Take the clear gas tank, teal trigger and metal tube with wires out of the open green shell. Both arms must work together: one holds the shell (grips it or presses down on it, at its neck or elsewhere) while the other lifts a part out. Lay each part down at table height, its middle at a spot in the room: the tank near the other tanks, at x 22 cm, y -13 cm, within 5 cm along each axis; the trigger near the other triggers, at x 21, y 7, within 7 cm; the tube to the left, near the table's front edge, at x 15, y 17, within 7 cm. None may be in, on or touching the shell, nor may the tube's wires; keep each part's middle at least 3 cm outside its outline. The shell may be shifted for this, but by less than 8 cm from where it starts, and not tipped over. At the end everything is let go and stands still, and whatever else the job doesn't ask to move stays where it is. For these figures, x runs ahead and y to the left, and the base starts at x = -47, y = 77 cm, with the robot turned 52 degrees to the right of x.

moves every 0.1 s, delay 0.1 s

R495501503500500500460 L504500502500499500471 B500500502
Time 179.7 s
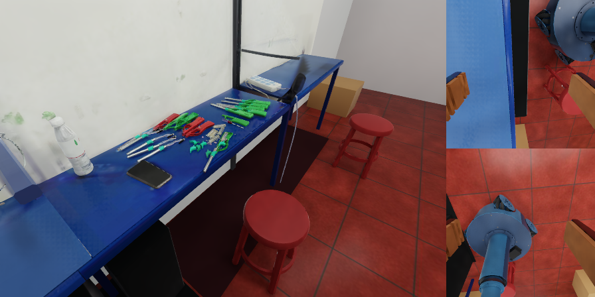C537 R618580260497599489574495433068 L375578258510599491577487438068 E500537

R490503506501501501460 L508501505501499500472
R489504507502501502460 L510501505501499500493
R489504507502501501468 L510500505
R488503506501501501494 L509500505501499501500
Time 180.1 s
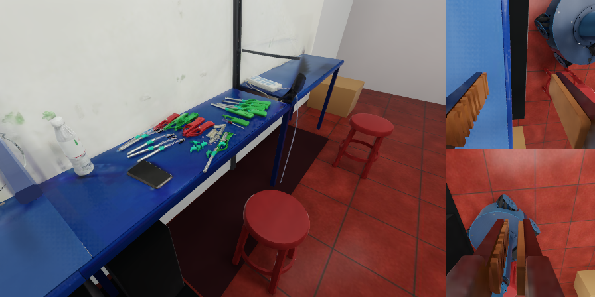C537 R614581263496599491574497433003 L378578260511599492578487439041 E500537

R488503507 L509501505
R489504507502501501500 L510501505501499500500
R489504507 L510501505501498500500
R493502504 L506501503
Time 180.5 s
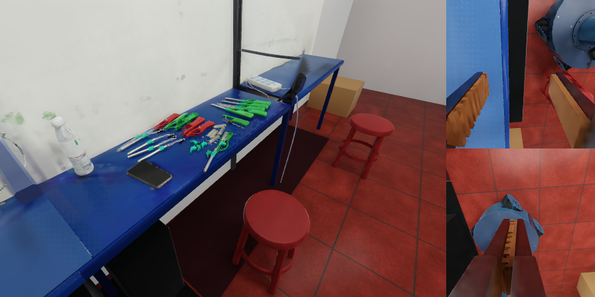C537 R609583265495600492574499433000 L382578262510599493580488441041 E500537

R493502505501500501500 L506500503
R490503507501501502500 L509500505501499501500
R489503507501501502500 L510501505501498501500
R489503507 L510501505
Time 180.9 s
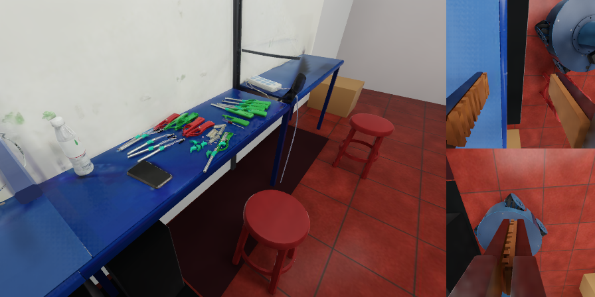C537 R605584267493600493575501433000 L385578263510599494581489443041 E500537

R488504507502501501500 L510501505501499500500
R488504507 L509501505
R489503507501501501500 L509501505501499500500
R489503507502501502500 L510501504501498501500
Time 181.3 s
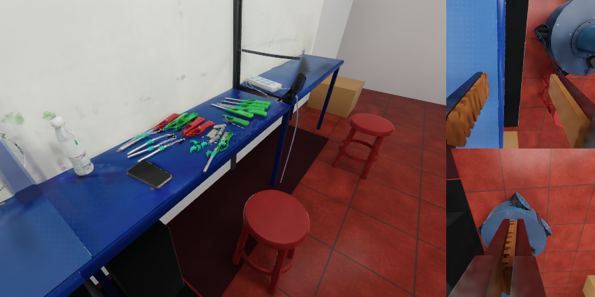C537 R599585270492599495575503434000 L388579265510599495582489444041 E500537

R493502505 L507500503
R493502505 L506500503
R490503506501501501500 L509501504501499500500
R489504507 L510501505501498500500
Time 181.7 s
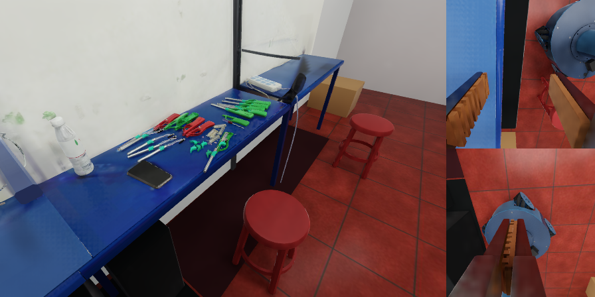C537 R595586272490599496575505434000 L391579267509599496584490446041 E500537

R489504507501500501500 L509501505
R489503507502500502500 L510501505501499500500
R489503508 L510500505
R489503508 L509501504501499501500
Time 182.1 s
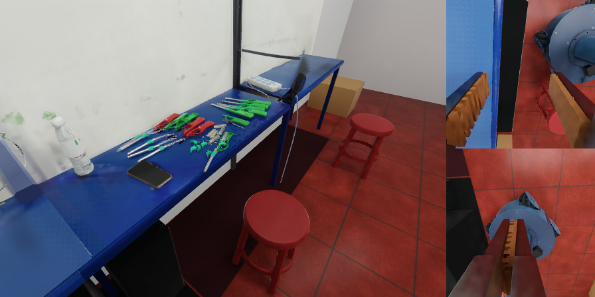C537 R590587274488599498575508434000 L395579269510599497585490448041 E500537

R488503507501501501500 L510501504501498501500
R493502505 L507500503
R493502505501501501500 L506501504
R490503506502501501500 L509501505501499500500
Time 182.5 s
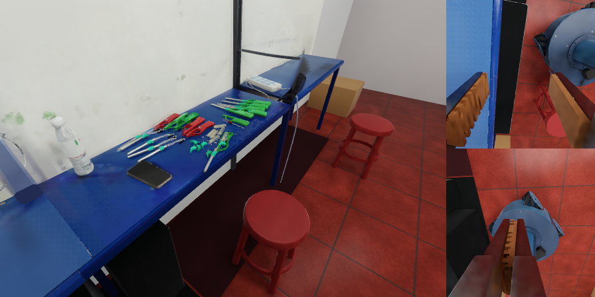C537 R586588276487599499575509434000 L398579270509600498586491450041 E500537

R489504507 L510501505501498500500
R489503507501501502500 L509501504
R488503507 L509501504501499501500
R489503508502501501500 L510501505
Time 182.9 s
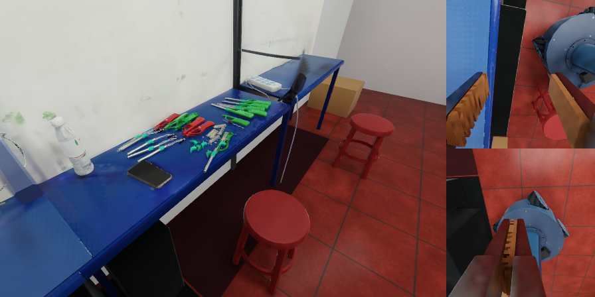C537 R580590279485599500575511434000 L402579272509600499587491452041 E500537

R489503508 L510501505501499500500
R489503507501501501500 L509501505501498500500
R493502505 L506500503
R493502505501500501500 L507500503
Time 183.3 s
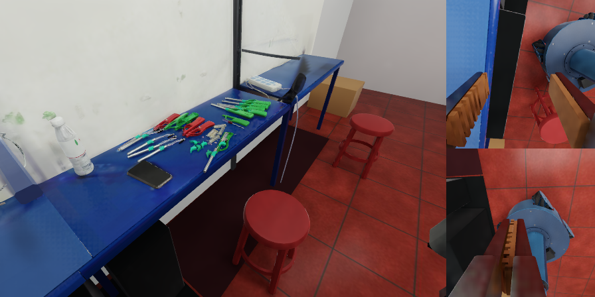C537 R576591281484599502575513435000 L405579274509600500588492454041 E500537

R490503506502500502500 L509501505501499500500
R488503507 L509501505501498500500
R489503507501501501500 L509501505
R489503507502501501500 L510501505501499501500
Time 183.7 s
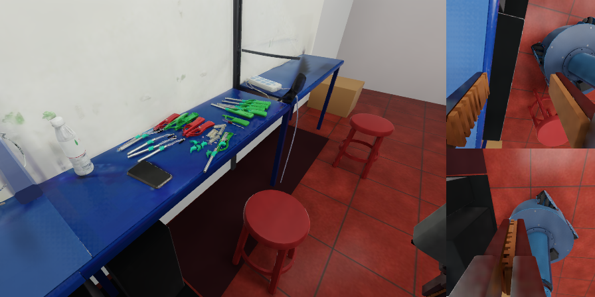C537 R571592283482598503575516435000 L408579276509600501589492456041 E500537

R488503508 L510501505
R488503508501501502500 L509501505501499500500
R489503507 L509501505501498500500
R494502505 L506501503
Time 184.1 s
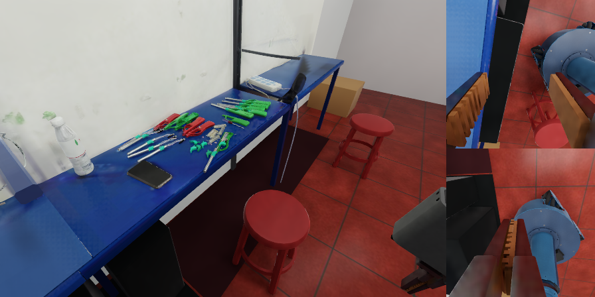C537 R566593286481598505574518436000 L412580278509600502591493458041 E500537

R493502505502501501500 L506501504
R489503506502501502500 L509501505501499500500
R488503507502500502500 L510501505501498501500
R489503507 L509501506
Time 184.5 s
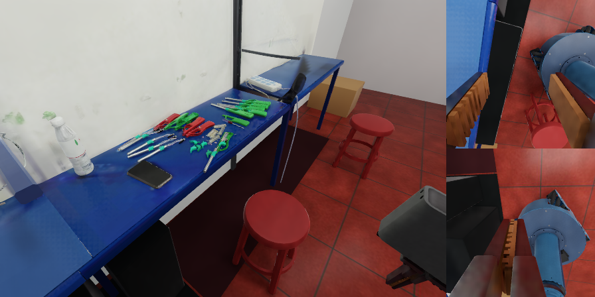C537 R561594288479597507574520436000 L415580280508600503591494460041 E500537

R489503507502501502500 L509501506501499500500
R488503507502501502500 L509501505
R489502507502501502500 L509501505501499500500
R489502507 L509501505501498501500
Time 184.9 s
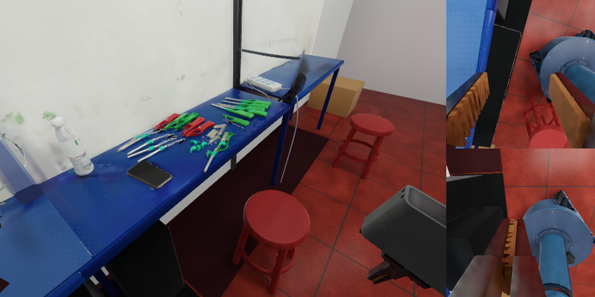C537 R556596290476597509574524437000 L418580283508600504592494462041 E500537

R493502505 L506501503
R493502505501500501500 L506501504
R490502507502501502500 L509501506501499500500
R488503507503501502500 L509501506501498500500
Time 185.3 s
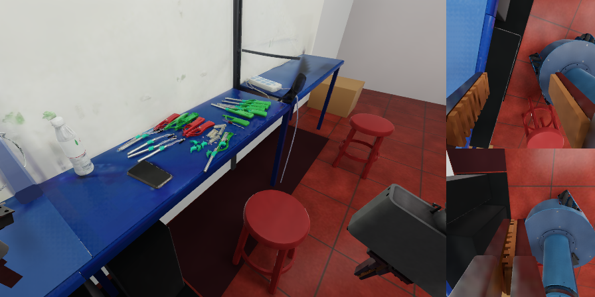C537 R552596292475596510573526437000 L421580285507600505593495464041 E500537

R488503507502500502500 L509501506
R488503507502500502500 L509501506501499500500
R488503507502501502500 L509501505501498500500
R489503507502501503500 L509501505
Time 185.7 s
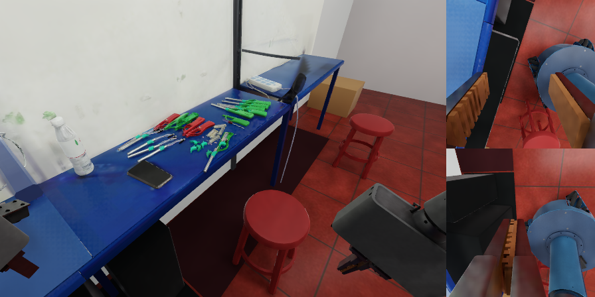C537 R546598295472595513573530438000 L424580288507600506594495467041 E500537

R489502507502501503500 L509501506501499501500
R493501505 L506501504
R493502505501500501500 L506501503501499500500
R490502506502500502500 L508501505
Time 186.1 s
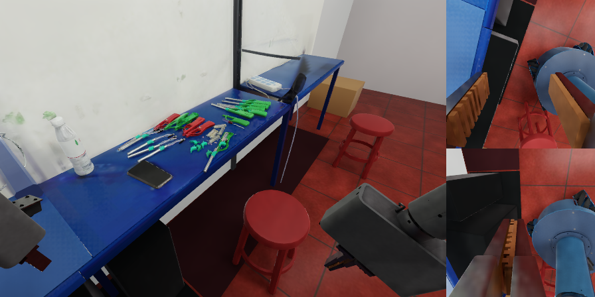C537 R542599297470594515572533439000 L427580290506600507595496469041 E500537

R488502506502501502500 L509501506501499500500
R488503507502501502500 L509501506501498500500
R488503507502501502500 L509501506
R489503507502501502500 L509501507501499501500
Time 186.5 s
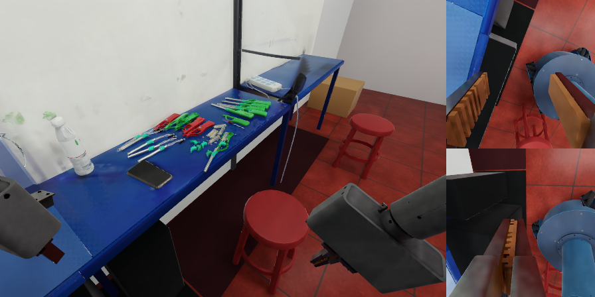C537 R536600299467593517571536440000 L430581293506599508596496472041 E500537

R488503507502500502500 L509501506501498501500
R488502507502500502500 L509502506
R493501505 L506501504
R493502504501501502500 L506501503501499500500
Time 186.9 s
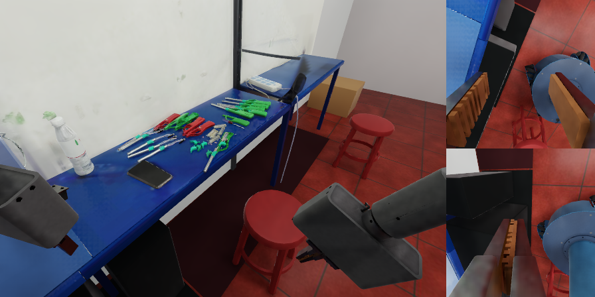C537 R531601301465592519571540441000 L433581295505599509596497474041 E500537

R490502506502501502500 L508501505
R489502507502501502500 L508501507501499500500
R488503507502501502500 L508501507501498500500
R488503507502500502500 L509501506
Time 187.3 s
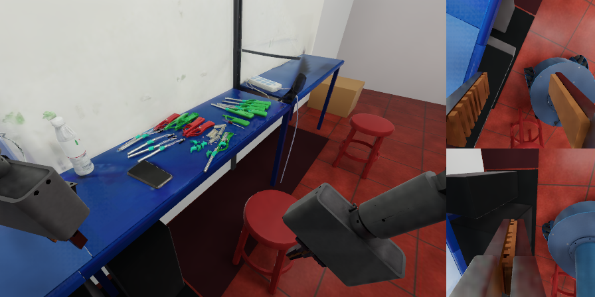C537 R527602303463590522569543442000 L436581298505599510597497476041 E500537

R488502506502500502500 L509501506501499500500
R489502506502501502500 L509501506501498501500
R489503507502501502500 L508501506
R493502505 L506501504
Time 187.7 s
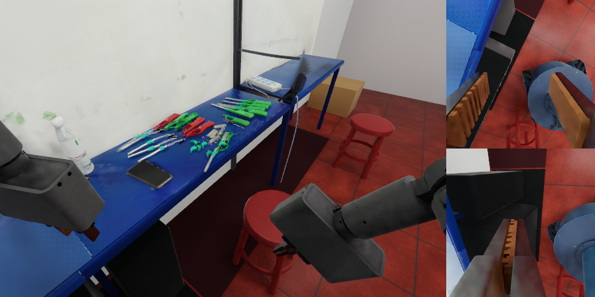C537 R521603305460589524568546443000 L439581301504599511598498479041 E500537

R493501505501500502500 L506501504501499500500
R489502507502500502500 L508501506
R488503507502501502500 L509501506501499500500
R488502506502501502500 L509501506501498500500
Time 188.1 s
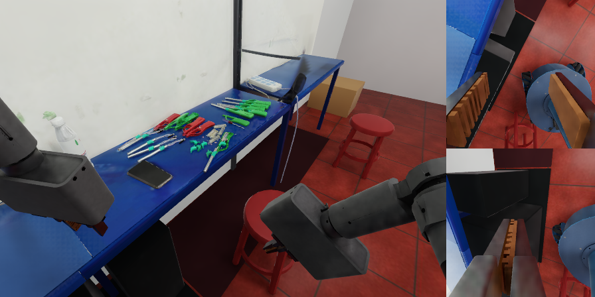C537 R517604307458587526568549445000 L441581303504599512598498481041 E500537

R489502506502500502500 L508501506
R488503507502500502500 L508501506501499500500
R488503507502501502500 L509501507501498500500
R489502506502501502500 L509501506
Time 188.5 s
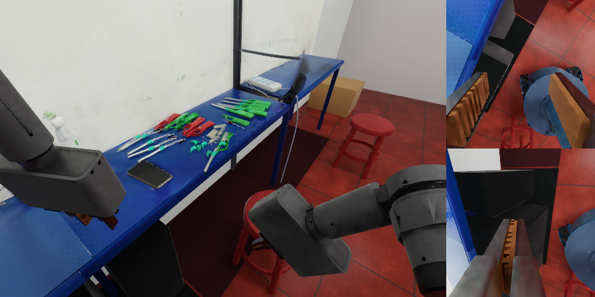C537 R511605309456585528566552446000 L444582306504599513599499484041 E500537

R493501505 L506501503501499500500
R494501505501500502500 L506501503
R492502505 L507501505501499501500
R492502505501501502500 L507501505
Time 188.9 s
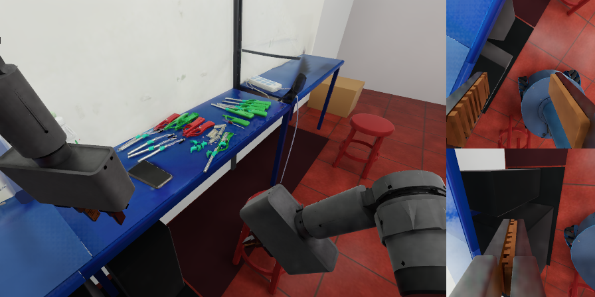C537 R507606311454584529565554447000 L446582309503599514599499486041 E500537

R493501505 L506501503
R494501505501500501500 L506501503
R494501504502500501500 L506501503500499500500
R495501504 L505500503
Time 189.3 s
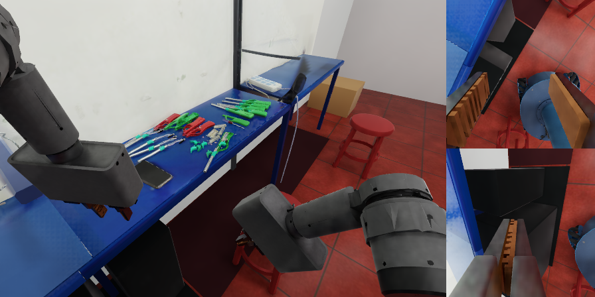C537 R504607312452582531564556448000 L448582310503599514599499488041 E500537

R496501504501501501500 L504500503
R497501504 L504501502501500500500
R497501504500501502500 L504501501
R497500504 L504501501
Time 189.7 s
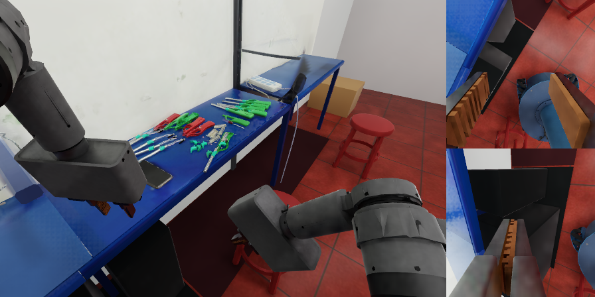C537 R502608313452582532564558449000 L449582312502599515599500489041 E500537

R498500503 L504501502501500500500
R498500503501500501500 L504500502
R498500503 L503500501
R499501503 L503501501
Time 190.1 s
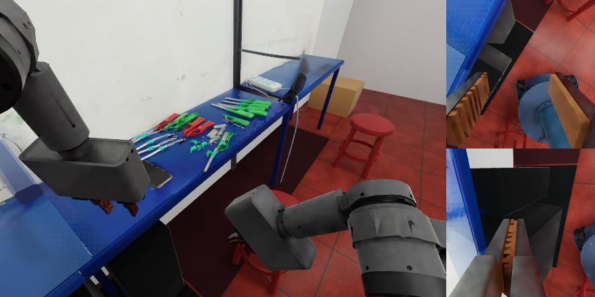C537 R500608313450581532563559449000 L450582312502599515599500489041 E500537

R499500503 L503501501500499500500
R499500503 L503500500
R499500503 L503500500
R499500503501501501500 L503501501
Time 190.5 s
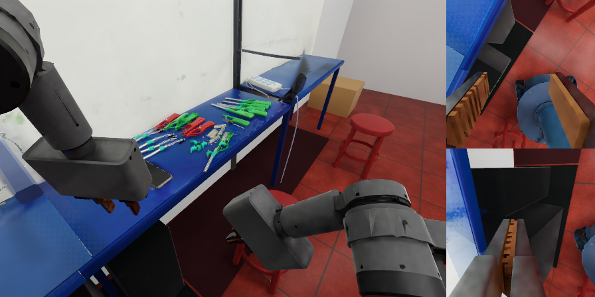C537 R499608314450581532563559449000 L451582313502599515600499490041 E500537

R499500503 L503501501
R499500503 L503500501
R499500503 L503500500
R499500502 L503501500
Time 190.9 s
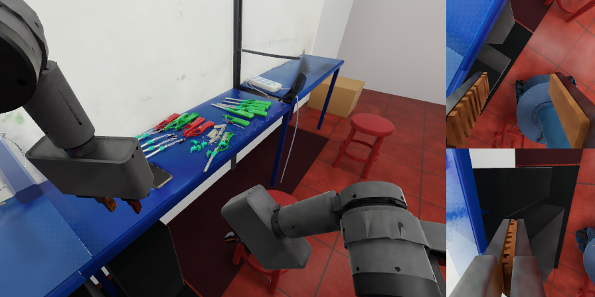C537 R498608314450580533563560450000 L451582314502599515600499491041 E500537

R499500502501500501500 L503501501
R499500503 L503501501501500500500
R500500503 L503500500
L502500500
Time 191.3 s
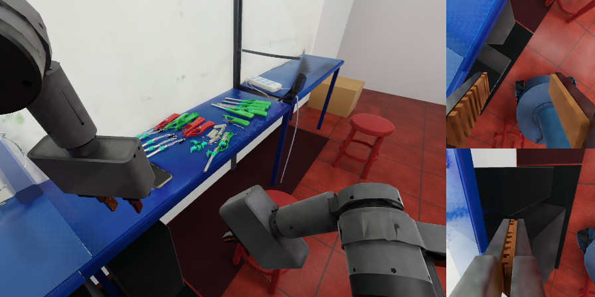C537 R497608315449580533563560450000 L451582314502599516600500491041 E500537

R501500502
R501500502
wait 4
B504497499
B508494498
B512491498
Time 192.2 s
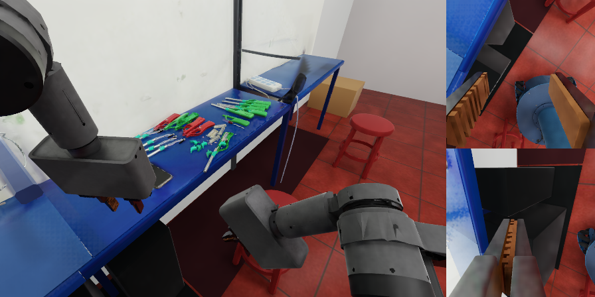C537 R497608315449579533562561451000 L452582314502599516600500491041 E500537

B515490498
B515489499
B515489499
B515489498
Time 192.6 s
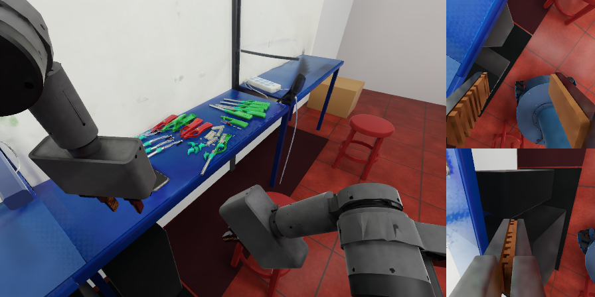C537 R503607311450579534562561450000 L457581311502599516599500490041 E500537

B515489498
B516489498
B516489498
B516489498
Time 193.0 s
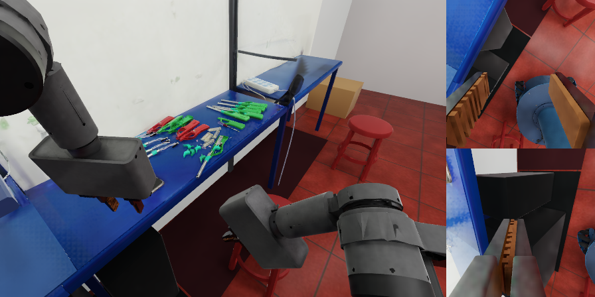C537 R503609314449579534562561450000 L458583313502599516599500490041 E500537

B515489498
B515489498
B515490498
B515490498
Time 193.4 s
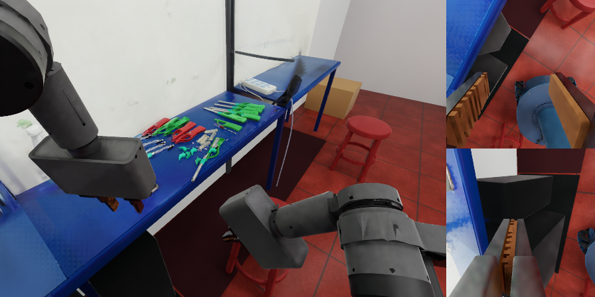C537 R501609312450579534562561450000 L456583312502599516599500490041 E500537

B515490498
B515489498
B515489498
B516489498
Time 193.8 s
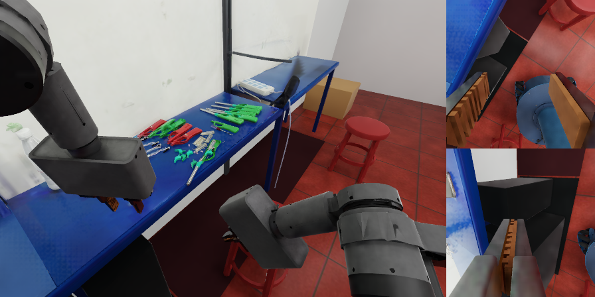C537 R505608311449579533562561450000 L459582310502599516600500490041 E500537

B516489498
B516489498
B515489498
B515489498
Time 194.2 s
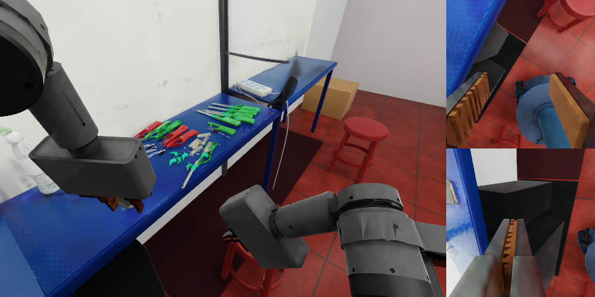C536 R503605315449579533562561450000 L458579314502599516600500491041 E500537

B515489498
B515489498
B516489498
B516490498
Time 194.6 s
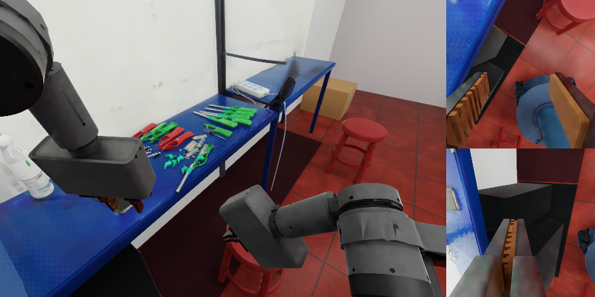C537 R503606314450579534561561449000 L458580314502599516599500489041 E500537

B516490498
B515490498
B515489498
B515489498
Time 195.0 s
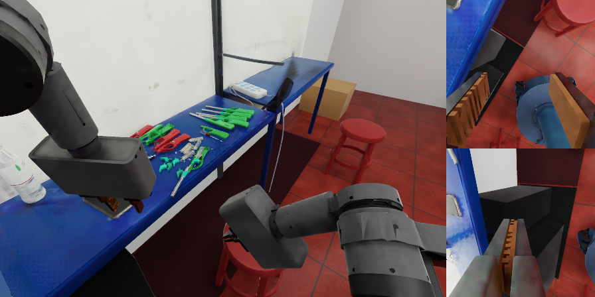C536 R501607312449579533563561451000 L455581310502599516600500492041 E500537

B515489498
B515489498
B515489498
B515489498
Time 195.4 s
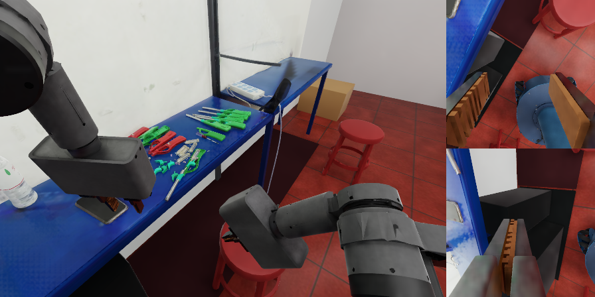C538 R506608313449579533563561451000 L461582312502599516600500491041 E500537

B516489498
B516489498
B516489498
B515489498
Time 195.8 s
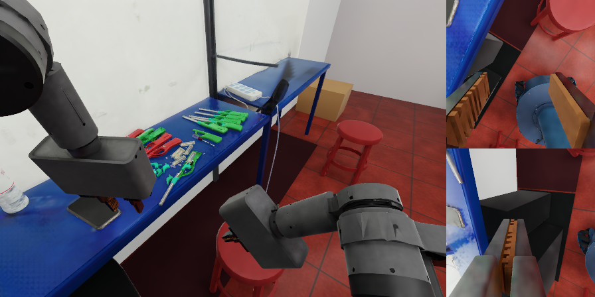C537 R502607313449579533562561451000 L457581312502599516600500491041 E500537

B515489498
B515490498
B515490498
B516490498
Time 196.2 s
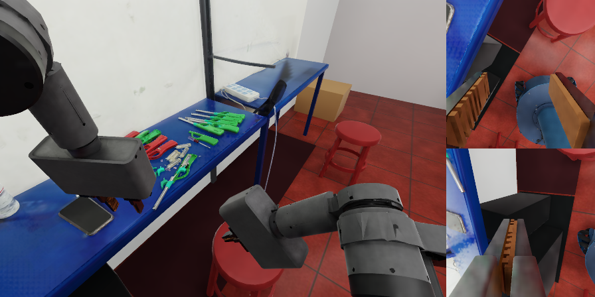C537 R504610314449579533562561450000 L458584314502599516600500491041 E500537

B515489498
B516489498
B515489498
B516489498
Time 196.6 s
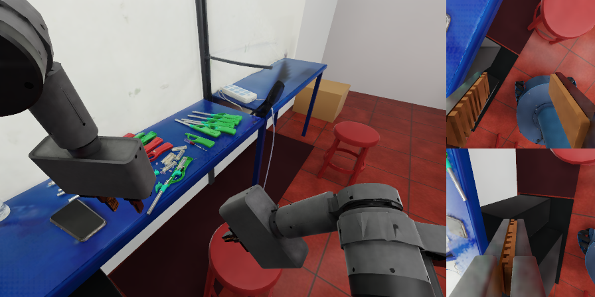C537 R502609309449579533562561451000 L457583308502599516600500491041 E500537

B515489498
B515489498
B515489498
B515489498
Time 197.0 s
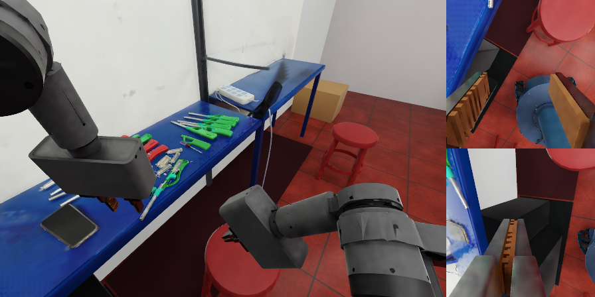C537 R502607313449579533562561450000 L457581312502599516600500491041 E500537

B516489498
B516490498
B516490498
B515490498
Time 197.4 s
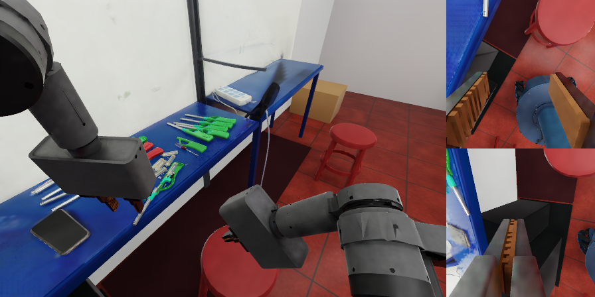C537 R499607313449579534562561450000 L454581312502599516599500490041 E500537

B515489498
B515489498
B515489498
B516489498
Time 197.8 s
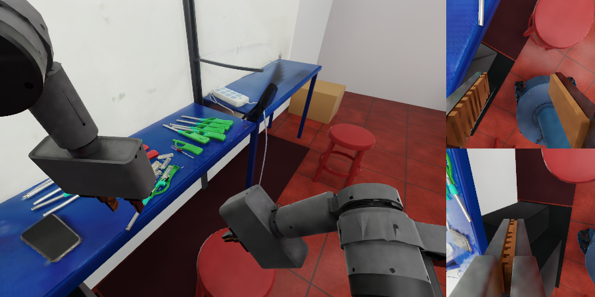C537 R501607312450579534562561450000 L456581312502599516599500489041 E500537

B516489498
B516489498
B515489498
B515489498
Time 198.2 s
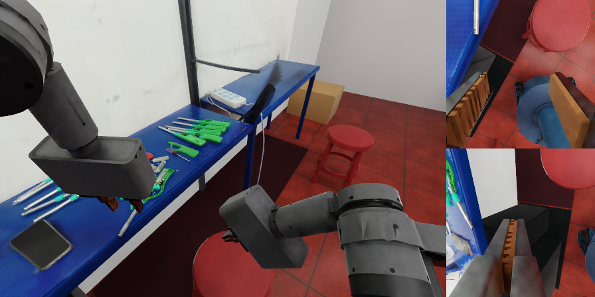C537 R501606312449579533563561451000 L456580311502599516600500491041 E500537

B515489498
B515489498
B515490498
B515490498
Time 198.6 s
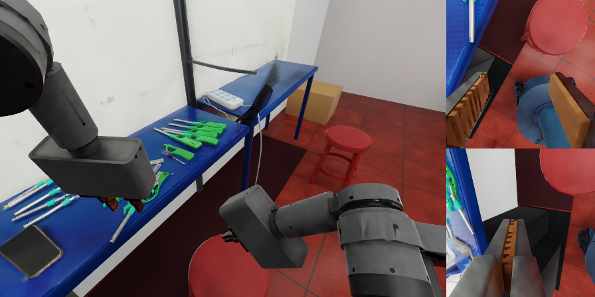C537 R503611311449579533562561451000 L458585310502599516600500491041 E500537

B515490498
B516489498
B516489498
B516489498
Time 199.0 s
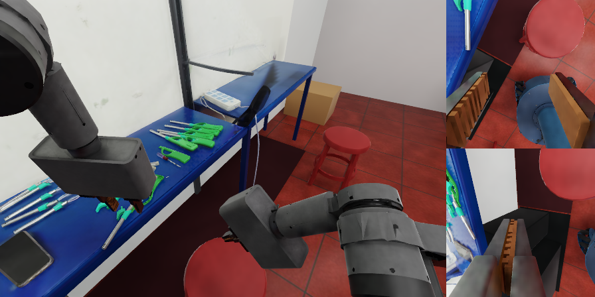C537 R503607313449579533562561450000 L458581312502599516600500490041 E500537

B516495497
B515501496
B515506496
B515509496
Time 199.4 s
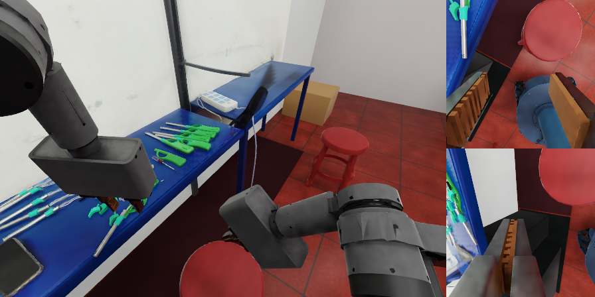C537 R502606313449579533562561450000 L457580312502599516600500490041 E500537

B515511497
B515511497
B515511496
B515511496
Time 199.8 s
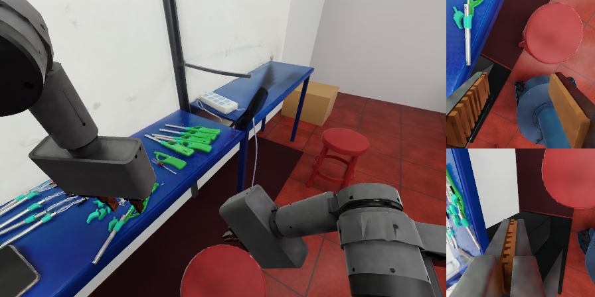C537 R502609315450579534562561450000 L457583315502599516599500490041 E500537

B515511496
B515511496
B515511496
B515511496
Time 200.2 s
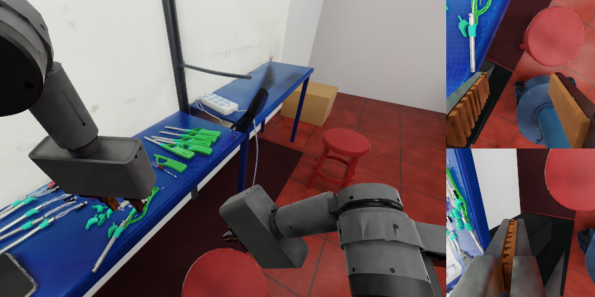C537 R498605315450579534562561450000 L452579315502599516599500489041 E500537

B515511496
B515511496
B515511496
B515511496
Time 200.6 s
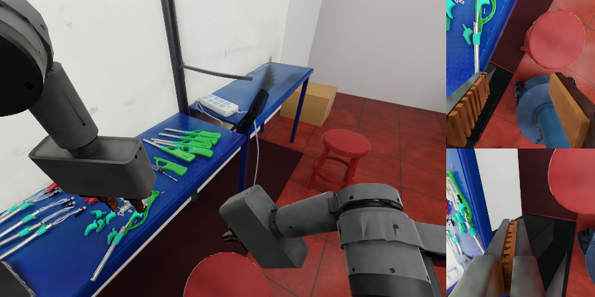C537 R502608314449579533562561450000 L456582313502599516600500490041 E500537

B515511496
B515511496
B515511496
B515511497
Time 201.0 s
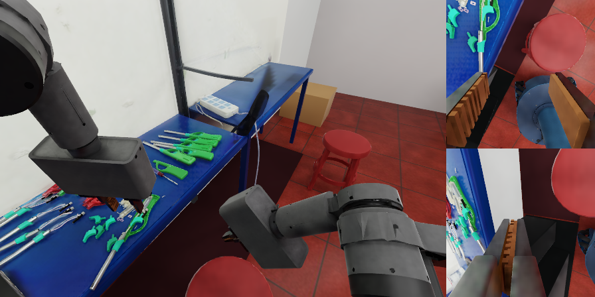C537 R503604314449579533562561450000 L457578313502599516600500490041 E500537

B515511497
B515511496
B515511496
B515511496
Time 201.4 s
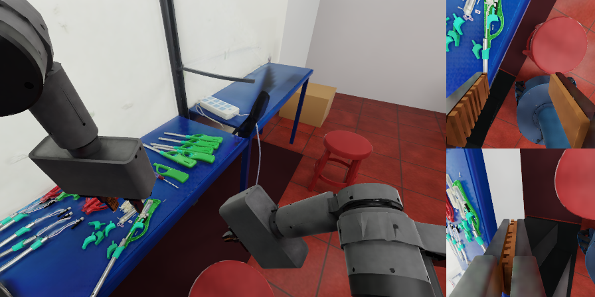C537 R506606313449579533562561450000 L460579312502599516600500490041 E500537

B515512496
B515512496
B515512496
B515511496
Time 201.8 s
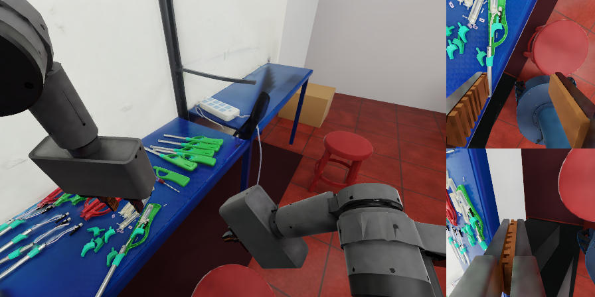C536 R501606317449579533562561450000 L455580316502599516600500490041 E500537

B515511496
B515511496
B515511496
B515511497
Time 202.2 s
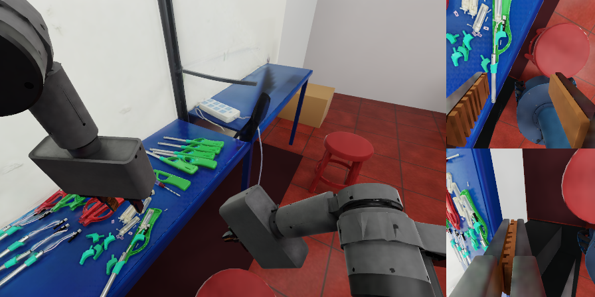C537 R499605311450579534562561450000 L454579310502599516599500489041 E500537

B515511497
B515511496
B515511496
B515511496
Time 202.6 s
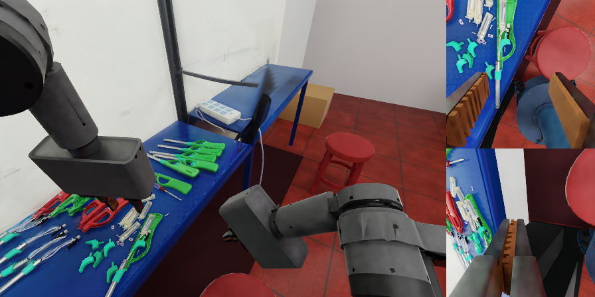C536 R503605316450579534562561450000 L458579316502599516599500489041 E500537

B515511496
B515511496
B515511496
B515511496
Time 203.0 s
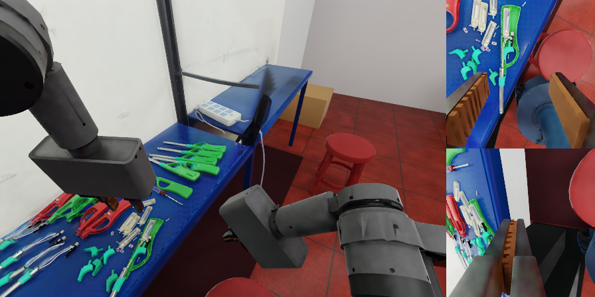C537 R499607316450579534562561450000 L453581316502599516599500489041 E500537

B515511496
B511508497
B507505499
hold
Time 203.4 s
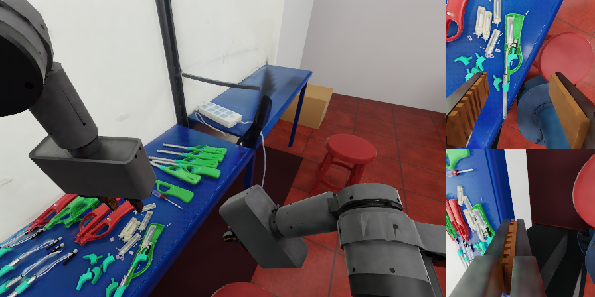C536 R501604314449579533562561450000 L455578314502599516600500490041 E500537

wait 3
B505502500
B509502500
B512502499
B514502499
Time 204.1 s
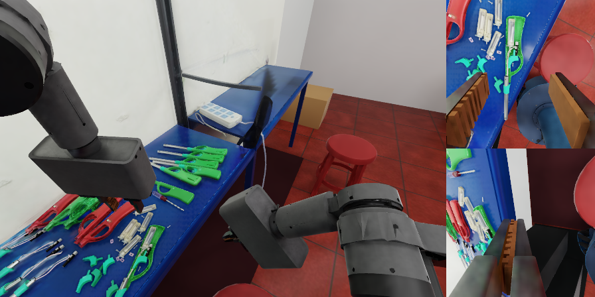C537 R503607312449579534562561450000 L458581311502599516600500490041 E500537

B510501500
B507501500
hold
hold
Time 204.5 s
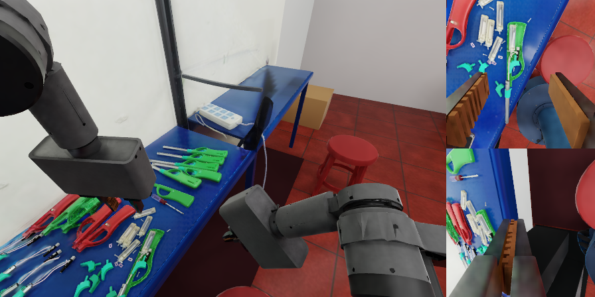C537 R503607310449579534562561450000 L457581309502599516599500490041 E500537

hold
hold
R495501502501500501500 L499505499499500501489
R490503504502500502500 L499510498499500502489
R487505504502500502500 L499511497
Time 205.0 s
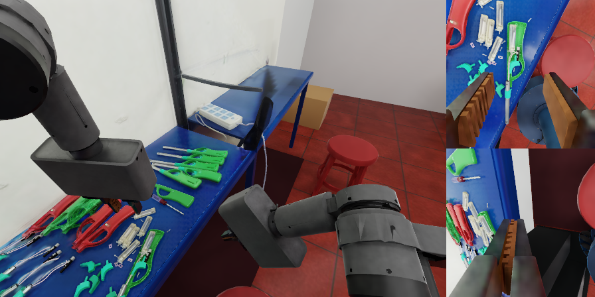C537 R501607310449579535561562451000 L457582309501599515599500490032 E500537

R487505504502500502500 L498511497499500502500
R487504504502500502500 L499511498
R487504504502500502500 L499511498499500502500
R489504503502500502500 L499509498
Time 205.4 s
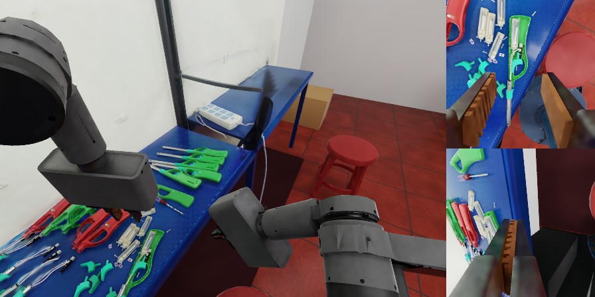C537 R496609313446576537559565452000 L457587308499599514599503490030 E500537

R490504503502500502500 L499509498499500501500
R488504504502500502500 L498511498499500502500
R487504505502499502500 L498511498499500502500
R487504504502499502500 L499511497499500502500
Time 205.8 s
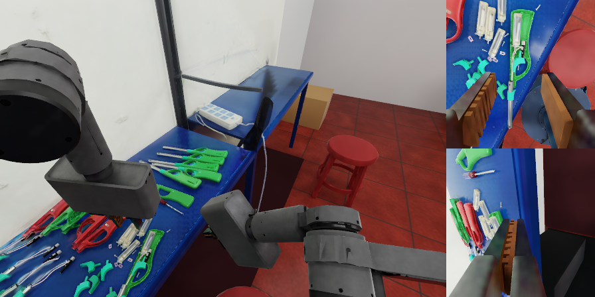C537 R491611314444573540557569454000 L456591307496599513599505490030 E500537

R487504504502500503500 L499511497499500502500
R487504504503500503500 L499511498498500502500
R490504503 L498509498
R489504503502500501500 L499509498499500501500
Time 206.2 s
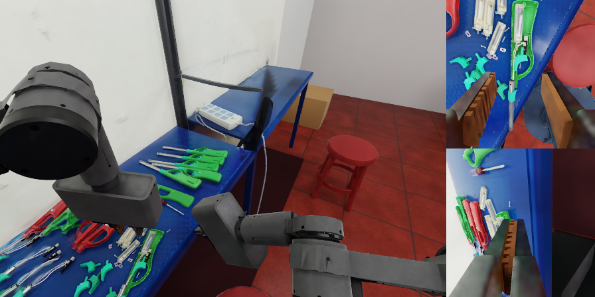C537 R486612316441569542554572457000 L456596306493599511599508490030 E500537

R487504504502500502500 L499511498499500502500
R487504504502499503500 L498511498
R487504504502499503500 L498511498499500502500
R488504504502500502500 L499511498
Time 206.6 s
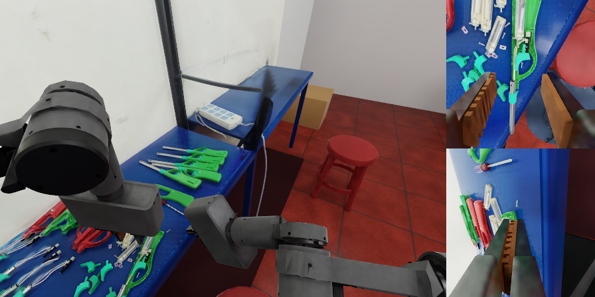C537 R481614319439566544552575460000 L455601305491599509599510490030 E500537

R487504503502500502500 L499511497499500502500
R489504503 L498509498
R489504503502500502500 L499509498499501501500
R488504504503500502500 L499510498499500502500
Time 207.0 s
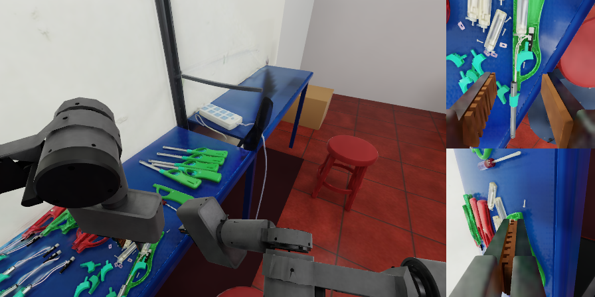C537 R476616320437563546550578462000 L454605304488599508599512490030 E500537

R487504504502500502500 L499511498
R487504504502500503500 L498511498499500502500
R487504503502499502500 L498511498
R488504503502499502500 L499510497499500502500
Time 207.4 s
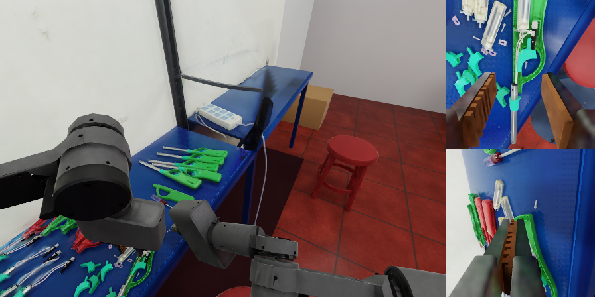C537 R471617323435559548547581465000 L454610303486599507598515489030 E500537

R489503503 L499509498
R494502502501500501500 L500506499
R494502501 L499505499499500501500
R494504502 L499506499
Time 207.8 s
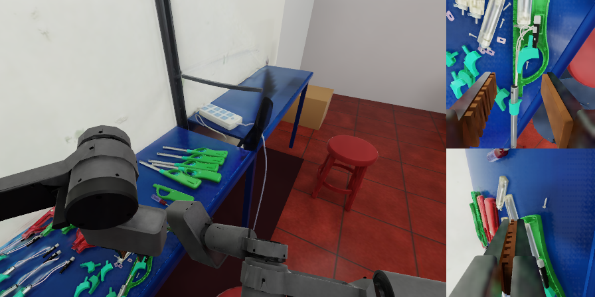C537 R467619324433556549545583466000 L453613302484599506598517489030 E500537

R493503502501500501500 L499506499499500501500
R494503502 L499506499
R495503502 L500505498
R495502502 L500504498499500501500
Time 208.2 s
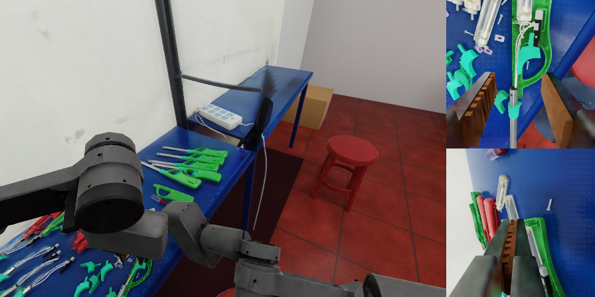C537 R464620325433555550545583467000 L453616302483598505598518489030 E500537

R495502501501500501500 L499504499
R495502501 L499504500
R496502501 L499504500
R497502500 L500503499500501501500
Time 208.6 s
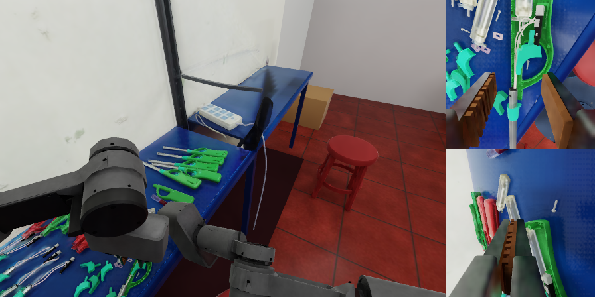C537 R463621326433554550544584468000 L453617301482598504598519489030 E500537

R497501501 L500502499
R497501501 L500502499
R497501500 L499503500
R498501501501500501500 L499502500
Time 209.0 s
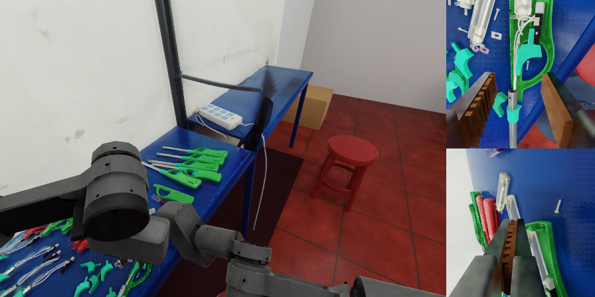C537 R461622326433554550544584468000 L453619301481598504597519488030 E500537

R498501501 L500502499499500501500
R498501501 L500502499
R497501500 L500502500
R498501500 L500502500
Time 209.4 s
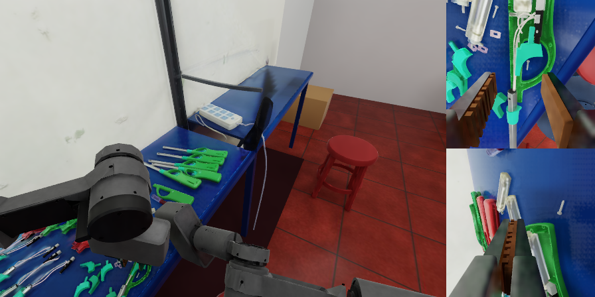C537 R461622327432553551543585469000 L453619301480598503597520488030 E500537

R498501500 L500502499
R498501501 L499502499
R498501501 L499502500
R498501500
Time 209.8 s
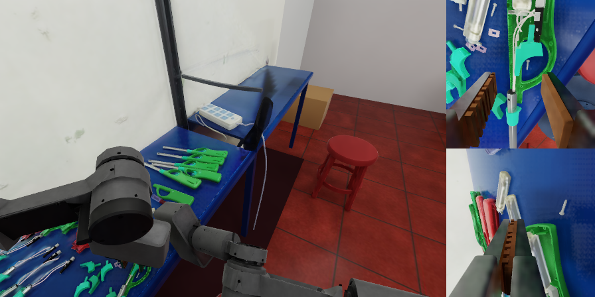C537 R460623327432553551543585469000 L453620301480598503597520488030 E500537

R497501500 L500502500
hold
hold
hold
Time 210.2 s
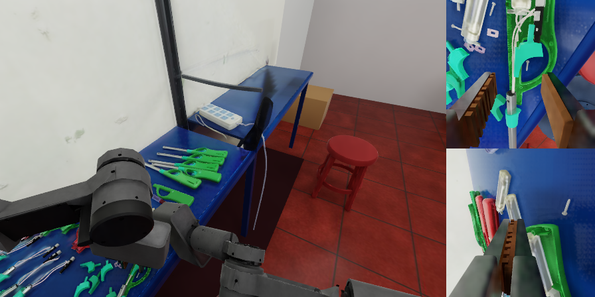C537 R459623327432553551543585469000 L453621301480598503597520488030 E500537

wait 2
R499501500
R499502500501499501500
R499502500
R499503501
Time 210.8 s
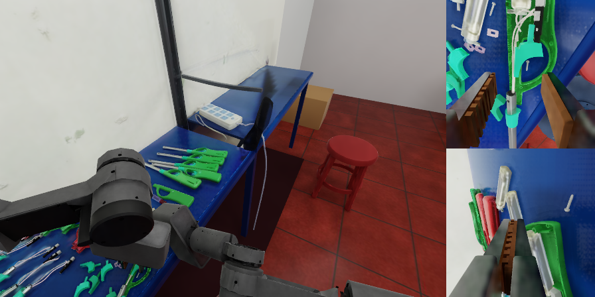C537 R458623327431552550542585469000 L453621301480598503597520488030 E500537

R498502501
R498502500
hold
R499502500
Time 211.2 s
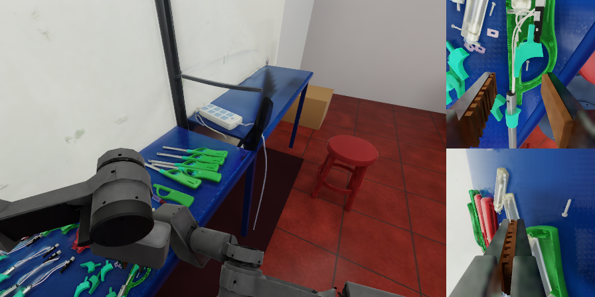C537 R458624327431552551542585470000 L453621301480598503597520488030 E500537

R499502500
R499502500
R500503500
R500503500
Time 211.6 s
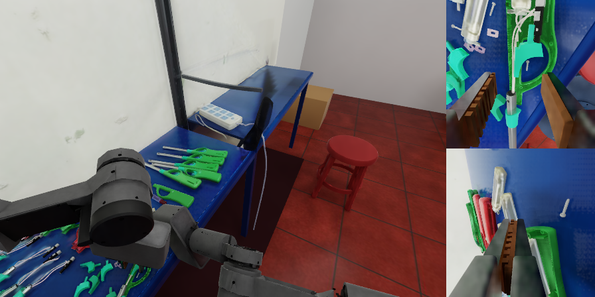C537 R458625327431552551542585470000 L453621301480598503597520488030 E500537

R500502501
R500502500
R499503500
R499503500
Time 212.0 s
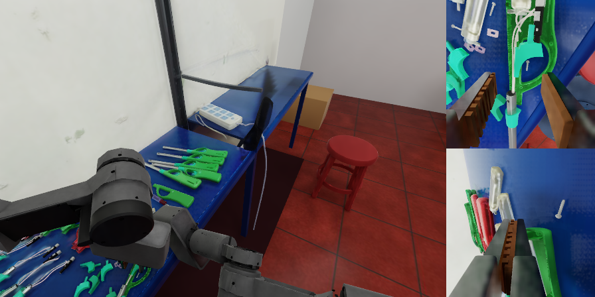C537 R458626328431552551543585470000 L453621301480598503597520488030 E500537

R500502500
R500502500
R500503500
R500503500
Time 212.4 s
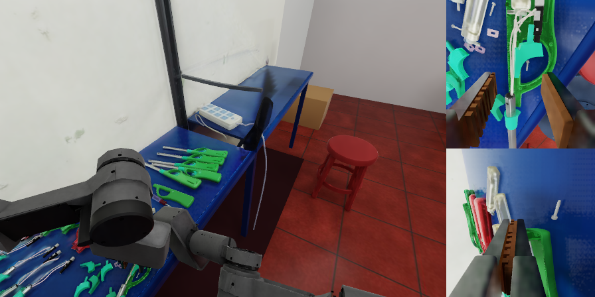C537 R458627327431552550542585470000 L453621301480598503597520488030 E500537

R500502500
R500500500
hold
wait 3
L499502499500499501488
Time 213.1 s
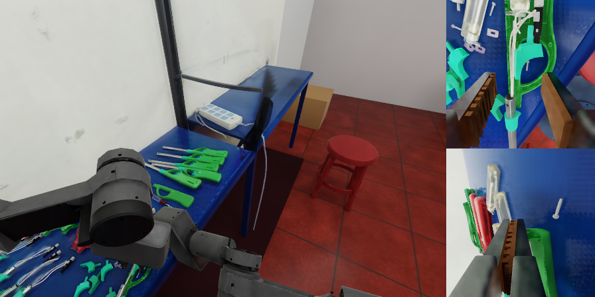C537 R457627327431552550542586470000 L453621301480598503597520488030 E500537

L499504499500499501488
L499504499
L498504499500499500500
L498504499
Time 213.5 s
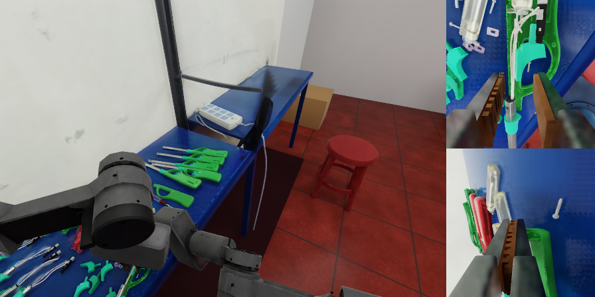C537 R457627327431552550542586470000 L452622300479598503597521489019 E500537

L499504499
L499503499500499500500
L499503499
L499502500
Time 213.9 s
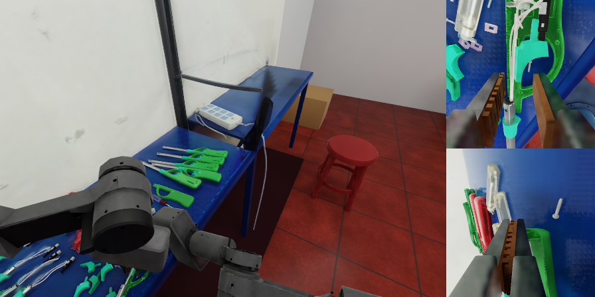C537 R457627327431552550542586470000 L452624300479598503597521490019 E500537

L499502500
L500502500
L500503500
L500503500
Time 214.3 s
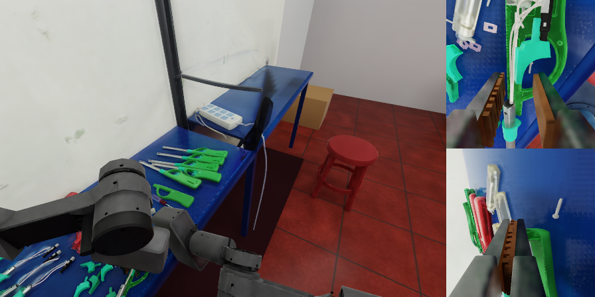C537 R457627327431552550542586470000 L451625300479598503597521490019 E500537

L499502500
L499502500
L500502500
L500502500
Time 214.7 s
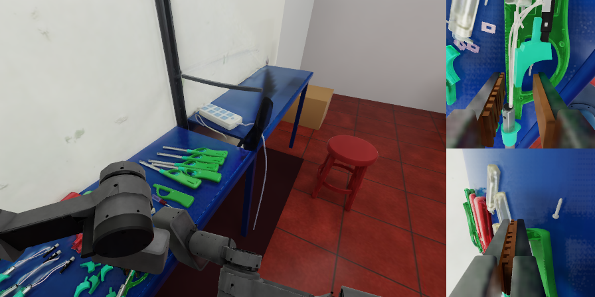C537 R457627327431552550542586470000 L451626300479598503597521490019 E500537

L500503500
L500503500
L500501499
hold
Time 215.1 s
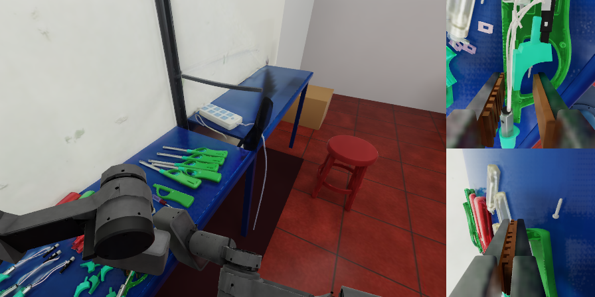C537 R457627327431552550542586470000 L451627300479598503597521490019 E500537

hold
hold
L500500500500499500486
L500500500500499500486
hold
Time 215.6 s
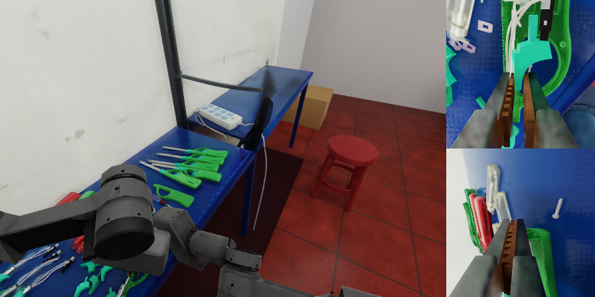C537 R457627327431552550542586470000 L451627300479598503597521490006 E500537

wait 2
L500495500500500500505
L499491500
L500483501
L500476500
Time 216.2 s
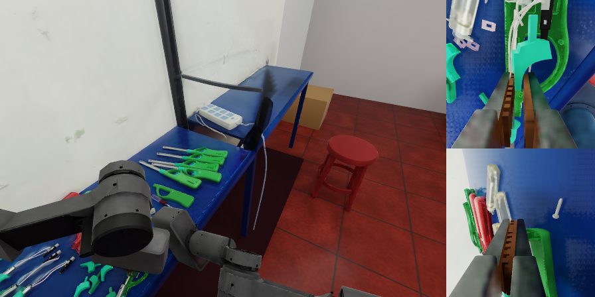C537 R457627327431552550542586470000 L451624300479598502597521491006 E500537

L500485500
L500497500
hold
hold
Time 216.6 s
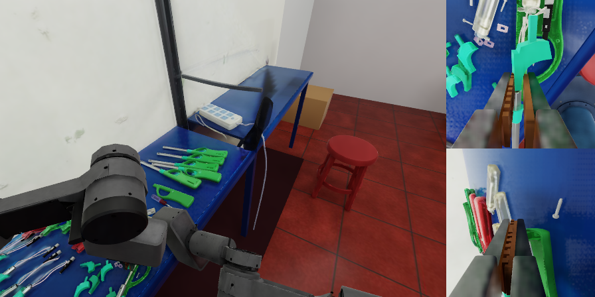C537 R457627327431552550542586470000 L451619300479598503597521491006 E500537

L496500496499500499500
L491501492498501497500
L489501492498501496500
L489501492498501496500
L489501491498501497500
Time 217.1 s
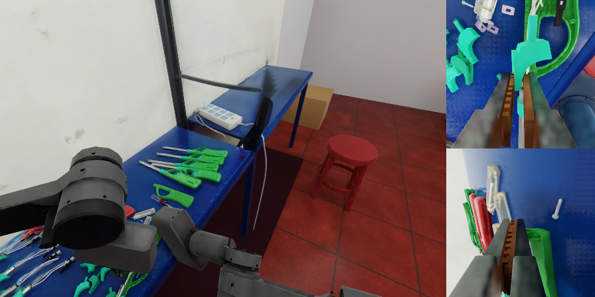C537 R457627327431552550542586470000 L448620296483599500598517489006 E500537

L489501491498500497500
L492501493499500497500
L492501493499501497500
L490501492498501496500
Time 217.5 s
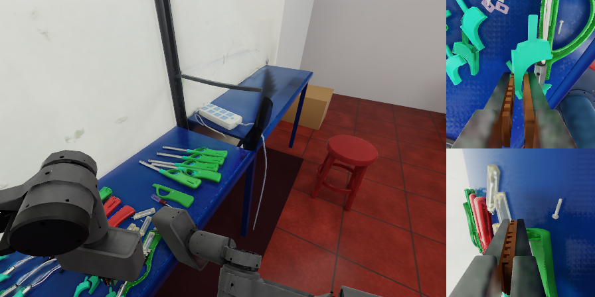C537 R457627327431552550542586470000 L444620293488599498598512487006 E500537

L489501492498501496500
L489501491498501497500
L489501491498501497500
L489501491498500496500
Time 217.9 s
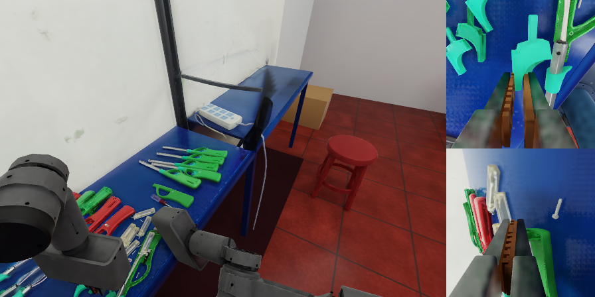C537 R457627327431552550542586470000 L439621289493600495599506485006 E500537

L491501493499500497500
L492501493499501497500
L491501491498501496500
L489501491498500496500
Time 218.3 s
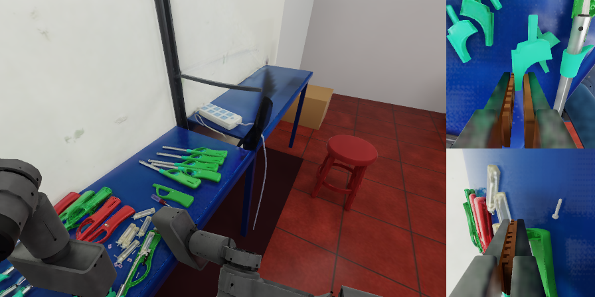C537 R457627327431552550542586470000 L435621285498600493599500483006 E500537

L490501492498500497500
L491501493498501497500
L492501493499501497500
L493501494499500498500
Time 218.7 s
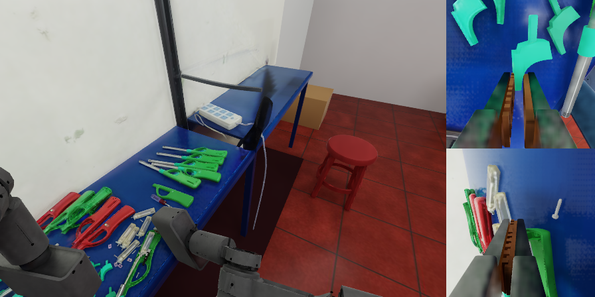C537 R457627327431552550542586470000 L431621282503599490598495482006 E500537

L494501495499500498500
L496500496
L497502497499500499500
L497505498
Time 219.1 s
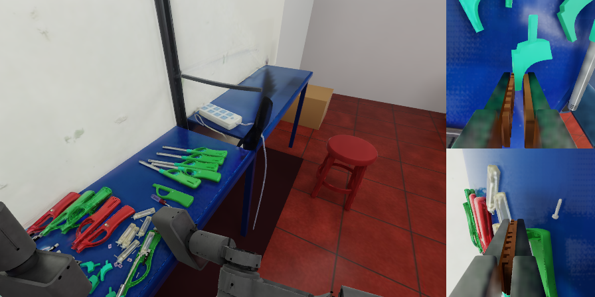C537 R457627327431552550542586470000 L429621280506599489598492482006 E500537

L497505498
L498504498500500499500
L498504498
L498504498499500499500
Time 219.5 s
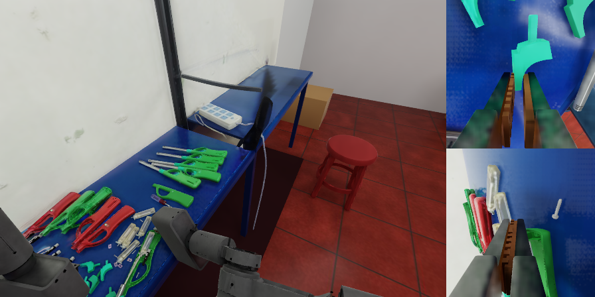C537 R457627327431552550542586470000 L428623279507599489598491482006 E500537

L498504499
L499503499
L500502499
L499503500
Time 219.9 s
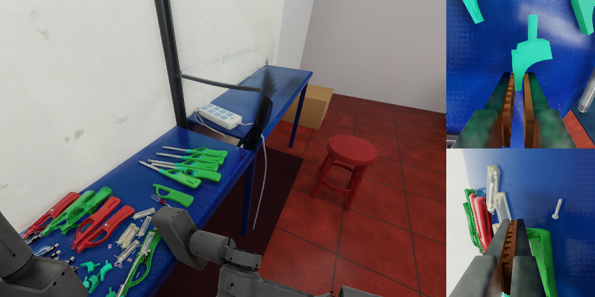C537 R457627327431552550542586470000 L428624278508599488598490482006 E500537

L499503500
L500502500
L500502500
L500503500
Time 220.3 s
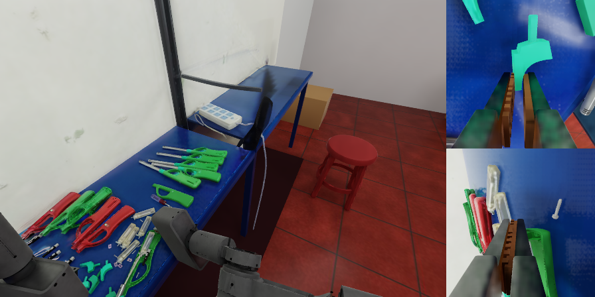C537 R457627327431552550542586470000 L428625279508599488598490482006 E500537

L500503500
L500503500
L500502500
L500502500
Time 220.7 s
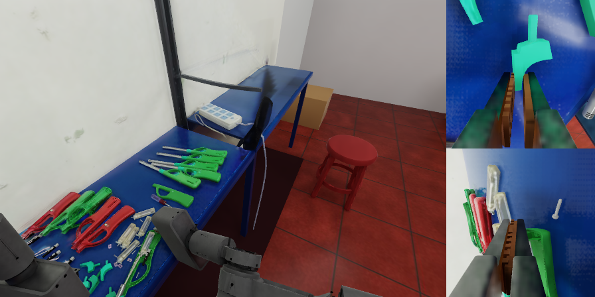C537 R457627327431552550542586470000 L428627279508599488598490482006 E500537

L500503500
L500503500
L500502499
L500501500500500500514
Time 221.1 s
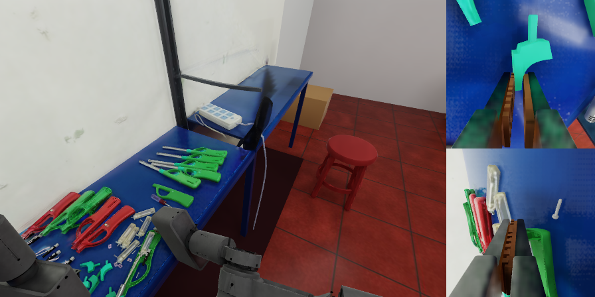C537 R457627327431552550542586470000 L428628279508599488598490482006 E500537

L500500500500500500510
hold
hold
hold
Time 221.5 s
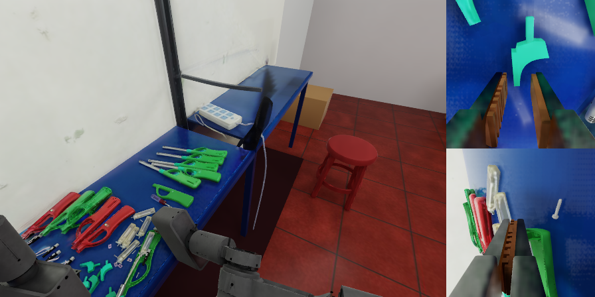C537 R457627327431552550542586470000 L428628278508599488598490482016 E500537

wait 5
L506486506501501501514
L512471512501501501514
L513481511501501501500
L512496507502501502500
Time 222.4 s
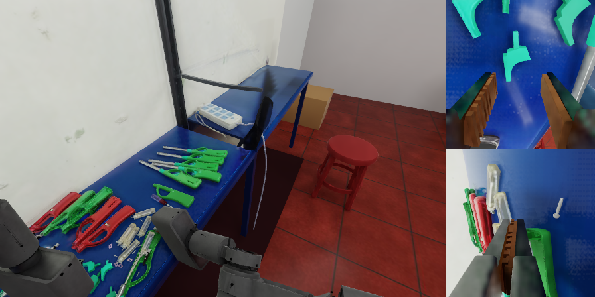C537 R457627327431552550542586470000 L431621282507599489598491481030 E500537

L513500506
L513500507501501501500
L512500507501501501500
L511500506501501501500
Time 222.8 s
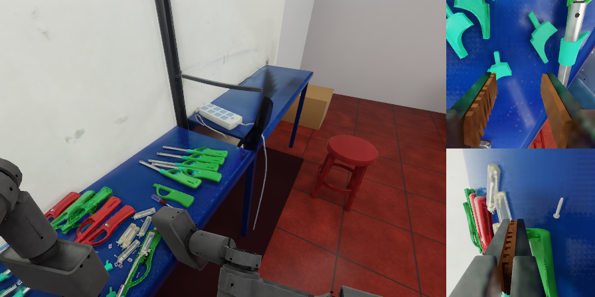C537 R457627327431552550542586470000 L436620285505599491598494479030 E500537

L510500505501501501500
L507500503
L506500503501501501500
L507500504
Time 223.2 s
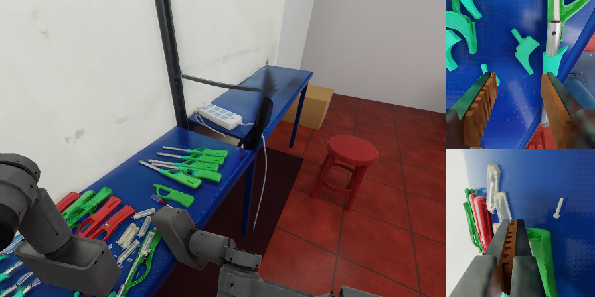C537 R457627327431552550542586470000 L440620287503600492597495478030 E500537

L507501504
L506501504501500501500
L506500503
L506500502
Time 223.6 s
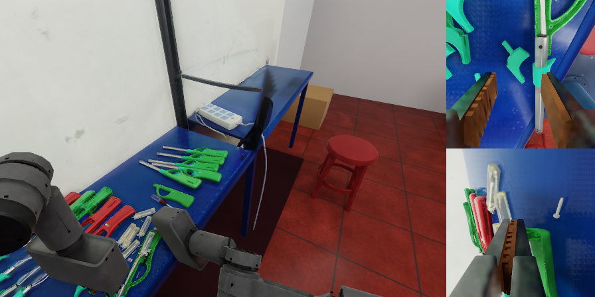C537 R457627327431552550542586470000 L442620288502600494597496478030 E500537

L505500502500501501500
L504500503
L504500503
L504500502
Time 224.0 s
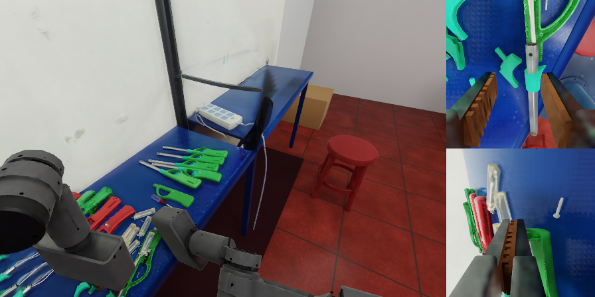C537 R457627327431552550542586470000 L444620290501600494597497477030 E500537

L503500501501500501500
L503500501
L503500502
L502501501
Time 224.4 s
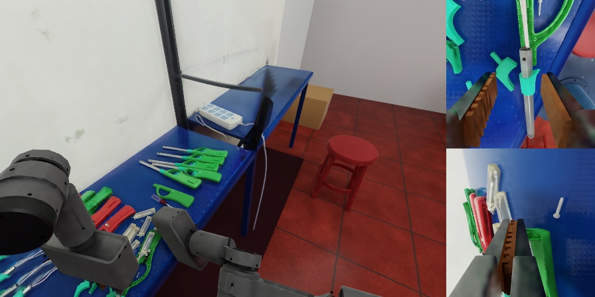C537 R457627327431552550542586470000 L446620290500600495597498477030 E500537

L502501501
L502500501
L502500501
L502500501
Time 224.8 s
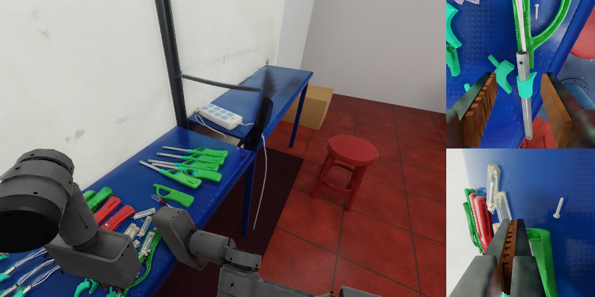C537 R457627327431552550542586470000 L447620291500600495597499477030 E500537

L502500501500501501500
L502500501
L502500501
L502500501
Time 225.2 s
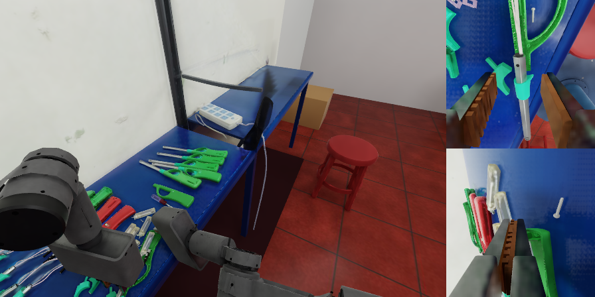C537 R457627327431552550542586470000 L447620291499600495597499477030 E500537

L502500501
L502500501
hold
hold
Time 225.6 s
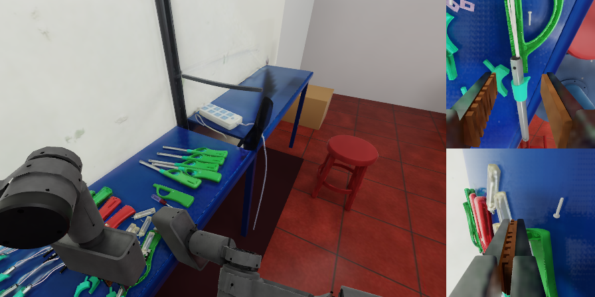C537 R457627327431552550542586470000 L448620292499600495597499477030 E500537

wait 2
R500501500 L500504500501499500493
L500506501500497500493
L500506501499497500500
L500505500500497500500
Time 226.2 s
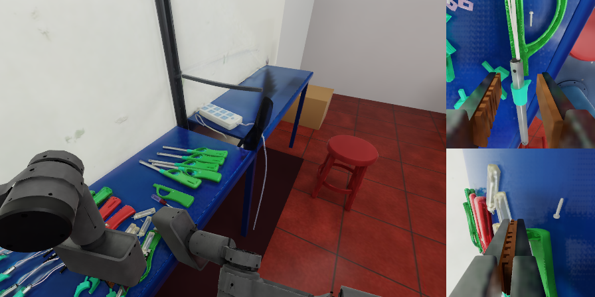C537 R457627327431552550542586470000 L448622292499600495598500479023 E500537

L500505500500497500500
L500505500
L500504500500498501500
L500503501
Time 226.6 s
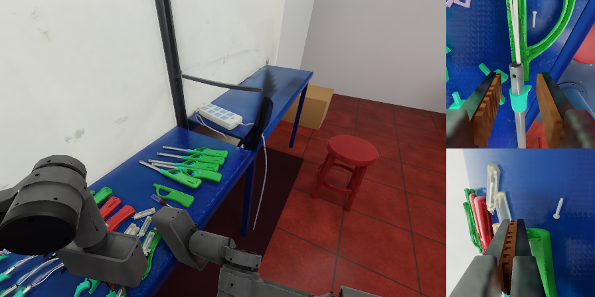C537 R457627327431552550542586470000 L448624292499600495598500482023 E500537

L500503500500499500500
L500502500
L500502500
L500503500
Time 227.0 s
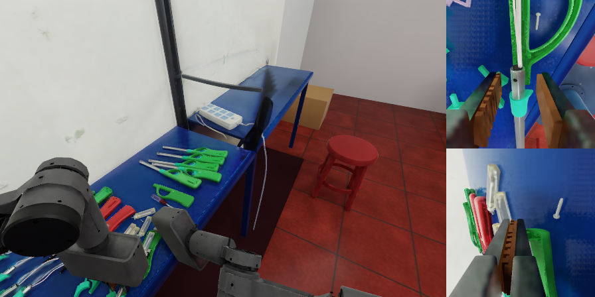C537 R457627327431552550542586470000 L448625292499600495599500484023 E500537

L500503500
L500502500
L500502500
L500503500
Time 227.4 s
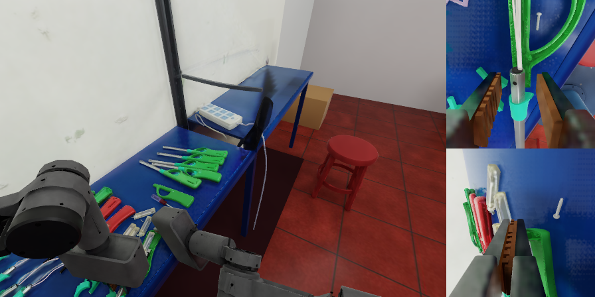C537 R457627327431552550542586470000 L448626292499600495599500484023 E500537

L500503500
L500502500
L500502500
L500503500
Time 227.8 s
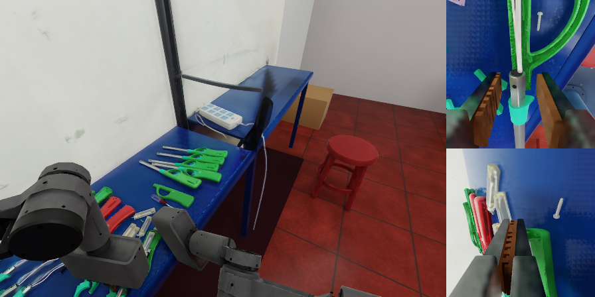C537 R457627327431552550542586470000 L448627292499600495599500484023 E500537

L500502500
hold
hold
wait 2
L501501500500500500483
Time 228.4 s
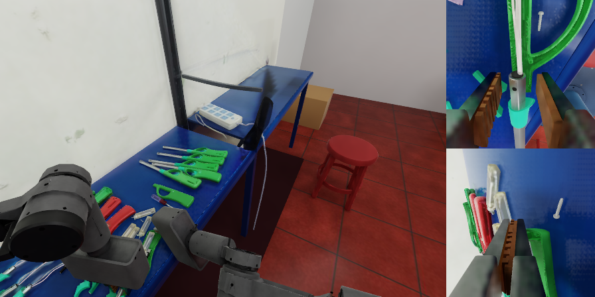C537 R457627327431552550542586470000 L448627292499600495599500484023 E500537

L500501500500499500483
hold
hold
hold
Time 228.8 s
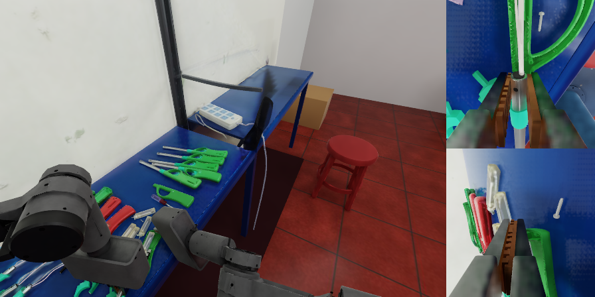C537 R457627327431552550542586470000 L448627292499600495599500485010 E500537

L501497500
L501495500
L500489500
L500483500
L500480500
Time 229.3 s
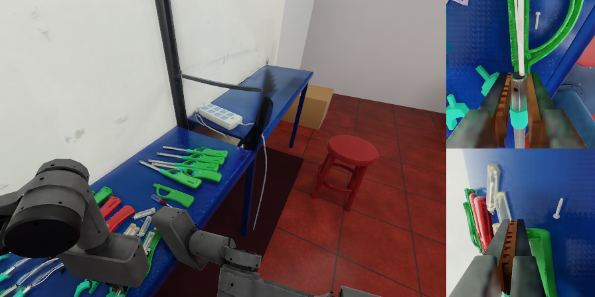C537 R457627327431552550542586470000 L448624292499600495599500485010 E500537

L500480500
L499489501
L499498500500500500504
L500500500499500500490
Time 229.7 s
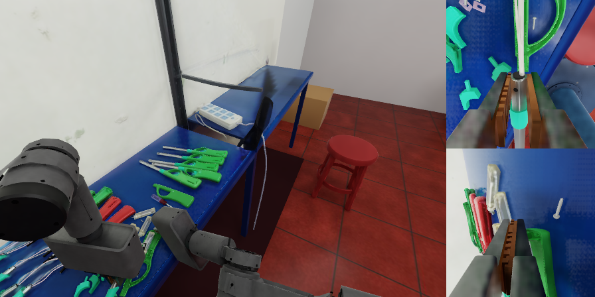C537 R457627327431552551542586470000 L448617292499600495599500485010 E500537

hold
L500500500500500500504
hold
L500500500500500500490
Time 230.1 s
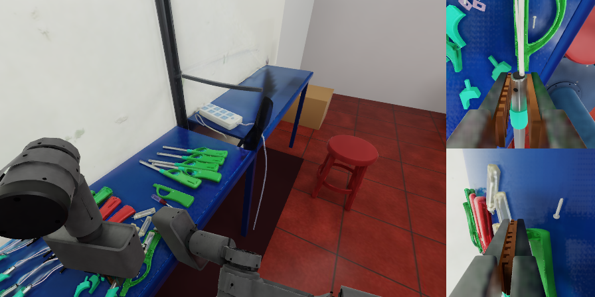C537 R457627327431552551542586470000 L448617292499600494599500485010 E500537

hold
R500499500 L498501495499502500504
R500497500 L495502489499504500500
R500496500 L494502488499505501490
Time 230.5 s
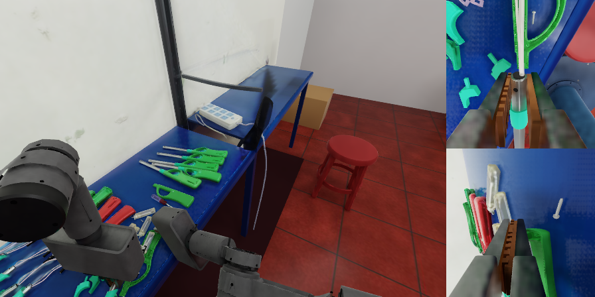C537 R457627327431552550542586470000 L447618291499600494598500483010 E500537

R500495500 L494502488498505501504
R500495500 L494502487498504500500
R500495500 L493501488499504500490
R500495500 L493501488499504500504
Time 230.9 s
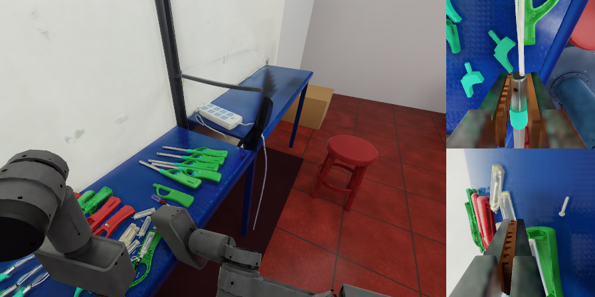C537 R457626327431552550543585470000 L445618285498600492597500476009 E500537

R500497500 L496501493
R502498495 L496501493499503501490
R502497490 L495502489499505501490
R503496489500499499500 L494502488499504500504
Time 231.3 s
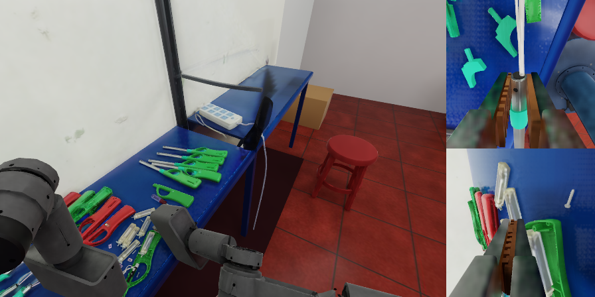C537 R458624326431552550542585470000 L443619281496600491596501470009 E500537

R503497488 L494502488498504500500
R503497489500499500500 L494502488498505501490
R504497489 L493502488499505501504
R504497488500499500500 L493502488499504500500
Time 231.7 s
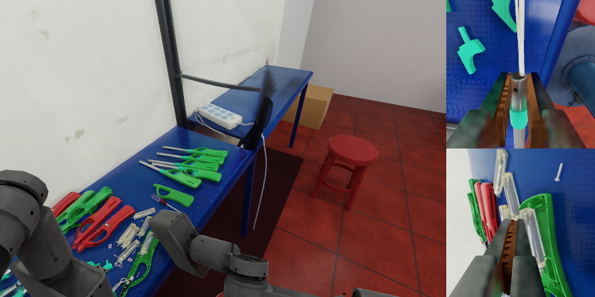C537 R459622321431552549543585470000 L440620276495599489593501464009 E500537

R502498494 L497501493499502500490
R502500493499499499500 L497502494499502500490
R502500488499498499500 L496503491499503500504
R502499487 L495503490499504501500
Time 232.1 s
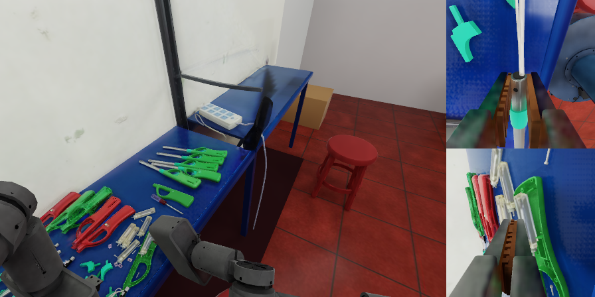C537 R460622316430553548544585470000 L438620272494599488591500460009 E500537

R503500487500498499500 L495503491499504501490
R503500486 L495504491498504500504
R502500487499498500500 L495504490498504500500
R502500489 L496503491499503500490
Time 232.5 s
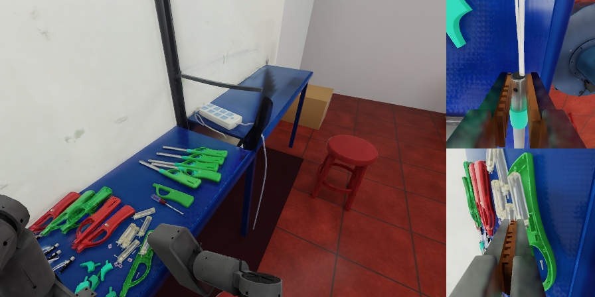C537 R461622311429554546546584472000 L436622268493599486589500454010 E500537

R503500488499498499500 L498504496
R502500487 L499505499500500500504
R502500487500498500500 L499505499
R503500486500498499500 L500505499500500500490
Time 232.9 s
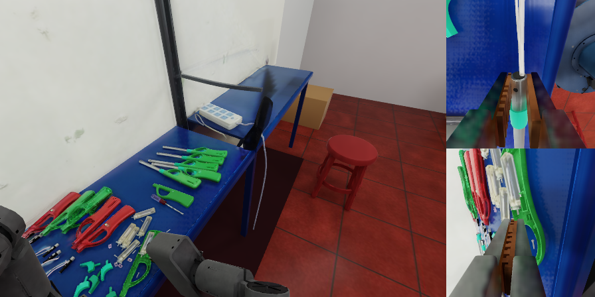C537 R462621305428555543548583472000 L435623266492599485588500452010 E500537

R503500487499498499500 L500505499500500500504
R502500488 L499504499
R502500489500499499500 L499504499500500500490
R501500493 L500503499500500500504
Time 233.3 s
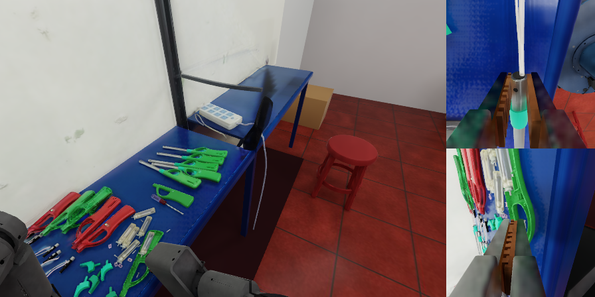C537 R463621299428556541549583473000 L435625266492599485588500452009 E500537

R501500494 L500502500
R502500492499499500500 L500503500500500500490
R501500492 L500503500500500500504
R501500493500499500500 L500503500
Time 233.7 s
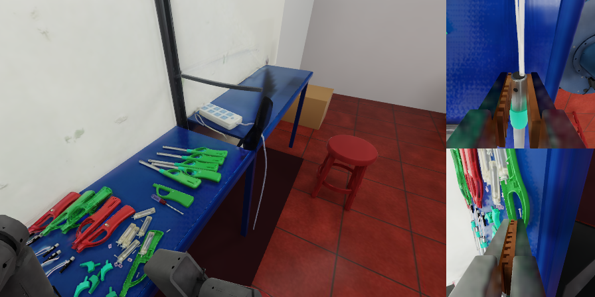C537 R463621296428557540550582473000 L435626266492599485588500452009 E500537

R501500493 L500503500500500500490
R501500494500499499500 L500502500500500500504
R501500495 L500502500
R501499495 L500502499500500500490
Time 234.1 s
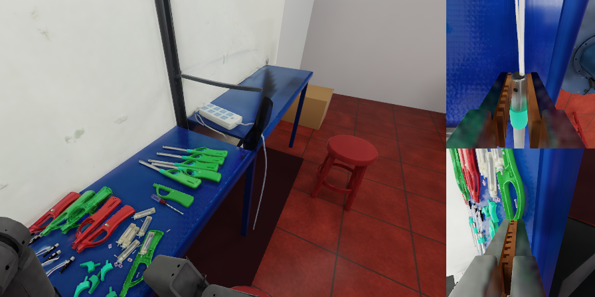C537 R464622293428558539551582474000 L435627266492599485588500452010 E500537

R501500495500499500500 L500502499
R501500496 L500502500500500500504
R501500497
R500500497 L500501500500500500490
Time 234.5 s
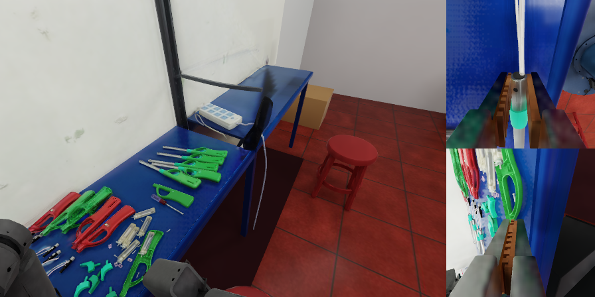C537 R464621292428558538552582474000 L435628266492599485588500452010 E500537

R500500497499499500500 L500501500500500500504
R500500497 L500501500
R500500498 L500502500500500500490
R500500498 L500502500500500500504
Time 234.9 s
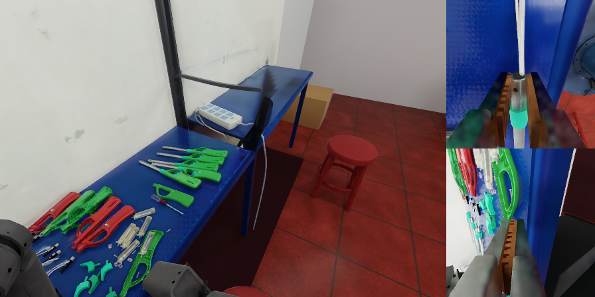C537 R464622290427558537552581474000 L435628266492599486588500452009 E500537

R501499498
R501499497 L500501500500500500490
R500500497 L500501500500500500504
R500500498 L500501500
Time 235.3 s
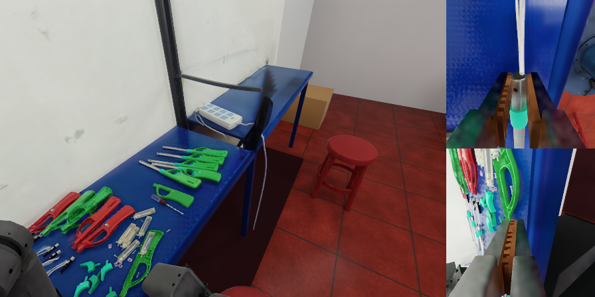C537 R465621290427558537552581474000 L435629266492599486588500452009 E500537

R500500498500499500500 L500502500500500500490
R500500497 L500502500500500500504
R501500497
L500501500500500500490
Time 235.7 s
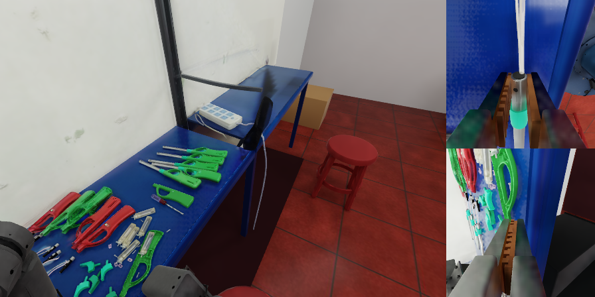C537 R465621289427558536552581475000 L435629266492599486588500452010 E500537

L500501500499500500514
L500501500499500500511
hold
hold
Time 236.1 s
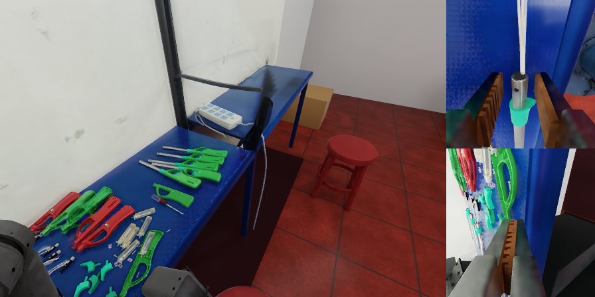C537 R465621288427558536552581475000 L435629266492599485588500452021 E500537

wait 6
L501495503501500500509
L502490505501500500509
L503488506
L502488507501499500500
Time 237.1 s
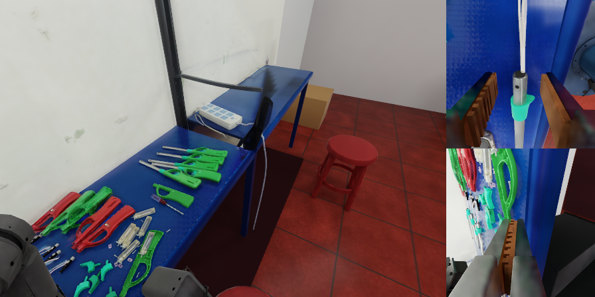C537 R465621288427558536552581475000 L435627267492599486588500453029 E500537

L502488507
L502488506
L502489506500499500500
L503494509501498500500
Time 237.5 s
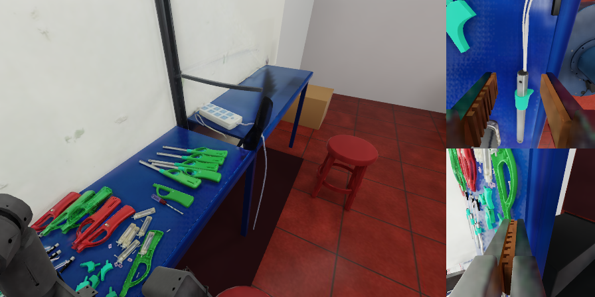C537 R465621288427558536552581475000 L436622270493599486589500454029 E500537

L503499512502497500500
L503500513502497500500
L504500514502498500500
L504500513502498500500
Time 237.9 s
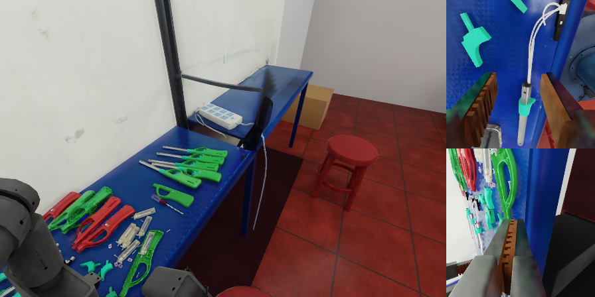C537 R465621288427558536552581475000 L437620275493599489590502457029 E500537

L503500513502498500500
L503500513502498500500
L503500510502498500500
L503500511501498500500
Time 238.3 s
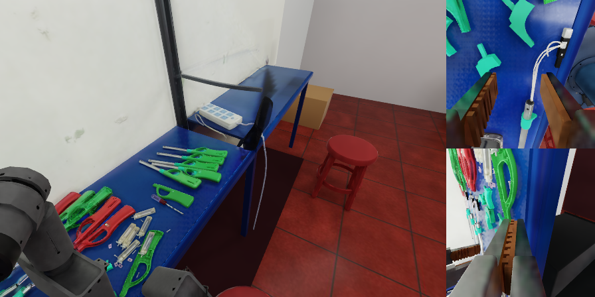C537 R465621288427558536552581475000 L438620281493599492592503460029 E500537

L503500513501498499500
L503500513502498499500
L503500513502497500500
L504500513502497500500
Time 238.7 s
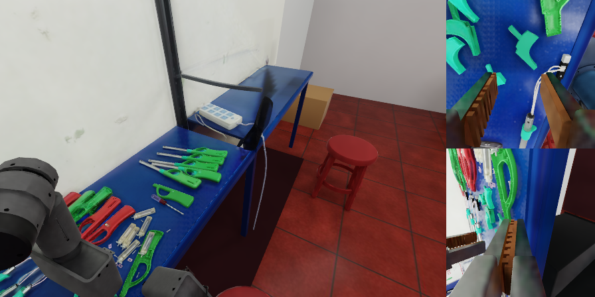C537 R465621288427558536552581475000 L440620286494600494593503463029 E500537

L504500513502498500500
L503500513502498500500
L503500511
L504500511502498500500
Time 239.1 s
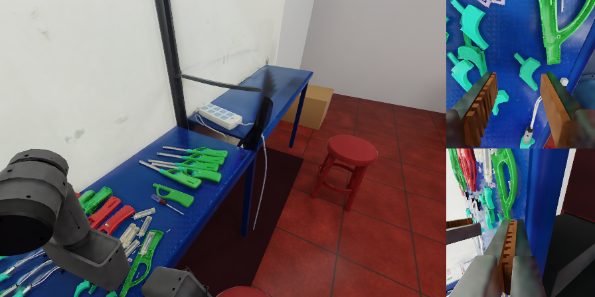C537 R465621288427558536552581475000 L441620292494600497594504467029 E500537

L505500512502497500500
L505500513502497500500
L505500513502498500500
L505500512502498500500
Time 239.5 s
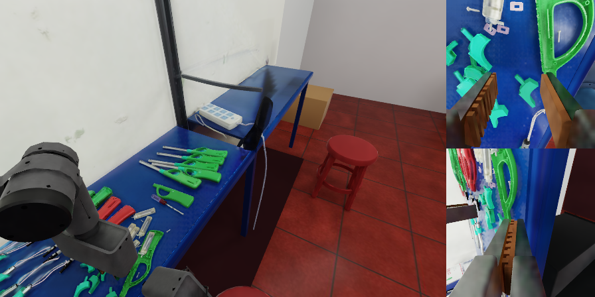C537 R465621288427558536552581475000 L443620298494600500595505470029 E500537

L505500512502497501500
L505500513502498501500
L504500510
R495501503 L505501509501498502500
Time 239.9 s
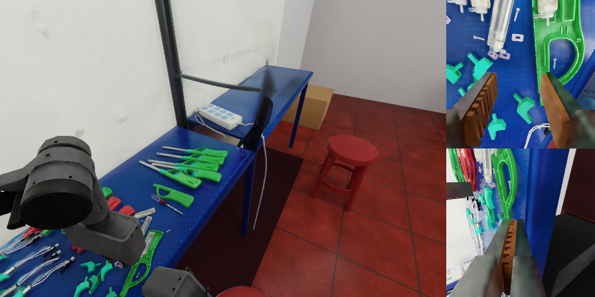C537 R465621288427558536552581475000 L445619303494600502596507474029 E500537

R490501505 L506501511502497504500
R488501505 L508501511502498505500
R488501505 L508501511502498505500
R489501505 L508501510502498504500
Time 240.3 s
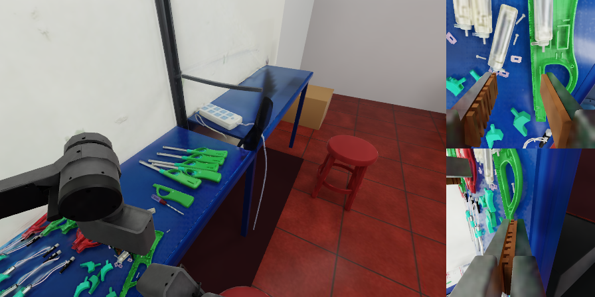C537 R461622290427558536552581474000 L447620308488599505597513477029 E500537

R490501504 L507501509502499504500
R491501504 L506500509502499504500
R495500502 L504500505
R495500502 L504501503500499501500
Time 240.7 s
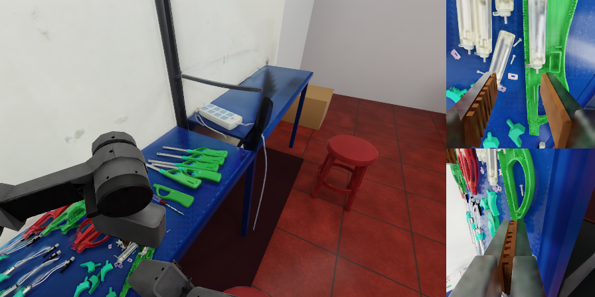C537 R458623292427558536552581474000 L450620312482598507596519480029 E500537

R494501503 L504501505501499502500
R493500502 L505501506501499503500
R494500502500499499500 L505500506501499503500
R495500502 L505500504
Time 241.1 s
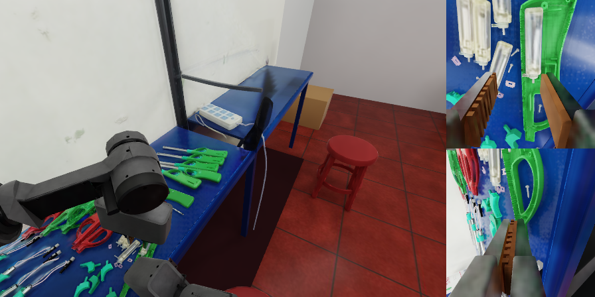C537 R455623293427559536553581475000 L451620314479597508596523482029 E500537

R495501502 L504501504501499502500
R495501502 L503501504
R496500502 L503500503500500502500
R496500501 L503500503501499502500
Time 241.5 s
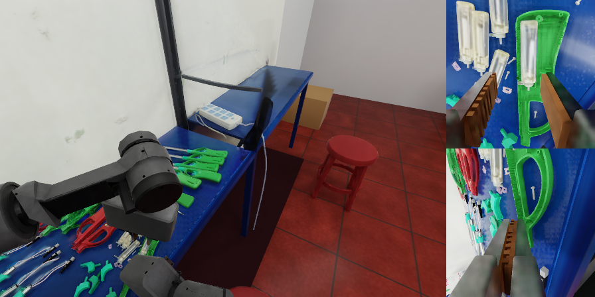C537 R453623294428559536553581475000 L453620316476597509595525484029 E500537

R497500501 L503500503
R497500501 L502500503
R497500501 L502500502500500501500
R498500501 L502501502
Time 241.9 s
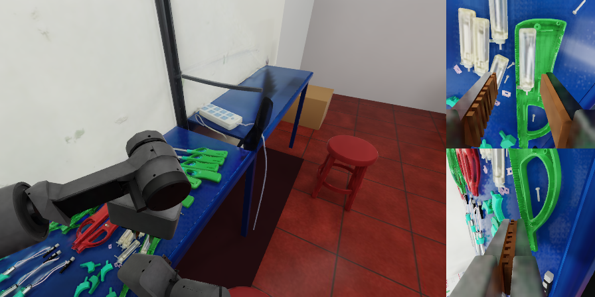C537 R452623295428559536553581475000 L454620317474596510595527485029 E500537

R498500501 L502501502500499501500
R498500501 L502500502
R498500500 L502500501501500501500
R498501500 L502500501
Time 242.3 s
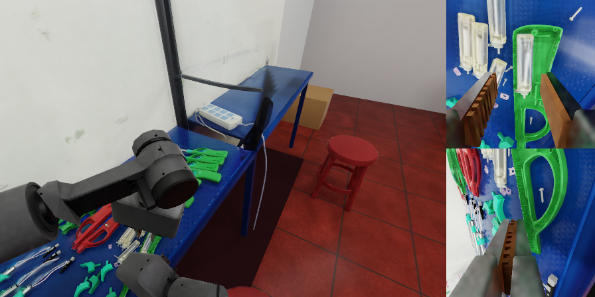C537 R451623296428559536553581475000 L454620318473596510595528486029 E500537

R498501501 L502500502
R498500501 L502500502500500501500
R498500501 L502501502
R498500501 L502501502501499501500
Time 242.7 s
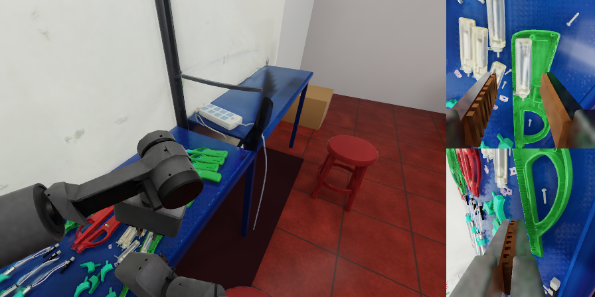C537 R450624296428559536553581475000 L455620319472595510594530486029 E500537

R498500501
R498500501 L502500501
hold
hold
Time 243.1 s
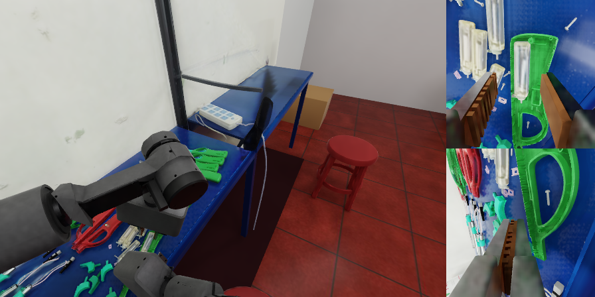C537 R450624296428559536553581475000 L456620319471595511594531487029 E500537

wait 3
R500501500
R499502500
R499502500
R500502501
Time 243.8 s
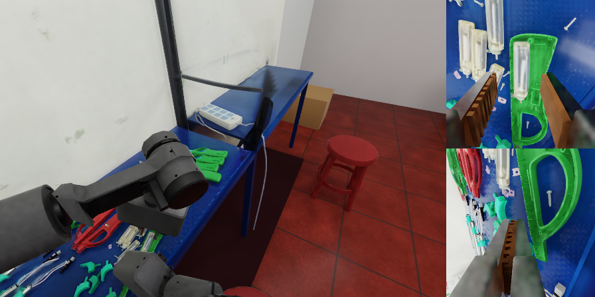C537 R449624297427559536553581475000 L456620319471595511594531487029 E500537

R500503501499501500500
R499503501
R499502500
R500502500
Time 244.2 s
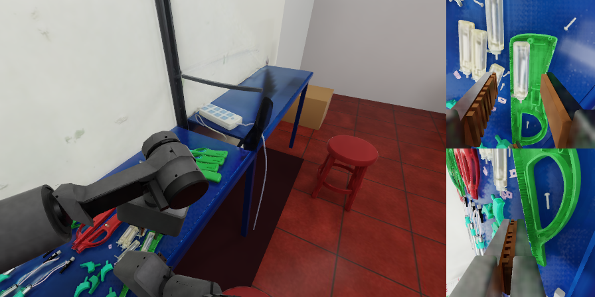C537 R449625297428559536553581474000 L456620319471595511594531487029 E500537

R500502500
R500502501
R500503501
R500503500
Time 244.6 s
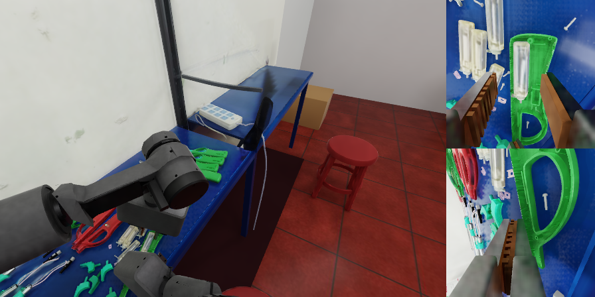C537 R449626297428559536553581474000 L456620319471595511594531487029 E500537

hold
R500502500
R500503500
R500503500
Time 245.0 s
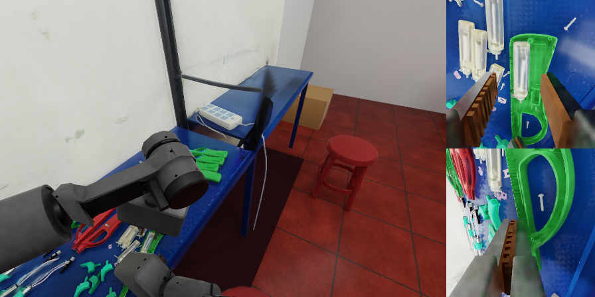C537 R449626297428559536553581474000 L456620319471595511594531487029 E500537

R500502500
R500502500
R500503500
R501503500
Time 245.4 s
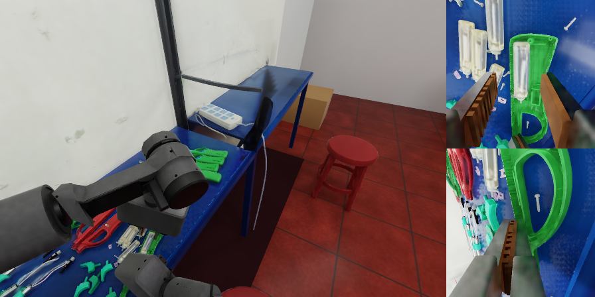C537 R449627297428559536553581474000 L456620319471595511594531487029 E500537

R501502500
R500503501
R500503501
R500500500
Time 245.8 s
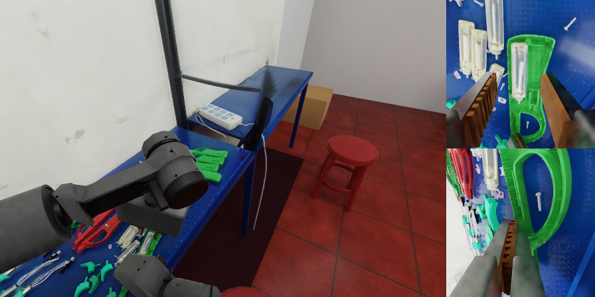C537 R448628297427558536552581475000 L456620319471595511594531487029 E500537

R500500500
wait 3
R500502500
hold
hold
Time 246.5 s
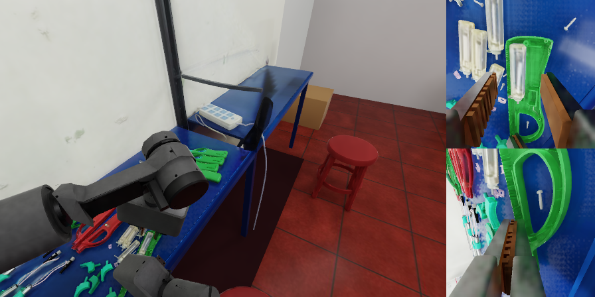C537 R448628297427558536552581475000 L456620319471595511594531487029 E500537

hold
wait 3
L499501500500500501491
L499502500500500501491
L499502500
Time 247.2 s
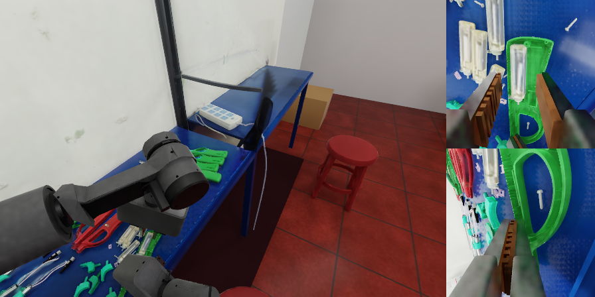C537 R448628297427558536552581475000 L456620320470595511594531487022 E500537

L498502500
L498502500
L498502501
L499502500
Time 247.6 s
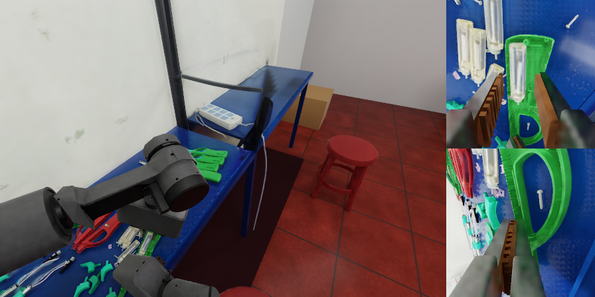C537 R448628297427558536552581475000 L455621319470595511594531486021 E500537

L499502500
L499502500
L499502500
L498502500
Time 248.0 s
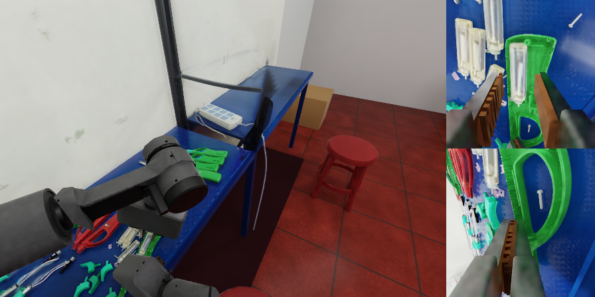C537 R448628297427558536552581475000 L455622319470595511594531486021 E500537

L498502500
L499502500499499500500
L499503500
L498503501
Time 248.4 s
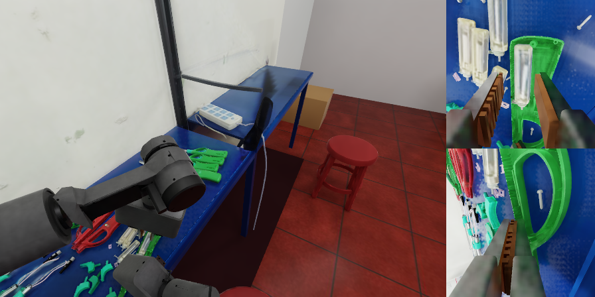C537 R448628297427558536552581475000 L454623320470595510594531488021 E500537

hold
L499501500
L499502500
L499502500
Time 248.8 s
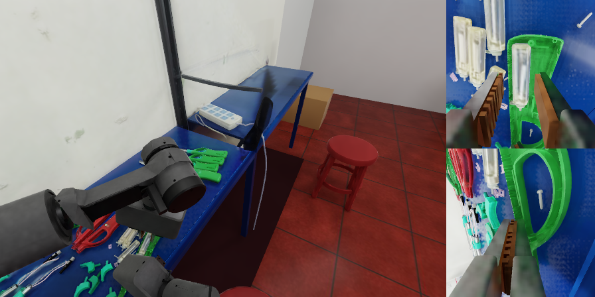C537 R448628297427558536552581475000 L454623319470595510594531487021 E500537

L498502500
L498503500
L499503500
L499502500
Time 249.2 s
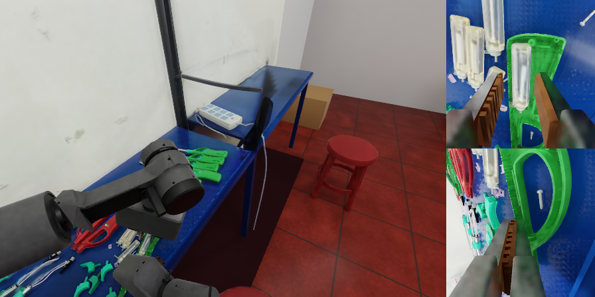C537 R448628297427558536552581475000 L454624319470595510594531487021 E500537

L499502500
L499503500
L499503500
L499502500
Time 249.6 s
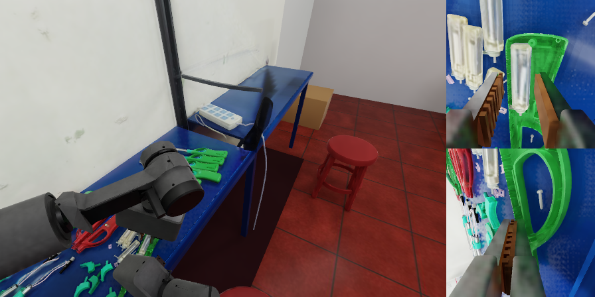C537 R448628297427558536552581475000 L453625319470595510594531487021 E500537

L500502500
L500503500
L500503500
L500502500
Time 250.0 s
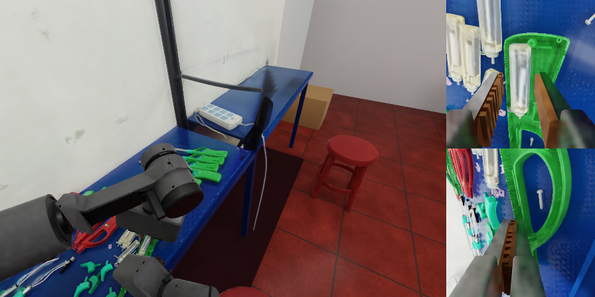C537 R448628297427558536552581475000 L453626319470595510594531487021 E500537

L500502500
L499503500
L499503500
hold
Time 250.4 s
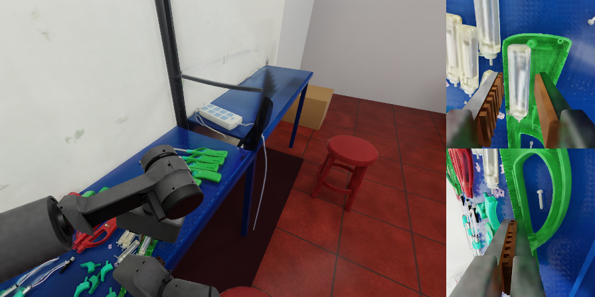C537 R448628297427558536552581475000 L453627319470595510594531487021 E500537

L500502500
L500503500
L500503500
L500502500
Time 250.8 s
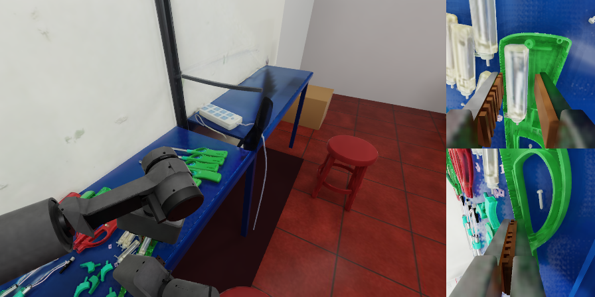C537 R448628297427558536552581475000 L453628319470595510594531486021 E500537

L500502500
L499503500
L500500500
L500500500
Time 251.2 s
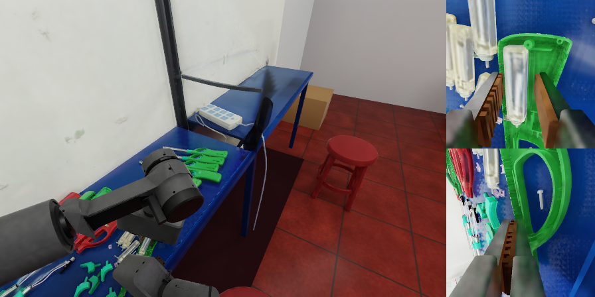C537 R448628297427558536553581475000 L453628320470595510594531487021 E500537

hold
hold
L500501500500500500487
L500501500500500500487
L500501500500500500493
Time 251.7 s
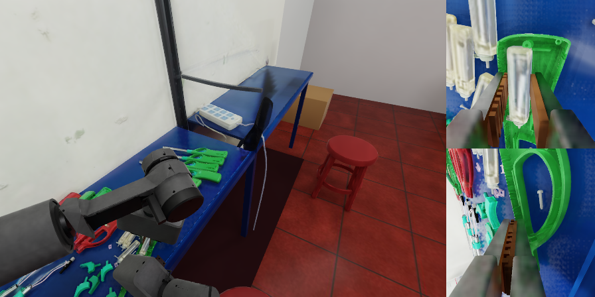C537 R448628297427558536553581475000 L453629320470595510594531487014 E500537

L500500500500500500493
L500500500500500500494
hold
hold
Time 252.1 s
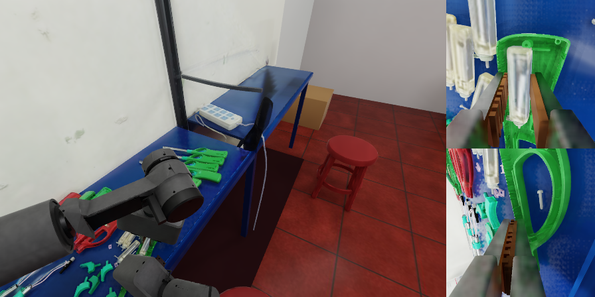C537 R448628297427558536553581475000 L453629320470595510594531487014 E500537

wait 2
L500497500
L500493500
L500485499
L499477500
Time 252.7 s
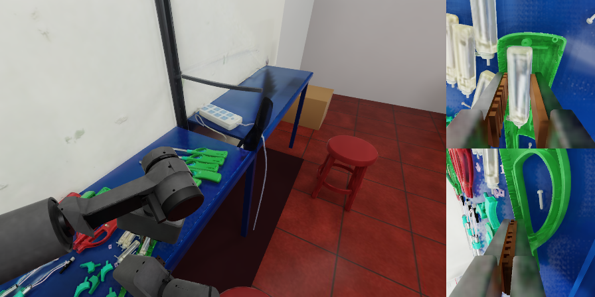C537 R448628297427558536553581475000 L453626319470595510594531486014 E500537

L500486500
L500497500
hold
hold
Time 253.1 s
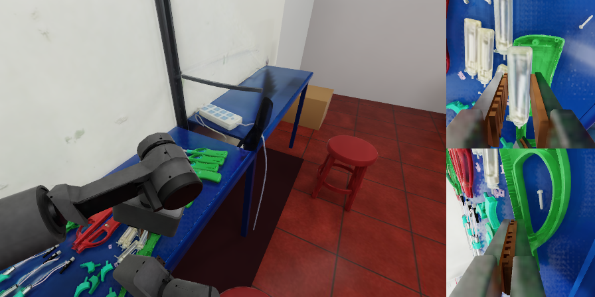C537 R448628297427558536553581475000 L453621320470595510594531487014 E500537

R501495500 L502501503499507500490
R501489500 L504501506499514500490
R500490501 L502501505500510499490
R504495499 L502501505499511499490
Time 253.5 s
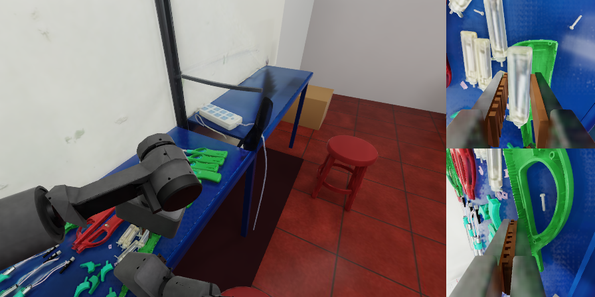C537 R449626297428559536553581474000 L454621321472595513592531475014 E500537

R509497497 L504501507499516500490
R511497497 L504501508499517500490
R511497497 L504501508499517499490
R511498497 L504501508499517499490
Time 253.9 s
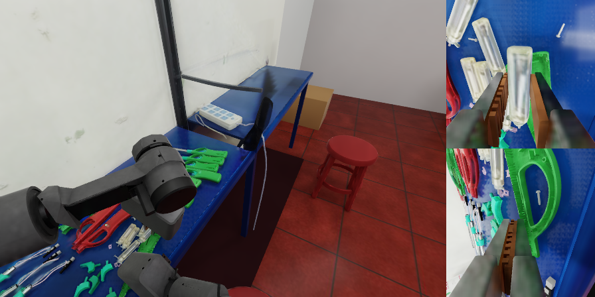C537 R452624296427559535553581474000 L456621324476596517583529453014 E500537

R511498497 L504501508499517499490
R511498497 L505501508499517499490
R511497497 L504501508499517500490
R511497498 L504501508499517500490
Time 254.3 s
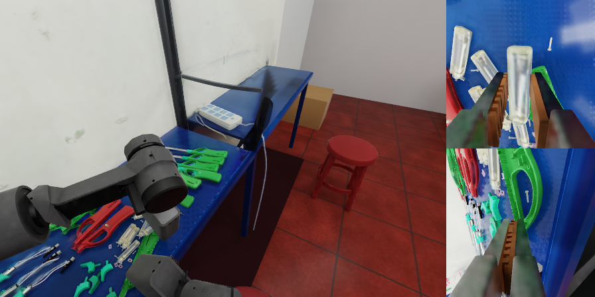C537 R457623294427559535553581474000 L458622327482596522568528432014 E500537

R511498498 L505501508499517499490
R511498497 L505501508499516499490
R510497497 L504501508499516499490
R510497497 L504501507498517499490
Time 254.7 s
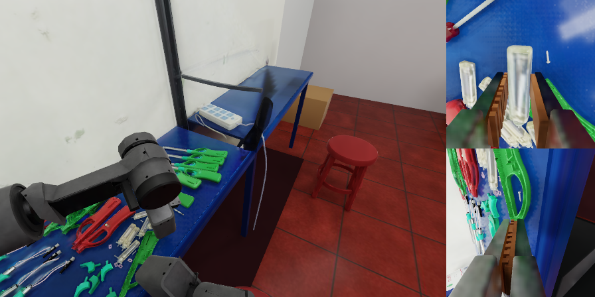C537 R461621293428559535553581474000 L460622330489597524547526416014 E500537

R511497497 L504501507498517499490
R511498498 L505501507499516499490
R510498498 L504501507499515499490
R507499498 L502501505499510500490
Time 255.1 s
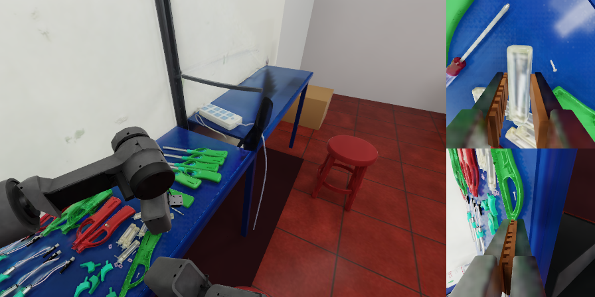C537 R466620291428559535553581474000 L462623334497597523523523406014 E500537

R506499498 L502502503500509500490
R506498498 L502502503500511499490
R507498499 L503502503499511499490
R504499499 L501502502499505500490
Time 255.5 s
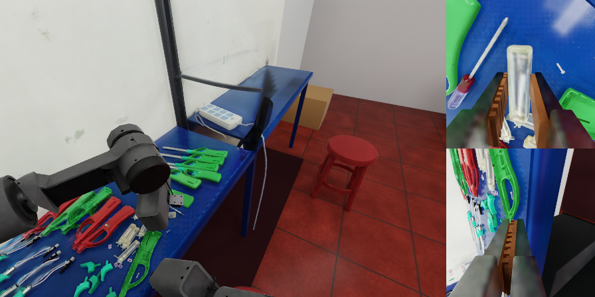C537 R468619291428559536553581474000 L463623335501597523508523403014 E500537

L501504501500501500490
L502505502500502500490
L501505502500502500490
L501505501500502500490
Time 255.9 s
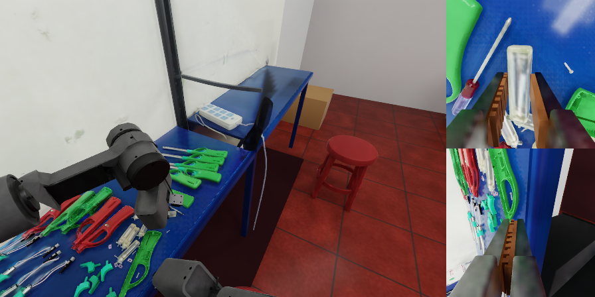C537 R469619291428559536553581474000 L463624337502597523504523403014 E500537

L501505501499502500490
L500504501
L500504500
L500504500
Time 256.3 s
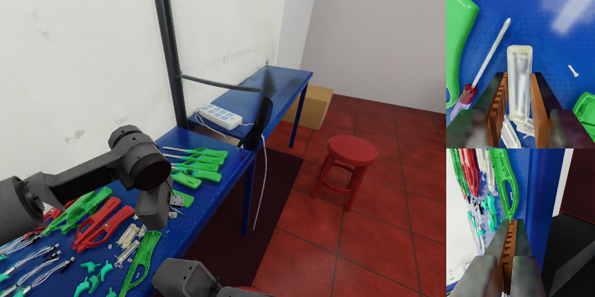C537 R469619291428559536553581474000 L463625337503598522502522402014 E500537

L500504500
L500503500
L500503500
L500503500
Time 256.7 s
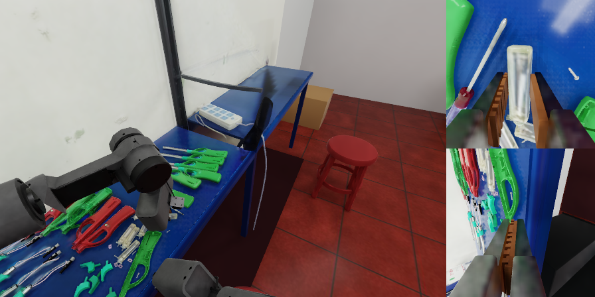C537 R469619291428559536553581474000 L463627337503598522502522402014 E500537

L500503500
L500503500
L500503500
L500503500
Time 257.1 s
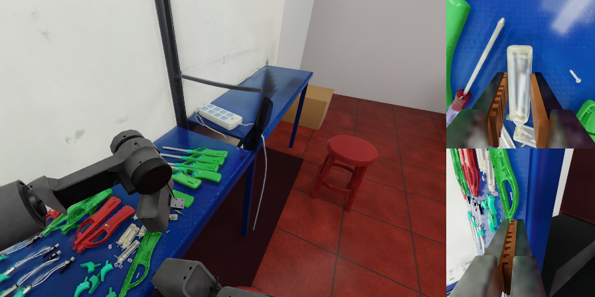C537 R469619291428559536553581474000 L463628337503598522502522402014 E500537

L500503500
L500503500
L500503500
L500503500
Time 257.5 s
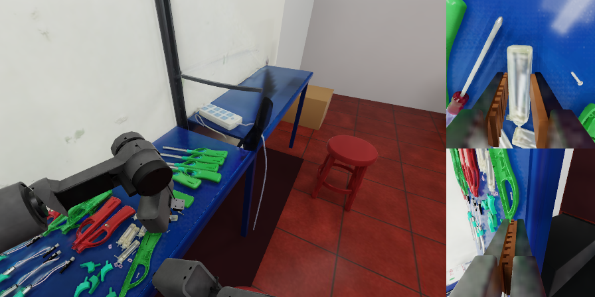C537 R469619291428559536553581474000 L463629337503598522502522402014 E500537

L500502500500501500514
L500501500500501500508
hold
hold
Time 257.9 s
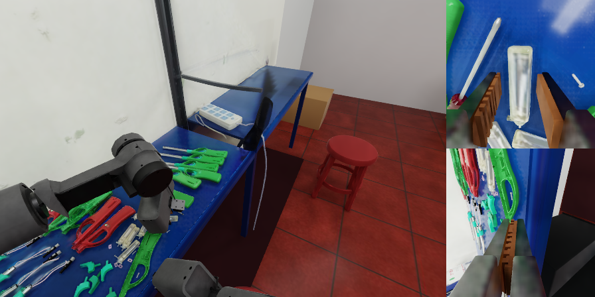C537 R469619291428559536553581474000 L463629337503598522502522402023 E500537

hold
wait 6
L500494498
L500487496
L499478495
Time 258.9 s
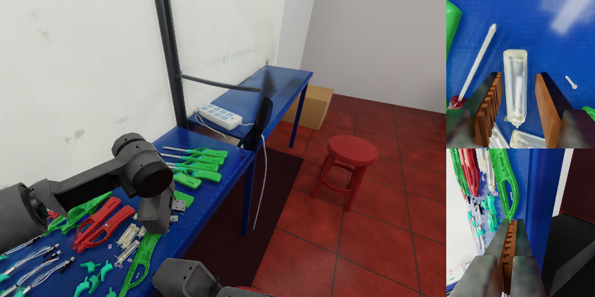C537 R469619291428559536553581474000 L464628336503598522501522402022 E500537

L499472494
L498467493
L498464492
L499479496
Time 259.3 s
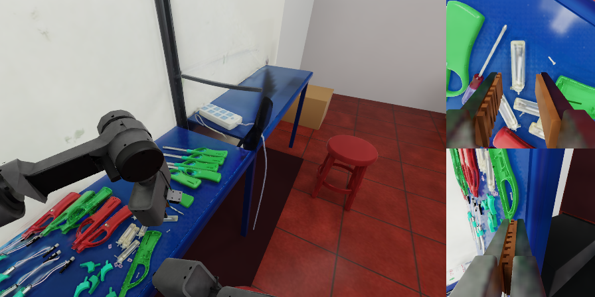C537 R469619290428559536553581474000 L463615333503598522501522402022 E500537

L500496499
hold
hold
hold
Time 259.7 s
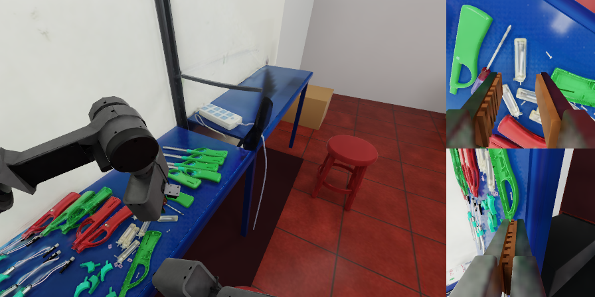C537 R469619290428559536553581474000 L463611333503597522501522403022 E500537

hold
hold
hold
hold
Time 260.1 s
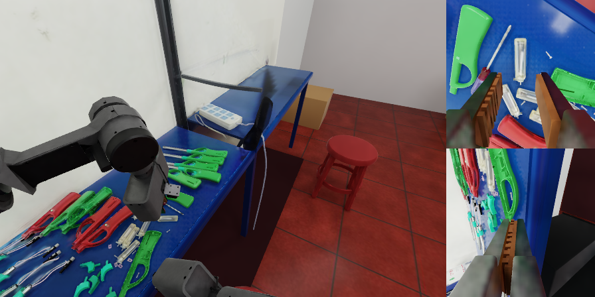C537 R469619290428559536553581474000 L463611333503597522501522403022 E500537

hold
hold
hold
hold
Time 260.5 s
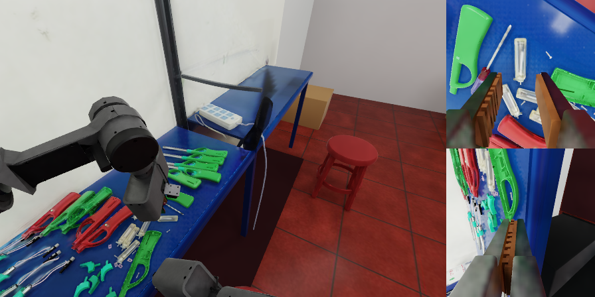C537 R469619290428559536553581474000 L463611333503597522501522403022 E500537

hold
hold
hold
hold
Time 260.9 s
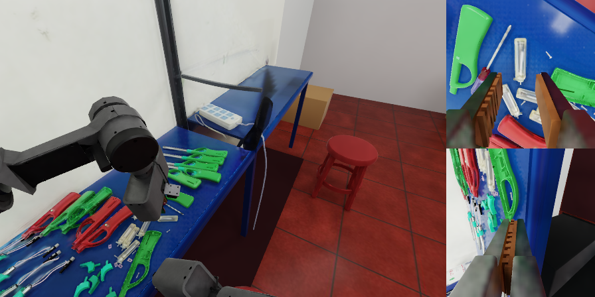C537 R469619290428559536553581474000 L463611333503597522501522403022 E500537

done
